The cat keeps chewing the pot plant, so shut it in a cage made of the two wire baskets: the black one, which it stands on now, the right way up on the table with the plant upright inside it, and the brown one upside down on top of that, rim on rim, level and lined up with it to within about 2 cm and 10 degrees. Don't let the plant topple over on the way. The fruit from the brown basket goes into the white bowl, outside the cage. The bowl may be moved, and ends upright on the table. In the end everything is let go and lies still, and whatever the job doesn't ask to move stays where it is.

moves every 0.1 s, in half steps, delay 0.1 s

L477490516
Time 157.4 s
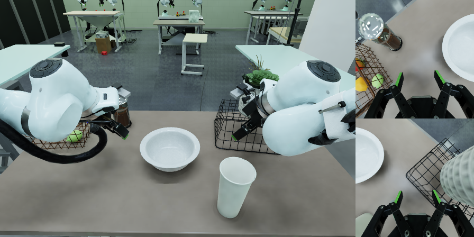C534 R559610392479584551575480563089e610502269 L447613392514587547586512451090e406502268

L452482530498502501500
L421470551494502500500
L414466561492504500500
L406466567490506499500
L407470565487506501500
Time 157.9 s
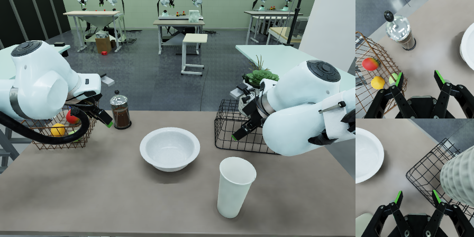C534 R559610392479584551575480563089e610502269 L429607403514589543585511449090e402502272

L406476567487506501500
L406484569487506501500
L406502569490504499500
L405510571492504500500
L404522569
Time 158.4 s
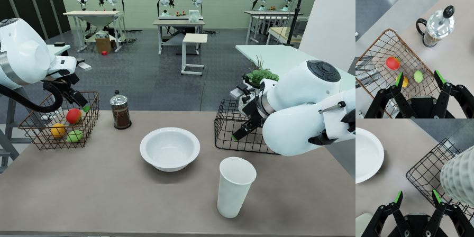C534 R559610392479584551575480563089e610502269 L405603418515593534583507445090e403504285

L406526569496502499500
L421528559
L431526553
L457520534
L476520520
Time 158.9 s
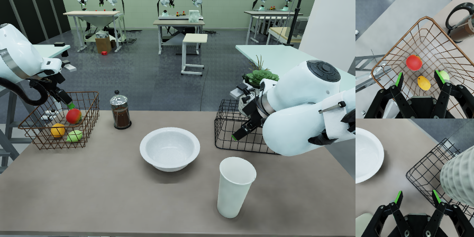C534 R559610392479584551575480563089e610502269 L380611435515594531583506444090e406511307

L497526510
L500534506
L499524502
L501504502
L502494501
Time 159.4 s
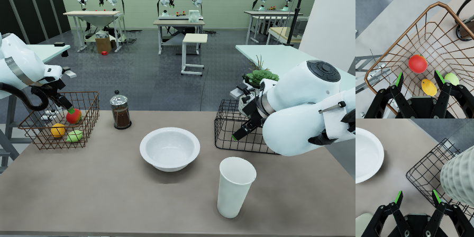C534 R559610392479584551575480563089e610502269 L378618436515594531583505444090e406514313

hold
hold
hold
hold
L502522509
L504546516
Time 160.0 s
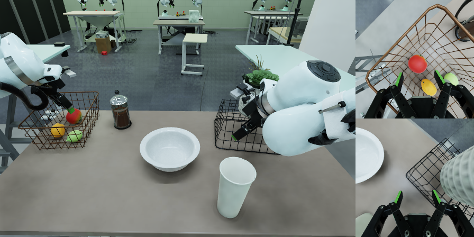C534 R559610392479584551575480563089e610502269 L378617436515594531583505444090e406514312

L505556520
L507546519
L508532515
L504534514
L501524511499500502460
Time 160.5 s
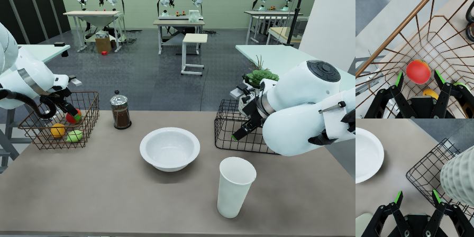C534 R559610392479584551575480563089e610502269 L380629440515594531583505444090e407519319

L500508506499500502460
L499496502500500500460
L501498498498500499460
L499502498498500499460
L499502498498500499460
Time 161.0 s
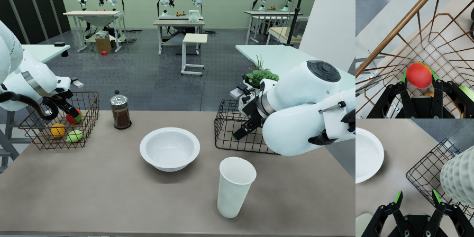C534 R559610392479584551575480563089e610502269 L380631441515594531582505444065e408520321

L500502500500500500460
hold
L500474500
L500444500
L505426495
L511432489498502499490
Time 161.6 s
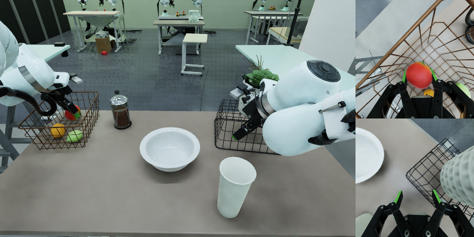C534 R559610392479584551575480563089e610502269 L380626441515594531583505444065e407519319

L540436470493504502490
L567426452488506505490
L587414435488508505490
L583420432488508505490
L590438430488508505490
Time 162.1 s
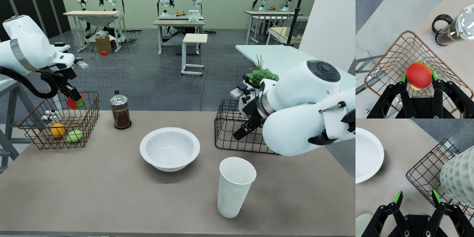C534 R559610392479584551575480563089e610502269 L395605431514596522579503439065e408510304

L598448430488506505490
L607474428493504504490
L607492428495504503490
L611516429
L611526436
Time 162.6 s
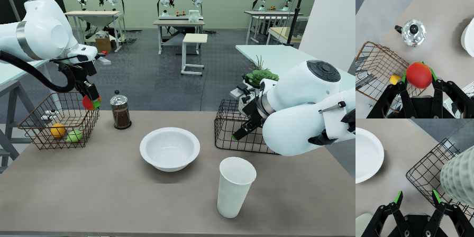C534 R559610392479584551575480563089e610502269 L423597412512598513576500434065e406504288

L611530436499502502490
L611526436
L612516440498502501490
L614514441496502501490
L614512441495502503490
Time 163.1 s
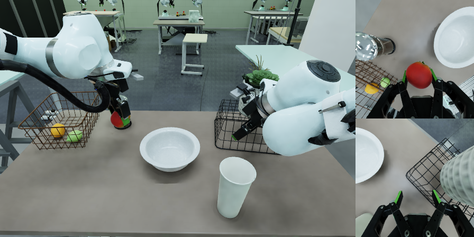C534 R559610392479584551575480563089e610502269 L450603397511599511574499433065e407503281

L616508441495504503490
L611508446493504502490
L603508452493504502490
L578506466
L558506472498502501490
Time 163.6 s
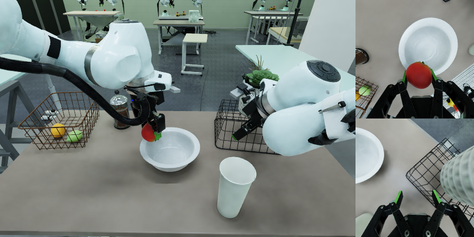C534 R559610392479584551575480563089e610502269 L480607381508600505572498431065e413503282

L522514489
L507522498
L501516502
hold
L502494501
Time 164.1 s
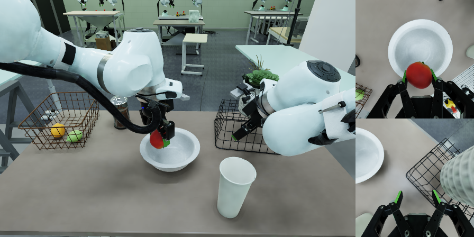C534 R559610392479584551575480563089e610502269 L487611378507600504571497430065e416504285

L501496498
L501496498
hold
hold
hold
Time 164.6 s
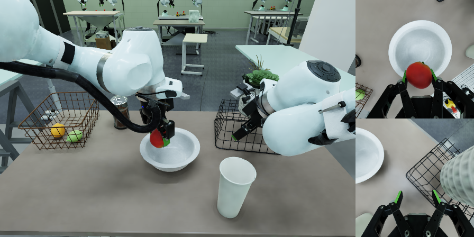C534 R559610392479584551575480563089e610502269 L487610378508600504571497430065e416504284

hold
L502522501
L502546501
L503574503
L503584503
L501566502
L501544502
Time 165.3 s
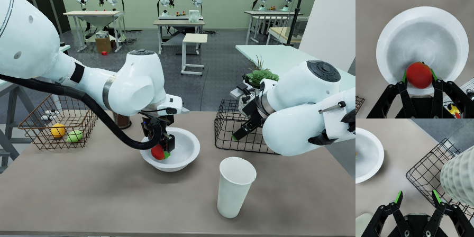C534 R559610392479584551575480563089e610502269 L487625378507600504571497430065e420506289

L501514502501500498514
L501504502500500500512
L501500502500500500512
L501500502500500500505
hold
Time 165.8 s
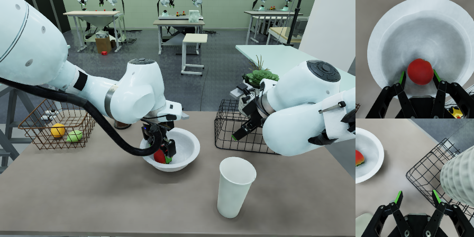C534 R559610392479584551575480563089e610502269 L487629378508600504571497430077e422507291

hold
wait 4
L500474500
L500446500
L497426497
L495432496
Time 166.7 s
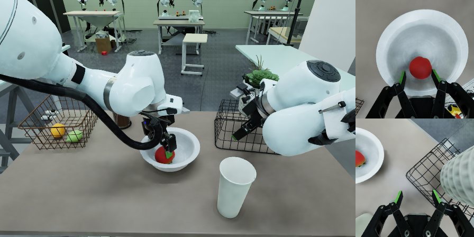C534 R559610392479584551575480563089e610502269 L488622378508600504571497430077e420506289

L471454506
L448466517
L405472527500496500500
L386476530
L377484532501498498500
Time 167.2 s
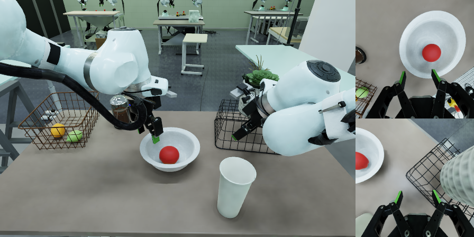C534 R559610392479584551575480563089e610502269 L474610383508600504573497431077e413504283

L381488531501498498500
L385486532501496498500
L383484532
L383480532501498498493
L383480532499496498493
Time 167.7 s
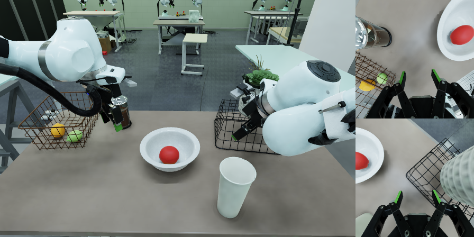C534 R559610392479584551575480563089e610502269 L441606392509599505575496434076e406503280

L385476534499496496493
L386474535
L386490535501494496500
L386506535501492496500
L407540528501492496500
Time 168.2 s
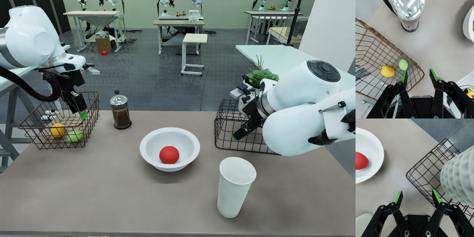C534 R559610392479584551575480563089e610502269 L409602401512599505578494437068e402503283

L428562526502490494500
L460564518501492496500
L470550512501496496500
L490536506
L495540503
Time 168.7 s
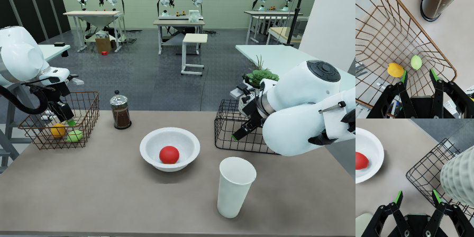C534 R559610392479584551575480563089e610502269 L394615405515599506581492442068e404505292

L502526501
L504506501
L502494501
hold
hold
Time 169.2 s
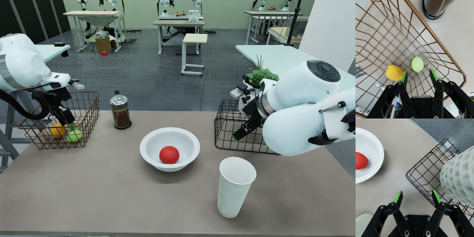C534 R559610392479584551575480563089e610502269 L394619406515599506581492442068e404506295

hold
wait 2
L504524501
L505550504
L507560506
L508548508
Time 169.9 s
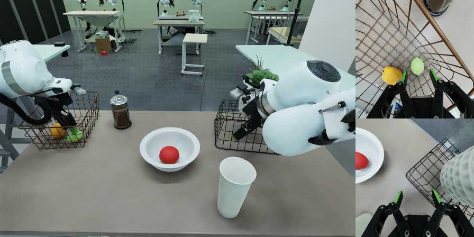C534 R559610392479584551575480563089e610502269 L395625406515599506582491443068e405507297

L507536506
L505538504
L503526503500500500460
L501508504502500501460
L499496502500500500460
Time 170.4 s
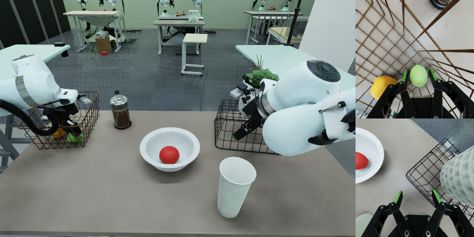C534 R559610392479584551575480563089e610502269 L396634406515599506582492443064e408509303

L500498500500500500460
L501500498500500500460
L500500500500500500460
L500500500500500500460
L500472500
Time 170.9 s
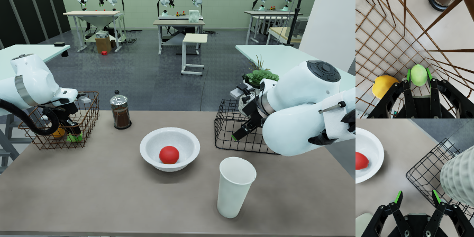C534 R559610392479584551575480563089e610502269 L396634407515599507582492443046e407509302

L500444500
L505414495
L509410490
L528400483
L541388478
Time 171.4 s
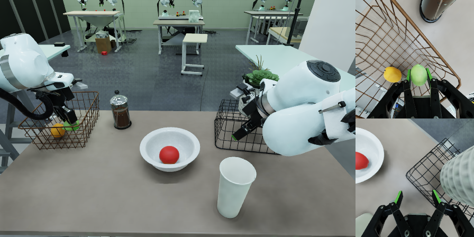C534 R559610392479584551575480563089e610502269 L397619406515599507582492443046e404506294

L568406473501498504490
L585436472503496505490
L613486475506496508490
L620508480510494509490
L623522483510494509490
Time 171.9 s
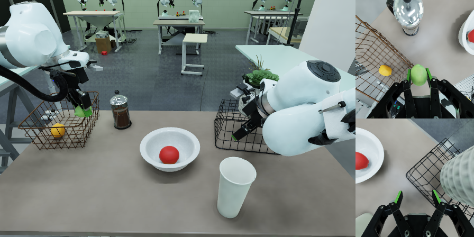C534 R559610392479584551575480563089e610502269 L421599399510599511583497445046e402503278

L621522484507496506490
L618518487505496505490
L621518492503496505490
L625518491503496503490
L622516493
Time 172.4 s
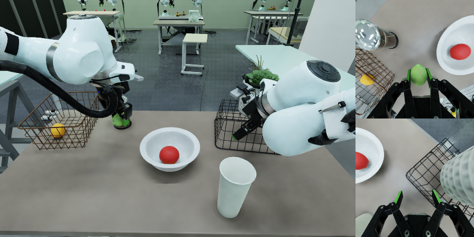C534 R559610392479584551575480563089e610502269 L451604395505599516585504447046e407503278

L621516492
L622514495501498502490
L617514497
L607514495
L573512498
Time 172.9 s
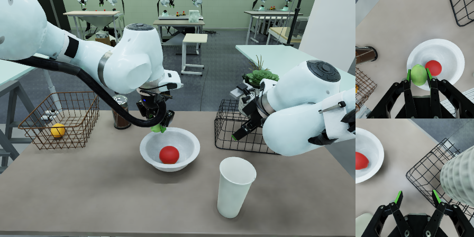C534 R559610392479584551575480563089e610502269 L484608392504598518585506448046e418505288

L550510499
L520516502
L508524500
L499518502
L499506502
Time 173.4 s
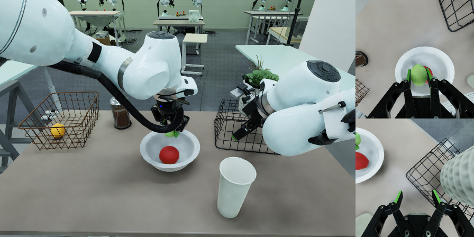C534 R559610392479584551575480563089e610502269 L496613391503598517585506449046e423507293

hold
hold
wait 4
L520518495497502495490
L538536490493502488490
L543568489492504485490
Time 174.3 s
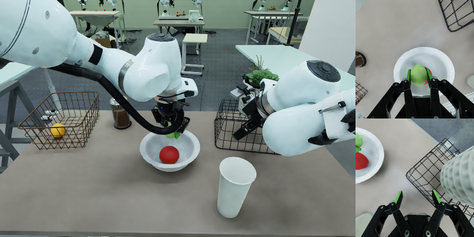C534 R559610392479584551575480563089e610502269 L498615391505599516585504448046e424508294

L531584494493504488490
L515572498496502493490
L506552500
L501518502501500498514
L502502501501500498512
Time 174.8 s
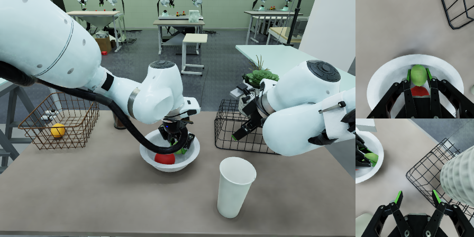C534 R559610392479584551575480563089e610502269 L503632389512599512585496447046e429512301

L500498500500500500512
L501500498500500500505
hold
hold
hold
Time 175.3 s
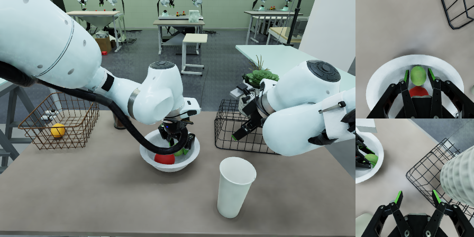C534 R559610392479584551575480563089e610502269 L503632389512599512585496447058e429512301

hold
hold
L500472500
L500444500
L498428499
L499434498
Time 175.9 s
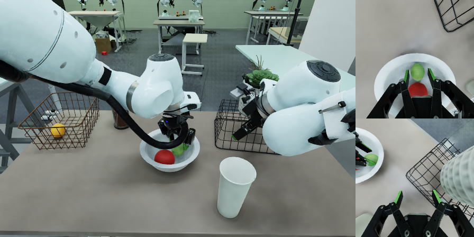C534 R559610392479584551575480563089e610502269 L503624390512598513585496447058e427510298

L472458505499498502500
L443468509499496502500
L400478516499494502500
L381482517499492504500
L372488518497492503500
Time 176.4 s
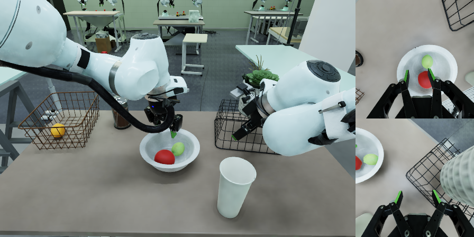C534 R559610392479584551575480563089e610502269 L492614392510599513586498450058e421507293

L376492519499492504500
L378492520499492504500
L377488517498492506500
L376480519498490506500
L378478522498488506500
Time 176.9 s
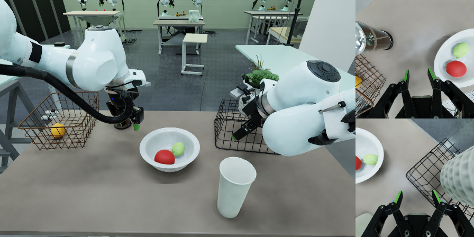C534 R559610392479584551575480563089e610502269 L454611398504599513591501459058e412504286

L378474522498486508505
L380470520498484508505
L381466523495482509505
L381468525495482509500
L380480529494478513500
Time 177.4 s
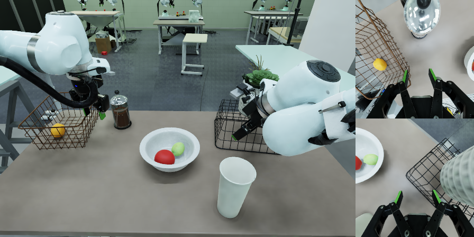C534 R559610392479584551575480563089e610502269 L421603404496599511596507473064e407504284

L379494531494474513500
L381520531492470514500
L385534532490468514500
L398546530489470516500
L413544530490472514500
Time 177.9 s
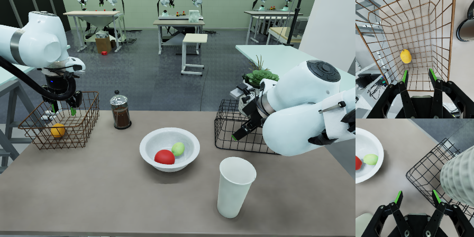C534 R559610392479584551575480563089e610502269 L389607411482598501598518499064e406506295

L443536517493480509500
L463528513495488505500
L488528505
L497536503
L501524502
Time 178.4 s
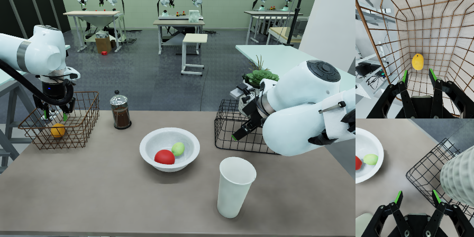C534 R559610392479584551575480563089e610502269 L377616415476597493596524511064e406511306

L502506501
L500494500
hold
hold
hold
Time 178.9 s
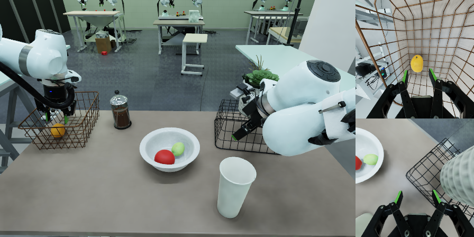C534 R559610392479584551575480563089e610502269 L377618415476597494596524512064e406512308

hold
L493524502
L487550503
L485560502
L487548501
L492532498
L492536498
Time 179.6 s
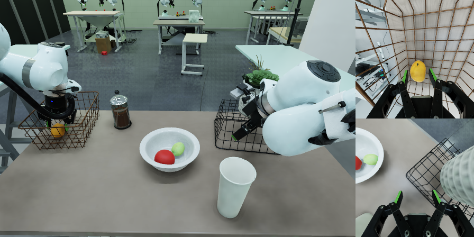C534 R559610392479584551575480563089e610502269 L374629415476597493596525511064e406514312

L496526501502502499460
L498508501502502499460
L500494500500500500460
L501496498498500499460
L500500500500500500460
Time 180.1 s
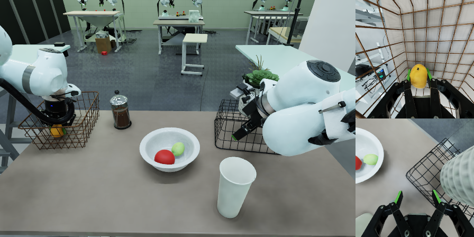C534 R559610392479584551575480563089e610502269 L373633414476597494596524511045e406515313

L502502501500500500460
L502502501500500500460
hold
hold
L500472500
L500446500
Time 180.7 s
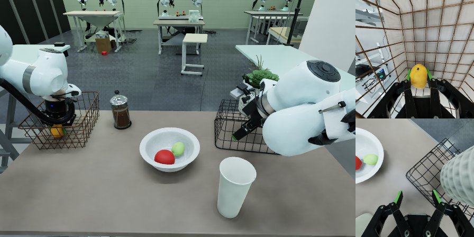C534 R559610392479584551575480563089e610502269 L374632415476597494596524511045e406514313

L505428495
L508436494
L541440489500496500490
L571430483501492498490
L598422476499490498490
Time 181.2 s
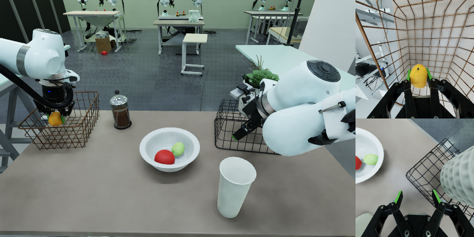C534 R559610392479584551575480563089e610502269 L380616414477597494596523513045e406511306

L599424474499490498490
L606444476499484496490
L616456472500478492490
L620476471503474490490
L622488474503468490490
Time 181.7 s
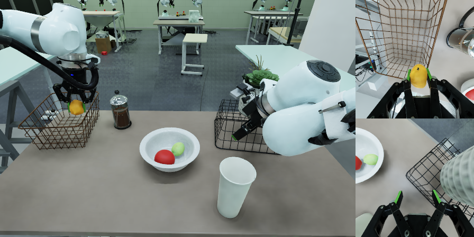C534 R559610392479584551575480563089e610502269 L406600408483598492595519526045e409507296

L623508474503464488490
L623518476505464489490
L622518478507468491490
L625514475507472491490
L625510477504478493490
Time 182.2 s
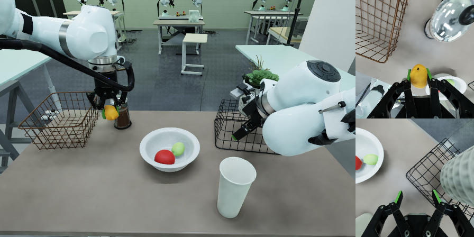C534 R559610392479584551575480563089e610502269 L443602401496600493582508557045e413506294

L620510478504482495490
L624508481503486497490
L628506482503488497490
L615504482502490499490
L604506485502490499490
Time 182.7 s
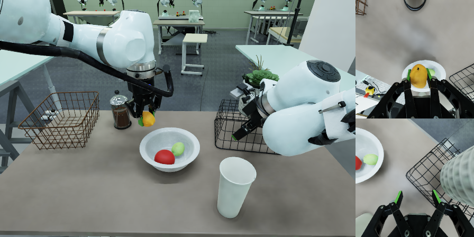C534 R559610392479584551575480563089e610502269 L477604395501600496572502569045e420507295

L575506492502492499490
L553506496
L519514499
L506522502
L498518501
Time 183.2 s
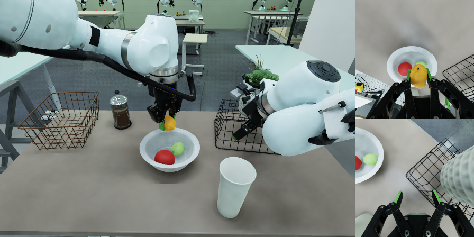C534 R559610392479584551575480563089e610502269 L492607393502600497569501572045e425510298

L498506501
L498496501
hold
hold
hold
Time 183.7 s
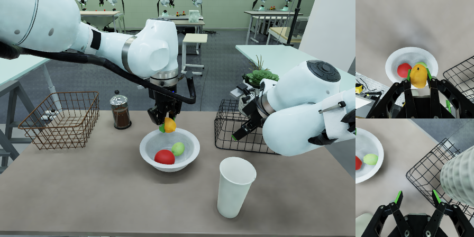C534 R559610392479584551575480563089e610502269 L492608393502600497569500572045e425510299

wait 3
L490524491
L482550483
L483582481
L487592486500498500490
L495576495
L501556502
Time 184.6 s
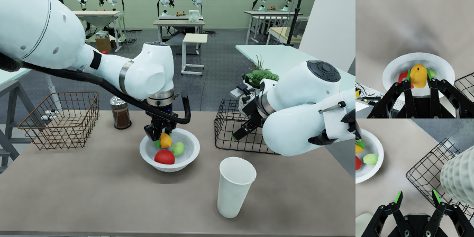C534 R559610392479584551575480563089e610502269 L489623389501600496569502572045e426510300

L501520502502500499514
L500504500502500499512
L500498500500500500512
L501500498500500500505
hold
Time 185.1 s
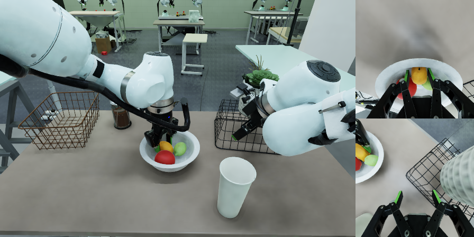C534 R559610392479584551575480563089e610502269 L489629389501600497569501573057e427512302

hold
hold
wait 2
R496484493 L500472500
R490468483 L500444500
R490458476 L498422499499504502500
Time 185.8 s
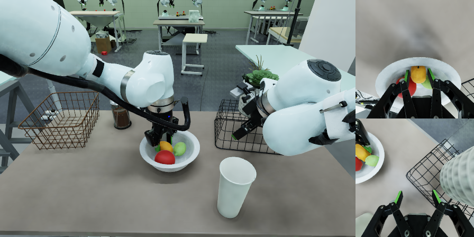C534 R558608392479583551575480563089e611502268 L489626390502600498569501573057e427511301

R494460476500498500500 L500424500
R515478483499488504500 L512446510507526506500
R533490486500478508500 L522458517512548510500
R550498491498472514500 L531472521516558511500
R548498493500470515500 L532476528518562511500
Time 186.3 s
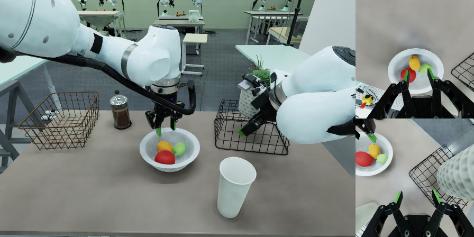C534 R562602387471583549569483570089e621504260 L492610392497600504585500553057e425509297

R548502493498468514495 L533480530521564508500
R551502496498468514495 L536480527521564506500
R554498501496468513491 L536476529520562502500
R555492505496466513495 L539472532521562500500
R558486514496464515489 L550464535520564495500
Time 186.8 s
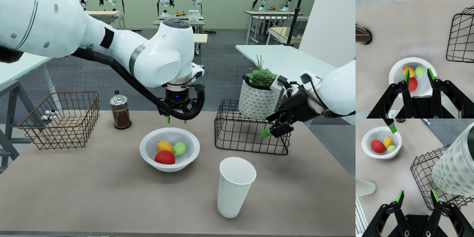C534 R576602386450579536547490588081e643510261 L502604400501597525600501494057e426509296

R563480520496462515493 L563458536520564495500
R567468535496462515486 L577448542517562490500
R568460546494462513492 L590444548516562488500
R555462555493472509490 L587452545514564485500
R542464557494482507500 L579464537514564485500
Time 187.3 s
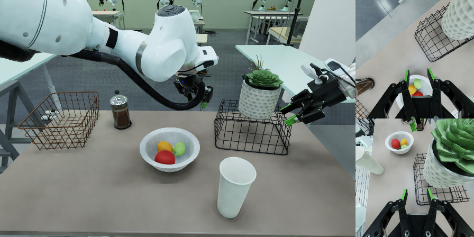C534 R594594394432572513517498599063e653514270 L522591410527590535578501438057e428512301

R531468554497490503500 L573472529511566482500
R533468553499492502500 L571476528510566480500
R527468551 L569478528506566477500
R523470552 L568480525505566476500
R520476549 L564480522502562478500
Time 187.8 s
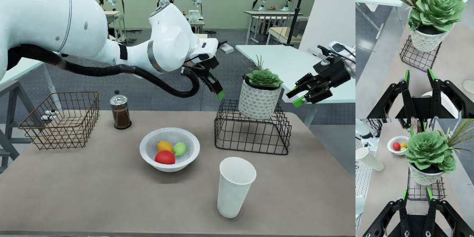C534 R601586407429570507509499600060e652514284 L539585417555581522535501406057e429518313

R518478547 L561480521500556479500
R508486531 L551488512498540485500
R497494520 L539494509498524491500
R479510509 L535502501501512498500
R467518507 L538508498
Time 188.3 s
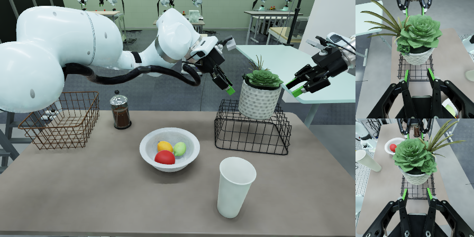C534 R603582417429570507509500600060e652516293 L553583421570571494492500400057e433537331

R476514504 L522510502
R496504501 L506502502
R508496500 L493494502
L496494501
hold
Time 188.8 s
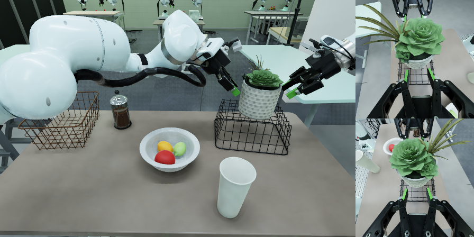C534 R600584417429571507509500600060e652516294 L557584421570571494491500400057e436541332

hold
hold
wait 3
R488500499 L511500497
R475500499 L520500495
R477500500 L518502497
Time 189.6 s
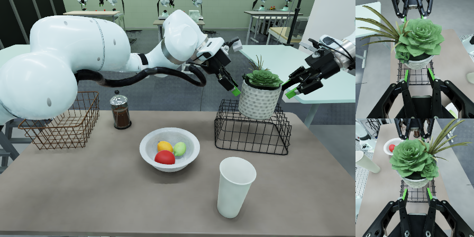C534 R598584417429570506509500600060e652516294 L558584421570571493491500400057e437542332

R485502502 L515500500
R487502501 L512500501
R487500501 L513500499
R487500503 L513502499
R489500501 L513500499
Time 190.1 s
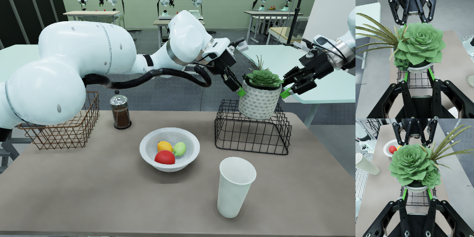C534 R594584417429570506509500600060e651516295 L562584420570571493491500400057e440544332

R489500501 L511500499
R487500501 L514498496
R484500500 L516498494
R481500501 L519498493
R479500500 L519498493
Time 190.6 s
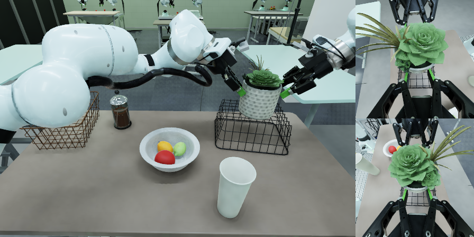C534 R594584418430571507509500600060e651516295 L562585421570572494491500400057e441546333

R479500500 L521498491
R477500500 L521498491
R477500500 L521498491
R477500500 L521498491
R477500500 L521498491
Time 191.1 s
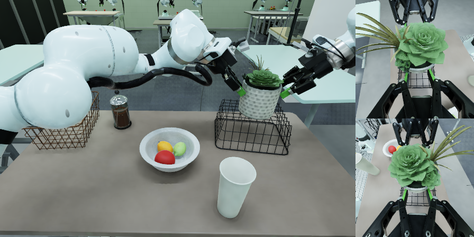C534 R594584418430571507509500600060e651516295 L562585421569572493491500400057e442547333

R477500500 L521498491
R477500500 L521498491
R477500500 L521498491
R477500500 L521498491
R477500500 L521498491
R473496501 L525494491
R469492500 L530490490
R468472502 L532470490
R466452501 L532450488500498494500
R467442491498500506500 L535442479500500494500
R470452479498500506500 L538450469500502494500
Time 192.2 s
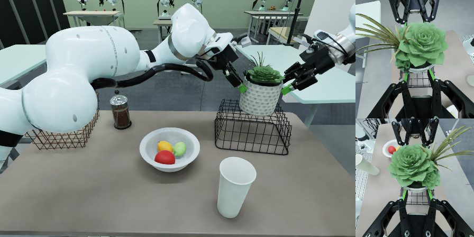C534 R594579418431572507510499600060e650515293 L563580422568573494491500400057e444548332

R479474455498502506500 L548472447500504494500
R486486438498502506500 L553484430500504494500
R485492434500502506500 L552488425500504494500
R484492437500504506500 L551490429500504492500
R484496437500504506500 L551492429498506491500
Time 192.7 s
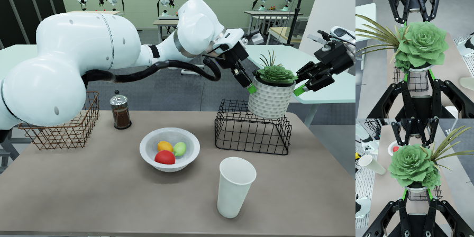C534 R599576406431572509513500599061e651513280 L568577410567573492488500401057e443541328

R487498434500504506500 L555496424498506491500
R487498434502502507500 L555492424500504492500
R487498434 L553492421500502492500
R489500435499500504500 L553492421498502491500
R489502435499502504500 L555494422498502493500
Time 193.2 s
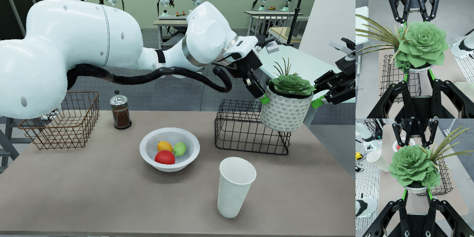C534 R606578389431572512517500599061e656517261 L575579395568573489484500401057e441533323

R491504435 L557496422500502494500
R491506435 L555496422500502494500
R489512441500500506500 L554504426498502491500
R486520444500502506500 L552512432498504491500
R486526444501504504500 L552518432500504492500
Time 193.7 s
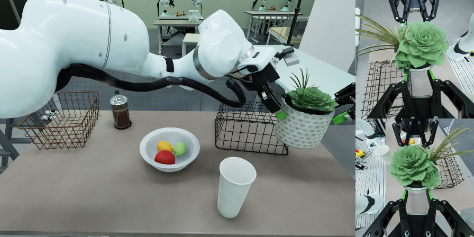C534 R613582373432572514519500598061e657523243 L582584379567573487481499402057e442530319

R487532449501504504500 L551522435500506492500
R484536452500504506500 L550524439498506493500
R483540456500504506500 L549528443498506493500
R485540456501504504500 L551528444500506492500
R485542456501504504500 L550530441500506492500
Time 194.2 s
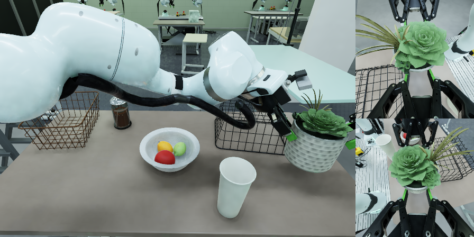C534 R618592360433572517524500597061e653529230 L587594369566573483477499403057e445531318

R482540462500504506500 L546528446498506493500
R478536473500504506500 L544524454498504493500
R477534479502502507500 L540520459500504494500
R471536492500500506500 L533522470500502492500
R466536501500500506500 L529522477500500494500
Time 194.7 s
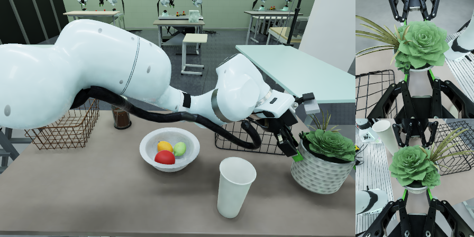C534 R623604350434572521529499596061e647534220 L592607360565573480472499404057e448535319

R465530507500498506500 L526514482498500493500
R465524507500498506500 L528504481498500493500
R467516505500498506500 L528498481498500491500
R468514503500498506500 L528496481498500491500
R470510502500498506500 L524492480498500493500
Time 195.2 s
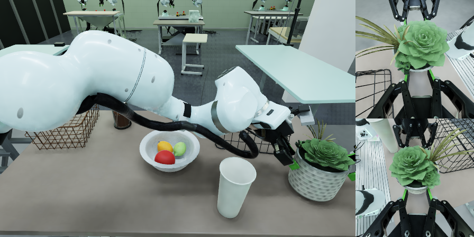C534 R623611350434572521529499596061e647533221 L592614360566573480471499404057e449537321

R472508503500498506500 L520490481500500494500
R475506501 L517486482500500494500
R479506502 L515488483500500494500
R484504500 L508490488
R490502499 L501492490
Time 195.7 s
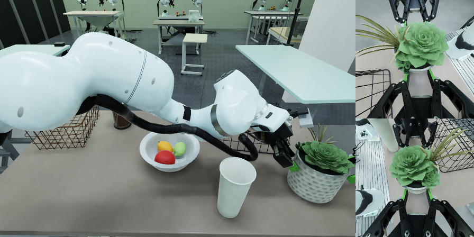C534 R623613350433571521529499596061e648532221 L592615359566572480472500404057e449538321

R492500500 L501492490
R498498499 L498492493
R504496499 L493492496
R509496496 L488492499
R512498495 L483496501
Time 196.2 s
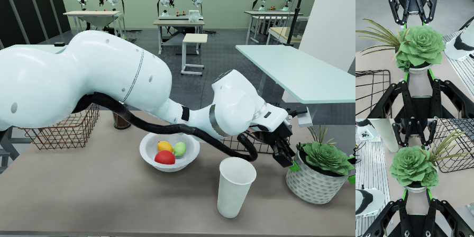C534 R623613349432571521529500596060e648533221 L592614359568571480471500404057e448537322

R510500494 L485498502
R503500497 L492500500
hold
hold
hold
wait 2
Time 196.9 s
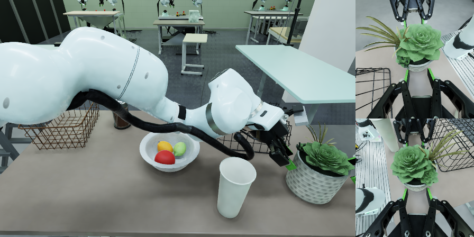C534 R625613349432570521529500596060e648533221 L590614359568571480471500404057e446535322

hold
hold
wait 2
R518482495 L484480504
R534464489 L466464509
R535452495499498498500 L454454514496496505500
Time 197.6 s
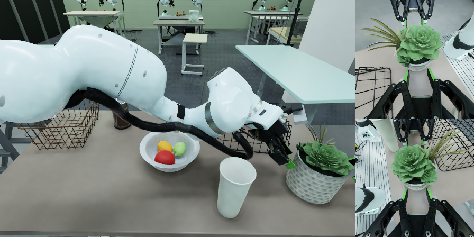C534 R627611348432571521529500596060e647532221 L588611360568570480472501404057e445534321

R519456505497498495500 L456460515493492509500
R495442540494496484500 L453446526480476519500
R485422562492494475500 L439432539469462529500
R472416579490494470500 L433420548463460529500
R470426579489494472500 L437426547458456526500
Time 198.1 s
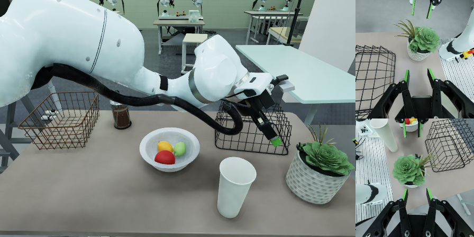C534 R628595357443580516526499597060e647527228 L573595367561577481495480402057e437524315

R461444580493494473506 L439436547452454516495
R452450584492494475506 L434428550452454507495
R439470593492496475507 L430424549454456500492
R432480601494496476500 L431426547454454495500
R422496601494496476500 L435424546456452488493
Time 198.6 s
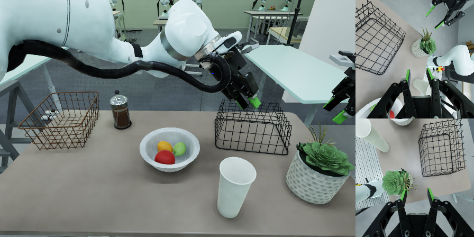C534 R614582379464593508520500598068e640511254 L556575381565572474537441428049e430518312

R419506596494496476500 L434424544459452482500
R420520594496496476500 L439422539463452477500
R418528591498496479500 L444422538465450476500
R419536588497496481500 L448422537469448471500
R418536587495496480500 L449420534472448467500
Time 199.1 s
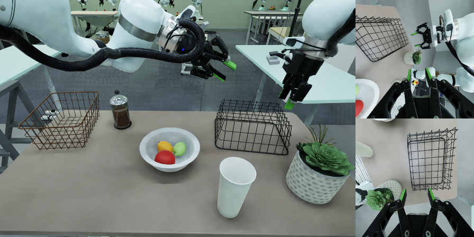C534 R592588404485599503516500599069e618503283 L540554394587548488545414476045e420510302

R424534578497498481500 L453430528480454467500
R433532569497498482500 L459436526485458471500
R459522544498498491500 L476458518489472478500
R477516529499498496500 L485476510496484486500
R495522511 L494488507498494493500
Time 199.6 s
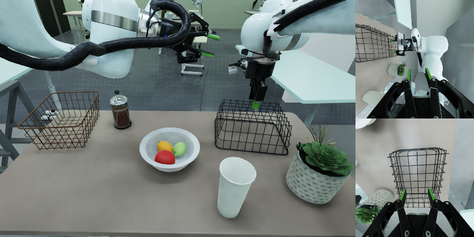C534 R575598420500600500513500599069e595509303 L530538401595525515525403504045e417505286

R499532504 L497494503
R499522502 L503498497
R499504504
R499490502 L502496499
R500494500 L502496499
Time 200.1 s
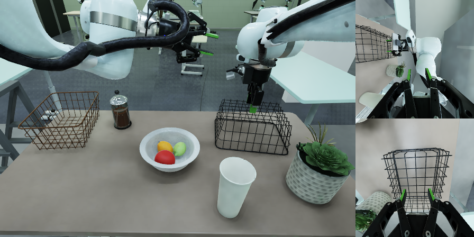C534 R574603421500600500512500599069e593510305 L529537402596524517523403505045e417504286

R502496501
R500496500
hold
hold
hold
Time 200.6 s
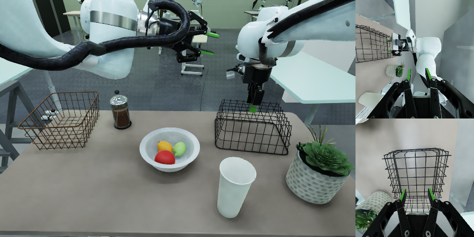C534 R574603421500600500512500599069e593510305 L529537401596524517523403505045e417504285

hold
R500504500
R501510498
R501514498
R500516500
R499514502
R499512504
R499514504
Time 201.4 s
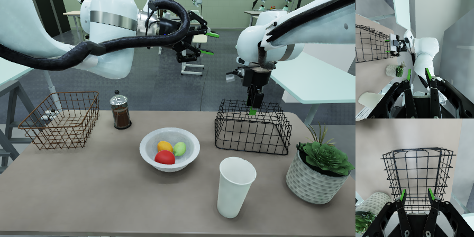C534 R574606420500600500512500599069e593510305 L529537401596524517523403505045e417504285

R499516502
R499514502
R499514504
R499514504
R501516502
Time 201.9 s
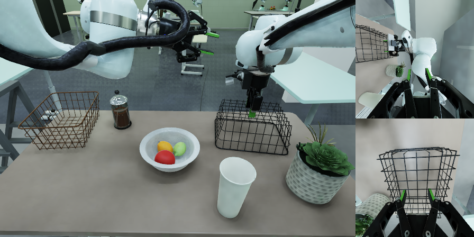C534 R574609420500600500512500599069e593511305 L529537401596524517523403505045e417504285

R499508502
hold
hold
hold
R499502502502502501460
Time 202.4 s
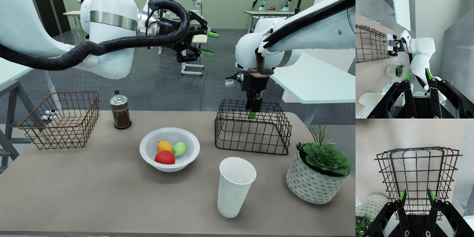C534 R574610420500600500512500599069e592511306 L529537401596524517523403505045e417504285

R499502502502502501460
R500502500500500500460
R500500500500500500460
R500500500500500500460
R500500500500500500460
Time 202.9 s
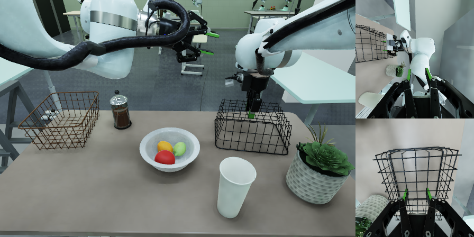C534 R574610421500600501513499599057e592511306 L529537401596524517523403505045e417504285

R495478496498502501490
R491456493496504501490
R490446491478518504490
R492456492460530508490
R492470500453532512490
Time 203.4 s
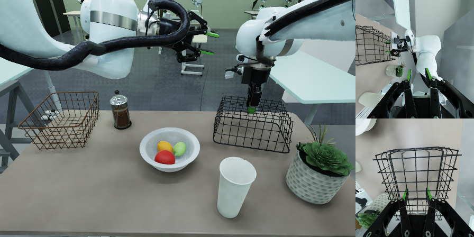C534 R573603418497599489522511597057e592512308 L529537401596524517523403505045e417504286

R488470505457532513490
R487464496458534517490
R489462495459534520490
R490468499462534525490
R487468496462534525490
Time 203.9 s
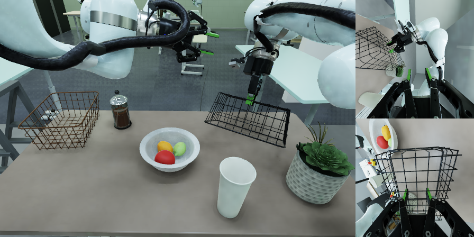C534 R570596416472585455544552573057e592527329 L529537401596524517523403505045e417504286

R487464496465534528490
R487464494467534530490
R485464494468536533490
R483464493468534535490
R481460493471534538490
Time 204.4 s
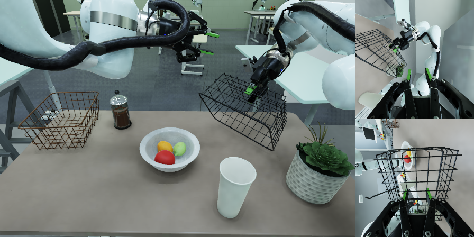C534 R567589415440559447544581540057e602534337 L529537401596524517523403505045e417504286

R482456491475536539490
R484452489479536540490
R482450489480536542490
R480450490482536543490
R480448490484536541490
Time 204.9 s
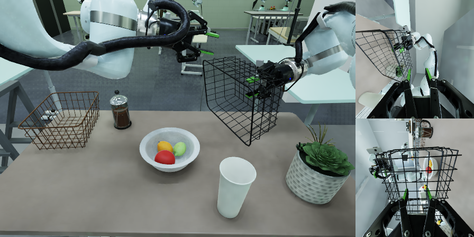C534 R563576413408516464514599506057e608525330 L529537401596524517523403505045e417504286

R482454489489526532490
R486462492493520525490
R494482500497510512490
R500492500
R502496501
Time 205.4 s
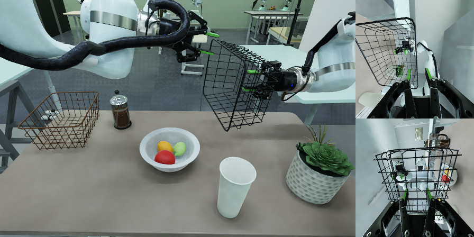C534 R560568411402492481493600499057e610518322 L529537401596524517523403505045e417505286

hold
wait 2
L523508506
L547516511502498501500
L564520516
L563516513
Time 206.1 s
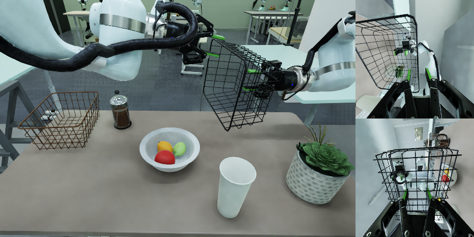C534 R560568411402493481493600498057e610518322 L536539403596524517523403504045e418506290

L553510513
L548510513
L527506508502498501460
L507500504502498501460
L496498501500500500460
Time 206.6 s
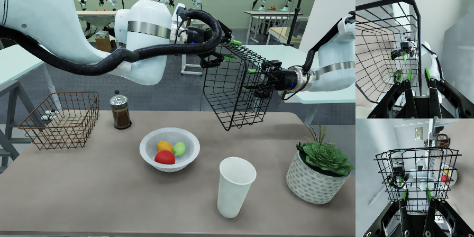C534 R560568411402493481493600498057e610518322 L547542405595524518523403504041e421509299

L496498499500500500470
L499500498500500500481
L499500498500500500492
hold
hold
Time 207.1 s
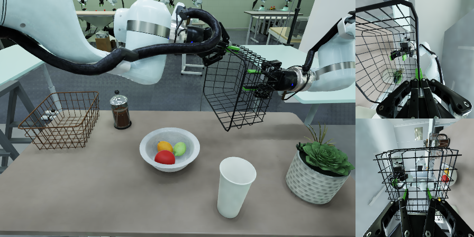C534 R560568411402493481493600499057e610518322 L547542405595524518523403504005e421509299

R500498500499500502514
R500498500499500502514
R501498502500500500514
R501504502501500498508
R524508505 L499494502
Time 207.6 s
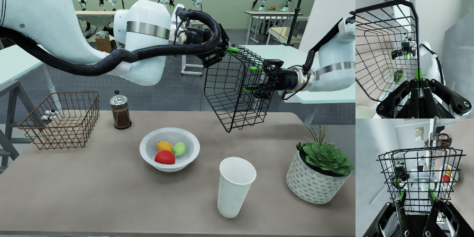C534 R560567411402492481492600498071e611518323 L546543405595524518524403504005e421509298

R548510507 L502494501
R569514507504494495500 L502498494499506504496
R568518500507488491500 L502502486497510510496
R570526486516472480500 L499518466497526526496
R580530475525462472500 L497526451496536536496
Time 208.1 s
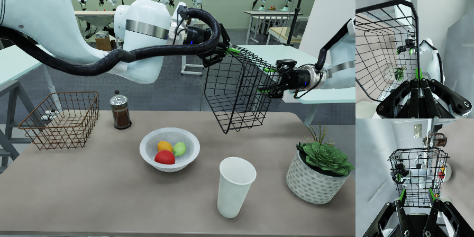C534 R574569411403497475497600502071e615522327 L547544402595530512530405502005e421509299

R583532469529456469500 L497530445497542541496
R579532470531458471500 L499528450501540540496
R576536467532460474500 L506530450505540541496
R575534469536462477500 L502528455508540540496
R574532467536462481500 L503528459510540538496
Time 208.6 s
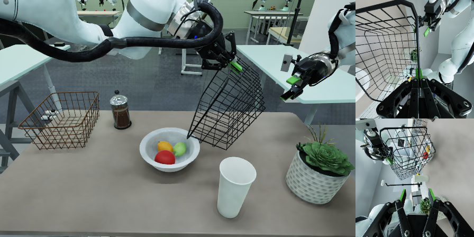C534 R595576403421531447515593532071e618530334 L546552386576562479560422483005e423512305

R569534467538462484500 L504530462515540537496
R564536466539462488494 L509528467519538536496
R562536465543464489494 L511528468519538535496
R556536462543466493492 L511528476522538533496
R555538459544466498500 L514530481524540532496
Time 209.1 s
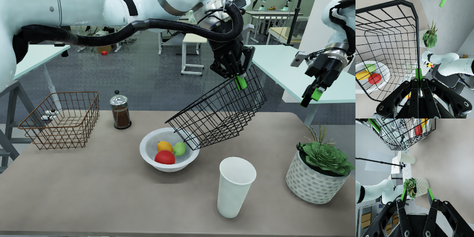C534 R612584395446560441507573568066e616524328 L547561375540586469568449447005e434522314

R550540456543466504500 L517532484529540529496
R549544458542466507500 L519536485530540527496
R544548454542466512500 L522552494533540524495
R543550452543466516500 L527562499535538522496
R535556443540468521500 L537586510537536517496
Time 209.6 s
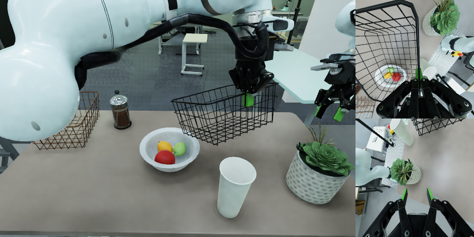C534 R624593384457578455477539589063e616510308 L552572371507599485549483414005e452534315

R534562439536470527500 L540600513536536514496
R524562442530474527500 L540608521530532511496
R516558449526478526500 L537604525527526508496
R508540465517484519500 L530578521520518503495
R506528477509490511500 L519560514514512502495
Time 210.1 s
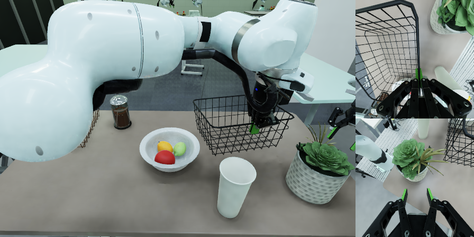C534 R630606371448578465452507587063e619505295 L561596374497600509523510403005e458536311

R504510493505494505500 L508540508508506502495
R502506501 L503538505
R503504503 L501524502
R502504501 L501506504
R502504501 L501494504
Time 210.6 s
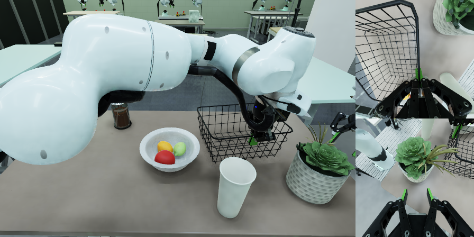C534 R631609368445576466448500586063e620505294 L563609375496599514518515403005e459538311

L499496502
hold
hold
hold
hold
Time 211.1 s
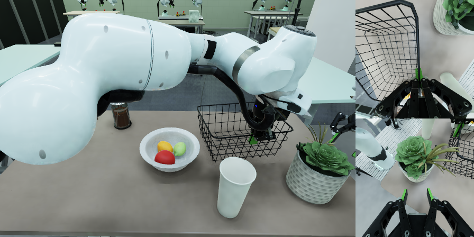C534 R631609368445576466448500585063e620505294 L563608375496599515518515403005e458537311

L501514502506500500496
L501530502508500500495
L500534500506500500495
L499526502
L499514504
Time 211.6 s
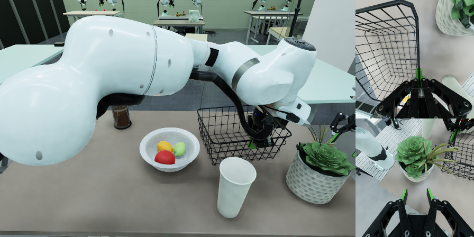C534 R631609368445576466448500585063e620505294 L564613375496598519518519403005e458537311

L498514499
L500510500
L500506500
L498506499
L498506499
L498506499
L498506499
L498506499
L500506500
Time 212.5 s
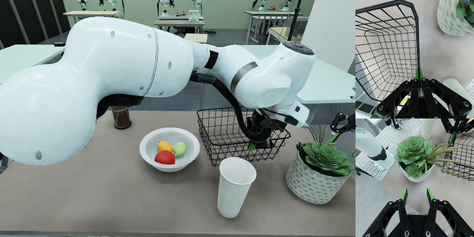C534 R631609368445576466448500585063e620505294 L564615376496598520518520404005e458537311

L500504500499500502525
L500504500499500502525
L500504500500500500523
L502496499500500500513
L500468492
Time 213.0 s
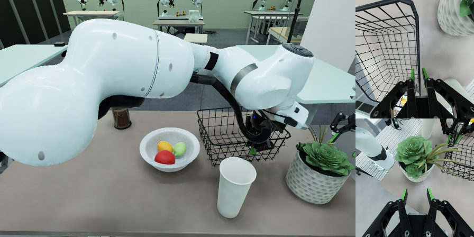C534 R631609368445576466448500585063e620505294 L564616376496598520518520404029e458537311

L501444488
L506428479499500496500
L507436475500498494500
L528464445499488473509
R499500502 L548484416496478453509
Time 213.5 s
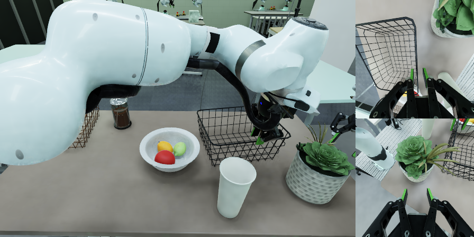C534 R631609368445576466448500585063e620505294 L566601371501598520522519404032e456532307

R499502502 L552520394499478444525
R499506502 L550542396503478445518
R499510502 L552558404507480444518
R499514504 L542554423513480447507
R499508504 L519528462509488469500
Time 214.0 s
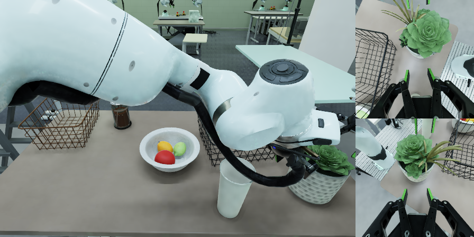C534 R631611368445576466448500585063e620505295 L581608346543586526546504411059e447519297

R492508500 L517518482507494481500
R487510494 L524512496507492483500
R475516487 L534526499506496487500
R467518483 L535528510
R478510490 L523504523
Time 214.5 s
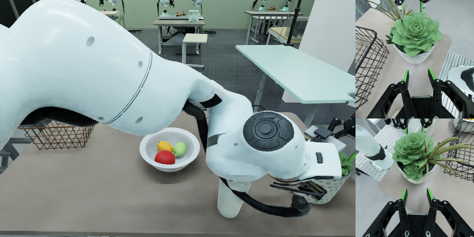C534 R628614366445576466447500585063e619505294 L587615341555577533552500414060e452521293

R492502500 L506498508
R501498504 L500500494
hold
hold
hold
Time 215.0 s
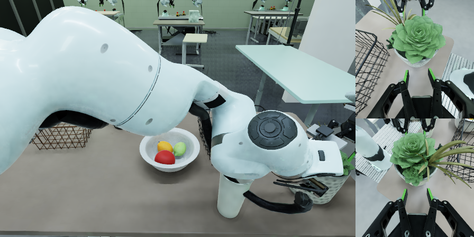C534 R626615365445577466448500585063e619505292 L589615343555576534552500414060e454523294

hold
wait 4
R490498493 L509500505
R480500488 L520500512
R482500489 L518502509
R488500490 L514502508
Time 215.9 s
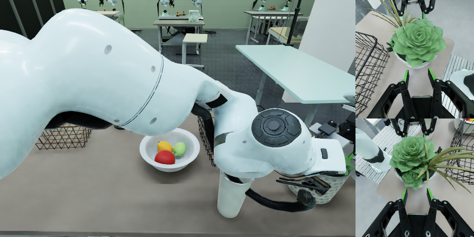C534 R624615364445576466448500585063e619504291 L591615344555577534552501415060e455524295

R488500490 L512500508
R488500492 L512500508
R490500493 L512504508
R490502493 L511502505
R493502494 L509498507
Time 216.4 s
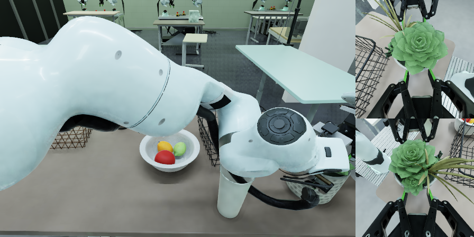C534 R622615363445576466448500585063e619504289 L594615345555577534552501415060e457526296

R493500496 L509500505
R490500493 L512500503
R488500492 L513500506
R484500491 L513500506
R482500491 L513500506
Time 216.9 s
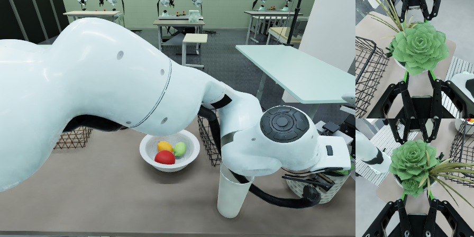C534 R621615362445577467448500585064e619503287 L594615346554577534552501415060e458527297

R482500491 L515498506
R482500489 L515498506
R482500489 L513498506
R480500488 L513498506
R480500488 L513498506
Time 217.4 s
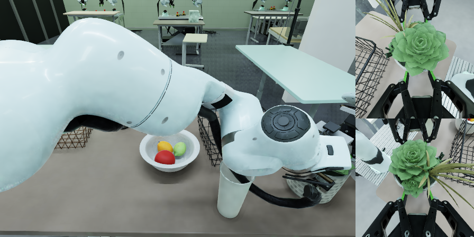C534 R622615362446577467448500585064e619503286 L595615346554577534552501415060e457527297

R480500488 L513498506
R480500488 L513498504
R480500488 L513498506
R480500488 L513498506
R477496487 L517494507
R473492484 L520490510
R471472484 L522470510
R467450483496500505500 L524448511
R461430483496500507500 L517424515502502494500
R453424483494502507500 L508412515502504494500
R437418487494506507500 L492404523500508492500
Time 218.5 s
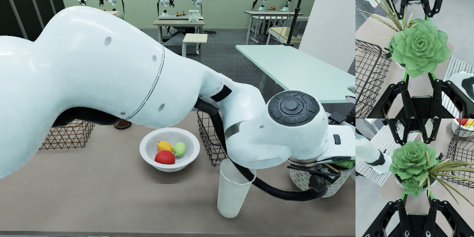C534 R622606363447579469449499586064e619503281 L594608347552579533552501414060e454524297

R426410492494510507500 L480396528500512492500
R416406495493510509500 L470392533502514492500
R416410495493510509500 L471396531502512492500
R410424504493508509500 L466410538500512492500
R403430514496508507500 L460418547500512492500
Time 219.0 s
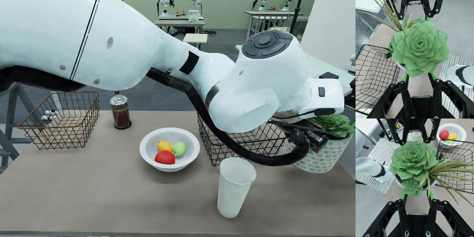C534 R613586365444579474457500590064e618502271 L584588352554579529544502410060e442516296

R402458524496504507500 L460446553501508490500
R408480526496500507500 L469468552501504490500
R419498523493498509500 L481484547501504490500
R421492530493500509500 L481480553503504490500
R421486532496500507500 L480474557503506490500
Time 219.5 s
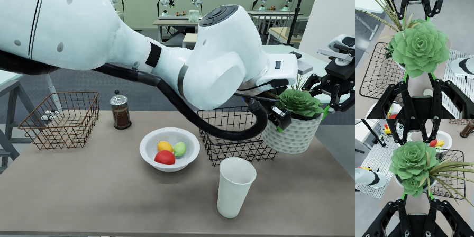C534 R597579376442578477463500593064e617502275 L568581365556579524539500408060e431511295

R421488530496502507500 L483476553503506490500
R425490531496502507500 L486476556503508490500
R429484532496504507500 L488472557503508490500
R429482532496504505500 L490470557503508490500
R434484529496504505500 L494472552502508492500
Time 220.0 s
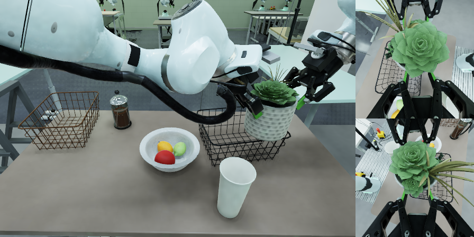C534 R588578387441578480468499595064e615503284 L558580378558579521534501406060e427510297

R440484523496504507500 L502472544500508492500
R443484517496502507500 L506472539500506492500
R447484512496502505500 L510474530502506492500
R451486505 L514476523502504492500
R454486502498500506500 L518478517503504490500
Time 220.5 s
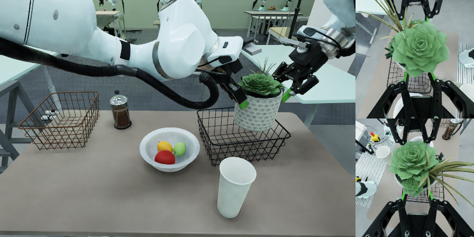C534 R581577397440578483473500596064e613504290 L551578389559579517528500404060e425511302

R454486500498500506500 L518478516503502490500
R454488500498500506500 L519480514502502492500
R455488498496498505500 L519478514502502492500
R456488500496500507500 L521478514502502492500
R456488500496500505500 L519478514502502492500
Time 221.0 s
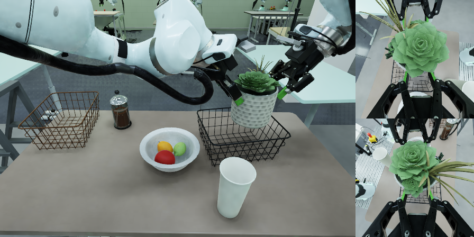C534 R579576400439578485475500597064e612504292 L548577393559579516526500403060e424512303

R457488496496498505500 L522480510500502492500
R460486493498498506500 L526480505500500492500
R463488490498498506500 L527482501502500492500
R464490488498498506500 L529482500502500492500
R464488488498498506500 L527482499502500492500
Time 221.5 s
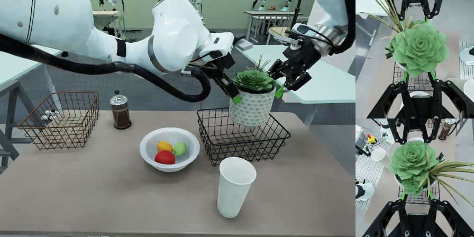C534 R578576401439578485476500597064e612504293 L547577394560579515525500403060e424512304

R464490488498498506500 L527482499502500492500
R464490488498498506500 L527482499502500492500
R464488488498498506500 L527482499502500492500
R464488488498496506500 L527482499502500492500
R463514485498496506500 L528506497502500492500
R463538483498496506500 L528532495502500492500
R463560483498498506500 L528554495502500492500
R462560487498498506500 L527554499504498493500
R461546489498498508500 L527538501504498493500
R461546489498498508500 L527538501504498493500
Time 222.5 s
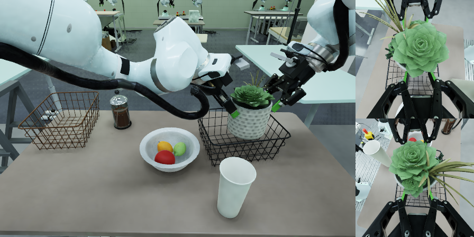C534 R578588400440578485476500597064e611505294 L547590393560579515525499403060e424514307

R463552490498498506500 L528544504502500492500
R463550490 L528544504502500492500
R463544492498498506500 L528538504502500492500
R463540492498498508500 L526532503504498495500
R463522490498498508500 L529514502504498495500
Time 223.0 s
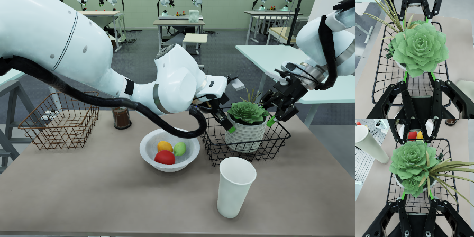C534 R578605400440578484476500597064e610506299 L547606393560579515525499403060e426518314

R463512490498498506500 L528504504504500493500
R463504490 L528498504502500492500
R463508490498498506500 L527502501502500494500
R465510490498498506500 L527502501502498494500
R469500493500498506500 L522494502504498493500
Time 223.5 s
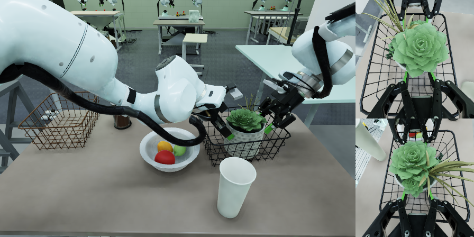C534 R578612400439578484475500597064e610507302 L547613393560579515525499403060e427520316

R471498492498498506500 L520492502504500495500
R475500493498498506500 L515494498502500494500
R477500494 L511496497
R485498496 L505498497
R492496498 L499498496
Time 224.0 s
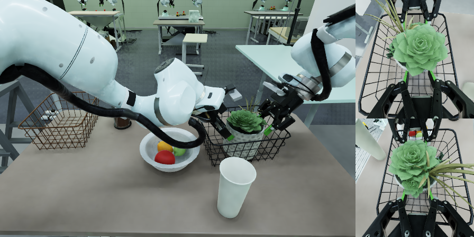C534 R578613400439577484475500597064e610507303 L547613393561577516525500403060e426520317

R494496498 L501498496
R502494501 L497498497
R507494504 L491496495
R512494503 L487496496
R515498504 L482496497
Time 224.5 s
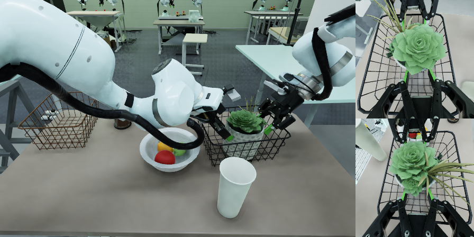C534 R578612400437576483475500597063e610508303 L546613392562577516525499403060e425520317

R512498501 L488498499
R508498500 L494498500
R502500499
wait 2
R520482503 L480482497
R537462508 L463464492
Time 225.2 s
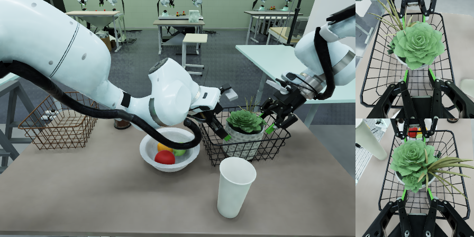C534 R580612401438576483474500597063e610508304 L544612391562577516525500403060e423518314

R540450505493506496500 L441452494499496502500
R530454498488510490500 L440454500499494504500
R516452488474518480500 L419448515496488507500
R514444479461528477500 L400440524493480510500
R508436477456530479500 L382440529492474514500
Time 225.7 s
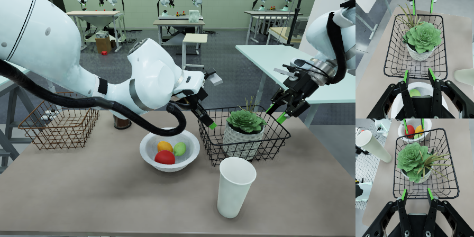C534 R588600400443579479487516598063e612507302 L527599393558579520533499406060e418510301

R502442480456532486500 L385452526489470516500
R490446485461528491500 L380474527485462517493
R480448488464526496500 L374484529483456518493
R469446493469524500500 L370498526478450519493
R466450495472522503500 L371504522474446518500
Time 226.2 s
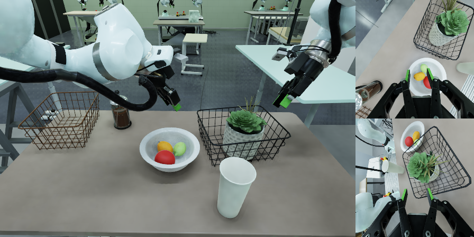C534 R586585395443575465515551584063e611508304 L495590401538589525564494423053e418504283

R459452497476518504505 L371512524473444515500
R457454498480516505505 L373512525472444513500
R450456501480518505506 L374514521473450509495
R448458500478518506500 L375514523476456506495
R446460499476520510500 L374512521481462503495
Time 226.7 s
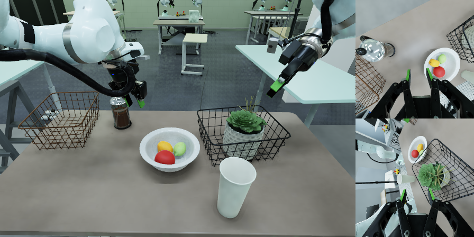C534 R575572394434564461527569568070e611509305 L460593406518597515594488467047e415504285

R446462501476522510500 L376508519483466501500
R443464503478524512500 L374504519485472500500
R439462502477524514500 L372504520485478500500
R439466504477526516500 L374504521490482499500
R439468504476528518500 L374502519492486500500
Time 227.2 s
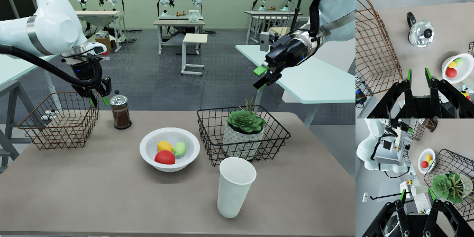C534 R560562395420548463530585544071e610508304 L426595411515599505599485496044e407505291

R435468503478530521500 L373500516494490498500
R433468502479530523500 L373500516496492499500
R432470504478532525500 L372500518498494501500
R434472506480534526500 L375500517496496501500
R434470505482534526500 L374498519
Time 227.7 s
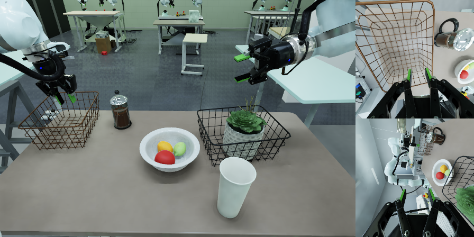C534 R543554397405523480520596517071e610505296 L392595416516599503599484505044e398507297

R435468503484534529500 L370500520498496499500
R439472504486534527500 L379500516
R445476505489532526500 L390500515496498501500
R458480503493524519500 L418500512
R472486503496516513500 L441502511
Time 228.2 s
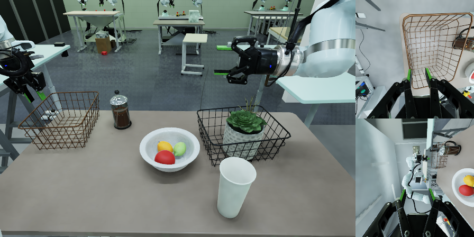C534 R527547398400499507499600502071e610503285 L361596420517599501598483508044e387512305

R489494503498508508500 L474512503
R498498501 L492524500
R500500500 L498520499
L496508501
L494496498
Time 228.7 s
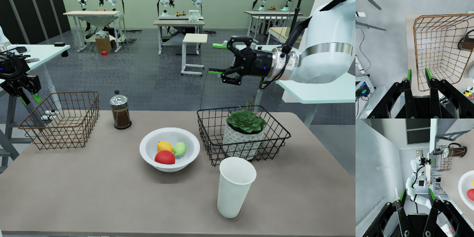C534 R524545398401494512494600500071e610502283 L357599421517598501598483508044e384515308

L496500499
L496502499
hold
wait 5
L503522497502498501500
L506544493502496499500
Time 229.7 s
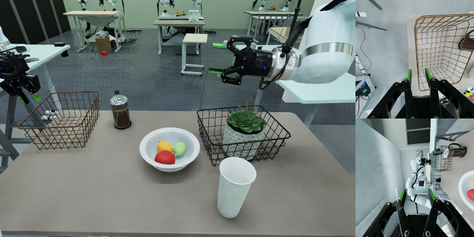C534 R524545399401494512494600500071e610502282 L356599421516599501598484508044e384515308

L508558494
L509552498
L510544503
L510544503
L504526501502500501460
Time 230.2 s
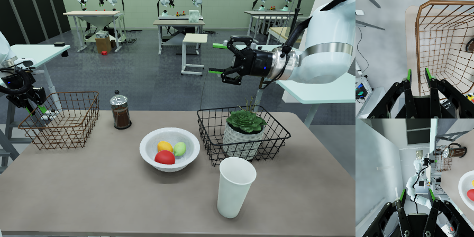C534 R524545399401494512494600500071e610502282 L358612420517599501598483510044e384516309

L500506500502500501460
L501496498502500501460
L501498496500500500471
L501500498500500500482
L500498500500500500492
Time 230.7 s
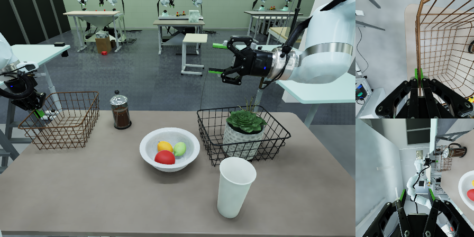C534 R524545399401494512494600500071e610502282 L358615420517599502598483510008e384516309

hold
hold
L498480501
L497460503
R489500501 L513442497501502488496
R479500502 L531440492502504478495
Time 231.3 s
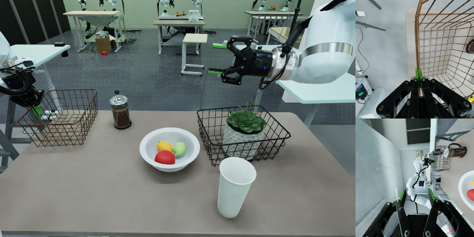C534 R524545398401494512494600500071e610502283 L358610420518598502598482510005e384515308

R457500507 L554426486503506459496
R445498512 L569406484502508449495
R439498512 L585400478502510442495
R440498512 L589410477501510444496
R443498511 L608438478502508447495
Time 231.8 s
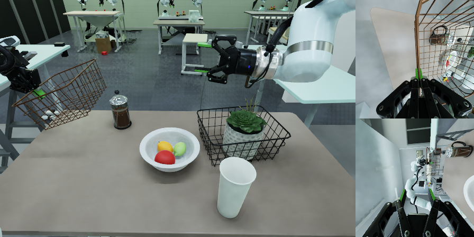C534 R512545399401494512494600500071e607503285 L375588416555583502583445503005e383514305

R443498511 L616452480501506452495
R449498511 L622470478499506458495
R453496512 L624478479501506461495
R459498511 L622482480499504460495
R462498510 L624480481497504458495
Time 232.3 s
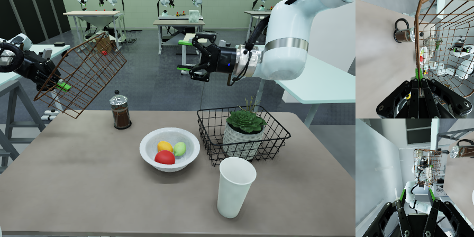C534 R499544401401494512494600500071e603504290 L406579410584554497554416498005e385512303

R467498507 L621474482497506458495
R469498508 L621470484498506456496
R471498506 L621468484496506455495
R471500506 L620470486496506455495
R473500507 L610472487495506457495
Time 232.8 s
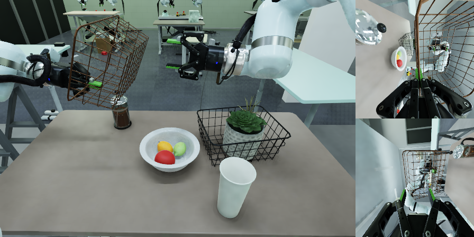C534 R491543402401494512494600500071e601505293 L438572405598517490517402499005e388512304

R475500508 L601470487495504459495
R482500505 L573476491496504470496
R488500505 L554482494498502479495
R493500504 L523486500499502489495
R495500505 L506492500
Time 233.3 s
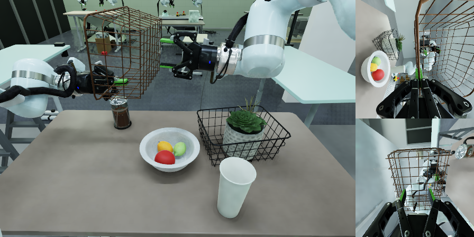C534 R486543403401494512494600500071e599505294 L459568403599490487491400502005e389514309

R497500503 L498494499
L498496499
L501496498
hold
hold
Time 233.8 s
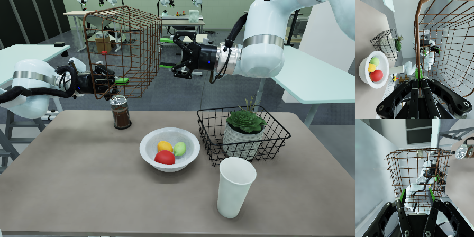C534 R486543403401494512494600500071e599506295 L459567403599489487490401502005e389514309

hold
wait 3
R494502500
R490504499499502502500
R487504501
R487504501
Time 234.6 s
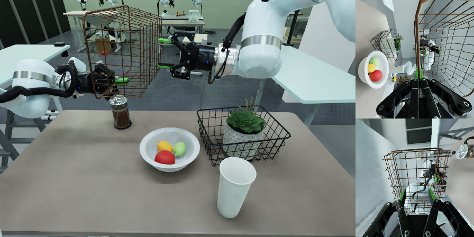C534 R485543403401493513493600500071e598506295 L459567403598489486489401502005e389515309

R487502501
R489500501499502502500
R489500501
R487500501
R489500501
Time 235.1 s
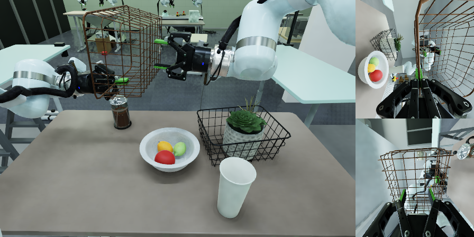C534 R482544404401492514492600499071e597506296 L459567403598489486489401502005e389515309

R489498503
R489498503
R487498503
R487500503
R487498503
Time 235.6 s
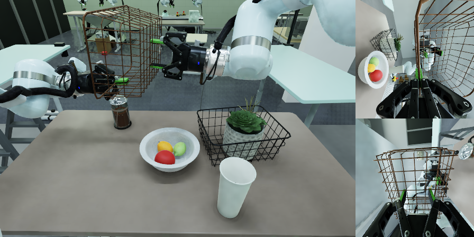C534 R479544404401492514492600499071e596507297 L459567403598489486489401502005e389515309

R489498501
R494500500
hold
hold
hold
R500500500502500501460
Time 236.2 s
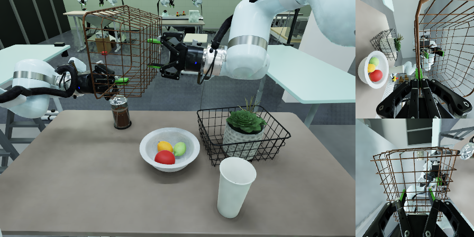C534 R477543404401493514492600499071e595507298 L459567403598489486489401502005e389515309

R500500500502500501460
R500500500499500502460
R500502500500500500460
R500502500500500500460
R500502500500498500460
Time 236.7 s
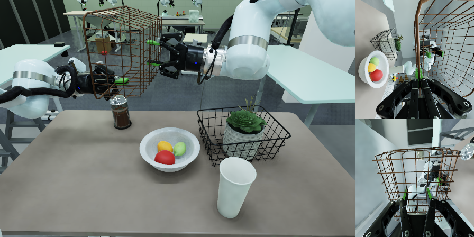C534 R477543404401492514492600500058e595507298 L459567403598489486490401502005e389515309

L500498500500500500531
L500498500500500500531
L500500500500500500529
R499496498 L500504500500498500518
R499490498 L472510505499498502508
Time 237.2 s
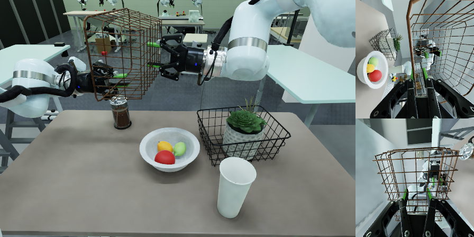C534 R477545404401493513492600500058e595507298 L459566403598488486489401502032e388515309

R502490501 L442512509
R535492500497510489490 L417512508
R568492496494520476490 L417514508
R610484487492528460490 L453512505
R626480481488532455490 L483504501
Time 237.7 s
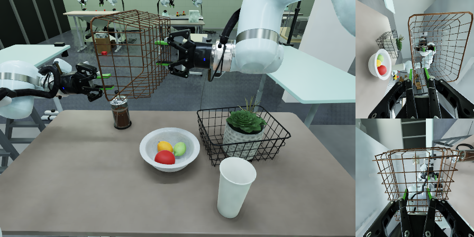C534 R487543405403505523504600497058e600505290 L444568405599489487489401502036e384517311

R630492489482534451490
R620494488480534453490 L499504502
R598500490477530456490 L495506503
R561500496485520473490 L496506501
R561498496485520473490 L496506501
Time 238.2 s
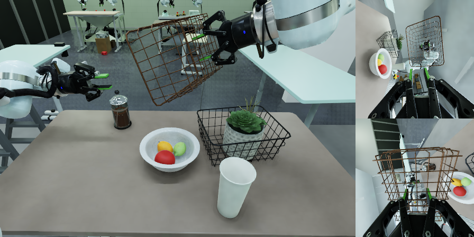C534 R516540402423545545538589476057e610502267 L443568405599489487489401502036e383517311

R546500500489516480490 L496504501
R566498495481524472490 L496504501
R572498493474530468490
R593506501466538457490
R582504498465536463490
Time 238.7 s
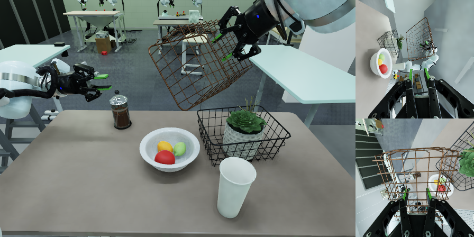C534 R531542402444568548549574454057e609503260 L443569405599489487489401502036e383517311

R572522502462534466490
R571532507461534468490 L498500499
R562546509460534472490
R558554508459536474490
R554568507456534479490 L498500499
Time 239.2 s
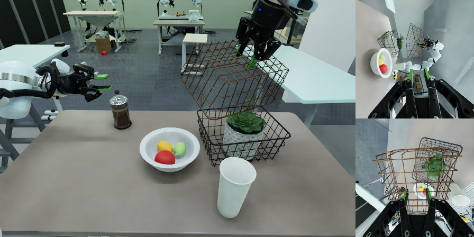C534 R553551401485595526542530414057e603502271 L442569405599489487490401502036e382518311

R551572510457532482490
R535566510470522488490
R519556507486512492490
R504546499497504497490
R504544499
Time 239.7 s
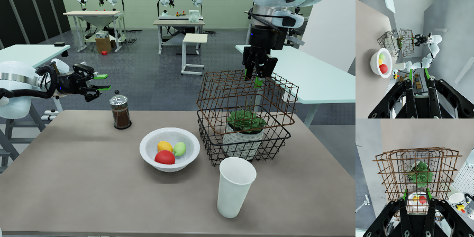C534 R563569402499600500524500403057e603504289 L442569405599489487489401502036e382518311

R501526502
R501506502
R501492502
hold
hold
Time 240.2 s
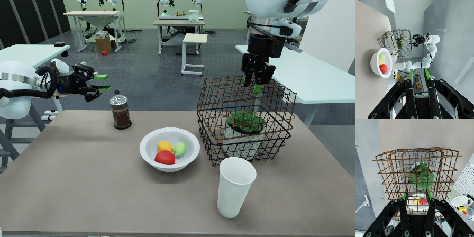C534 R563574402499600500524500403057e603504289 L442569405599489487489401502036e382518311

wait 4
R501512498
R501522496499502502490
R501526496
R499518498
R499512498
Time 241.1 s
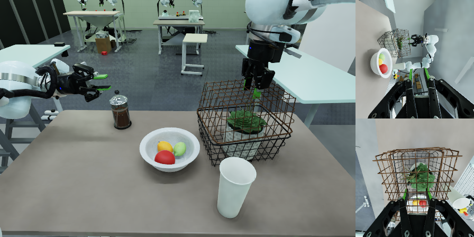C534 R563578402499600500523500403057e603504289 L442569405599489487489401502036e382518311

R499512498
R500508500
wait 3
R498504499
R498508499
R498508499
R498508499
R498508499
R498508499
R498508499
R498508499
R498508499
R498508499
R498508499500500500514
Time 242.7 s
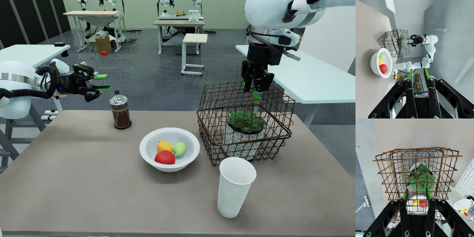C534 R563580401499600500523500403057e603504289 L442569405599489487489401502036e382518311

R498508499500500500514
R498506499500500500514
R499504498500500500508
R501484498
R501470498
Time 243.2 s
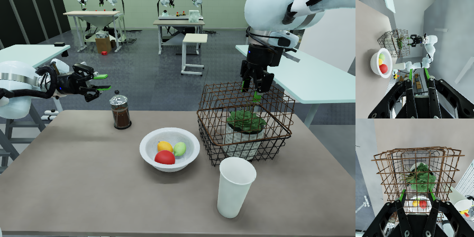C534 R563580401499600500524500403071e603504288 L442569405599489487489401502036e382518311

R501448496
R501438496
R512434470
R521436446
R525448439
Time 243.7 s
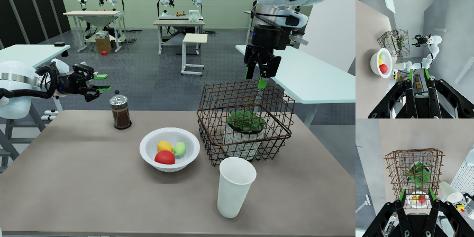C534 R564566398499600500523500403071e603503285 L442569405599489487489401502036e382518311

R518462449
R511488476
R506500493
R502504501
hold
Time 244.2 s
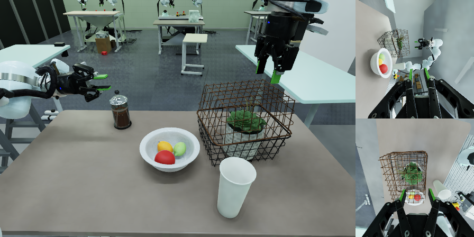C534 R567559389499600500523500403071e603502276 L442569405599489487489401502036e382518311

hold
hold
hold
hold
hold
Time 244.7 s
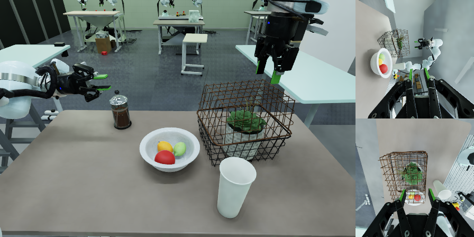C534 R567559389499600500523500403071e603502276 L442569405599489487489401502036e382518311

hold
hold
hold
hold
hold
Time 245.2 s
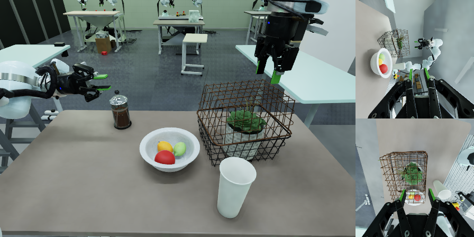C534 R567559389499600500523500403071e603502276 L442569405599489487489401502036e382518311

hold
hold
hold
hold
hold
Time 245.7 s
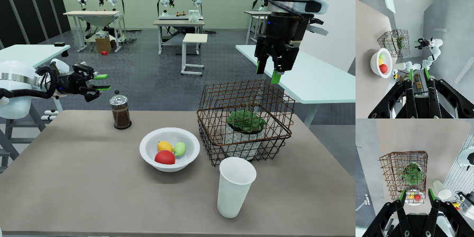C534 R567559389499600500523500403071e603502276 L442569405599489487489401502036e382518311

done
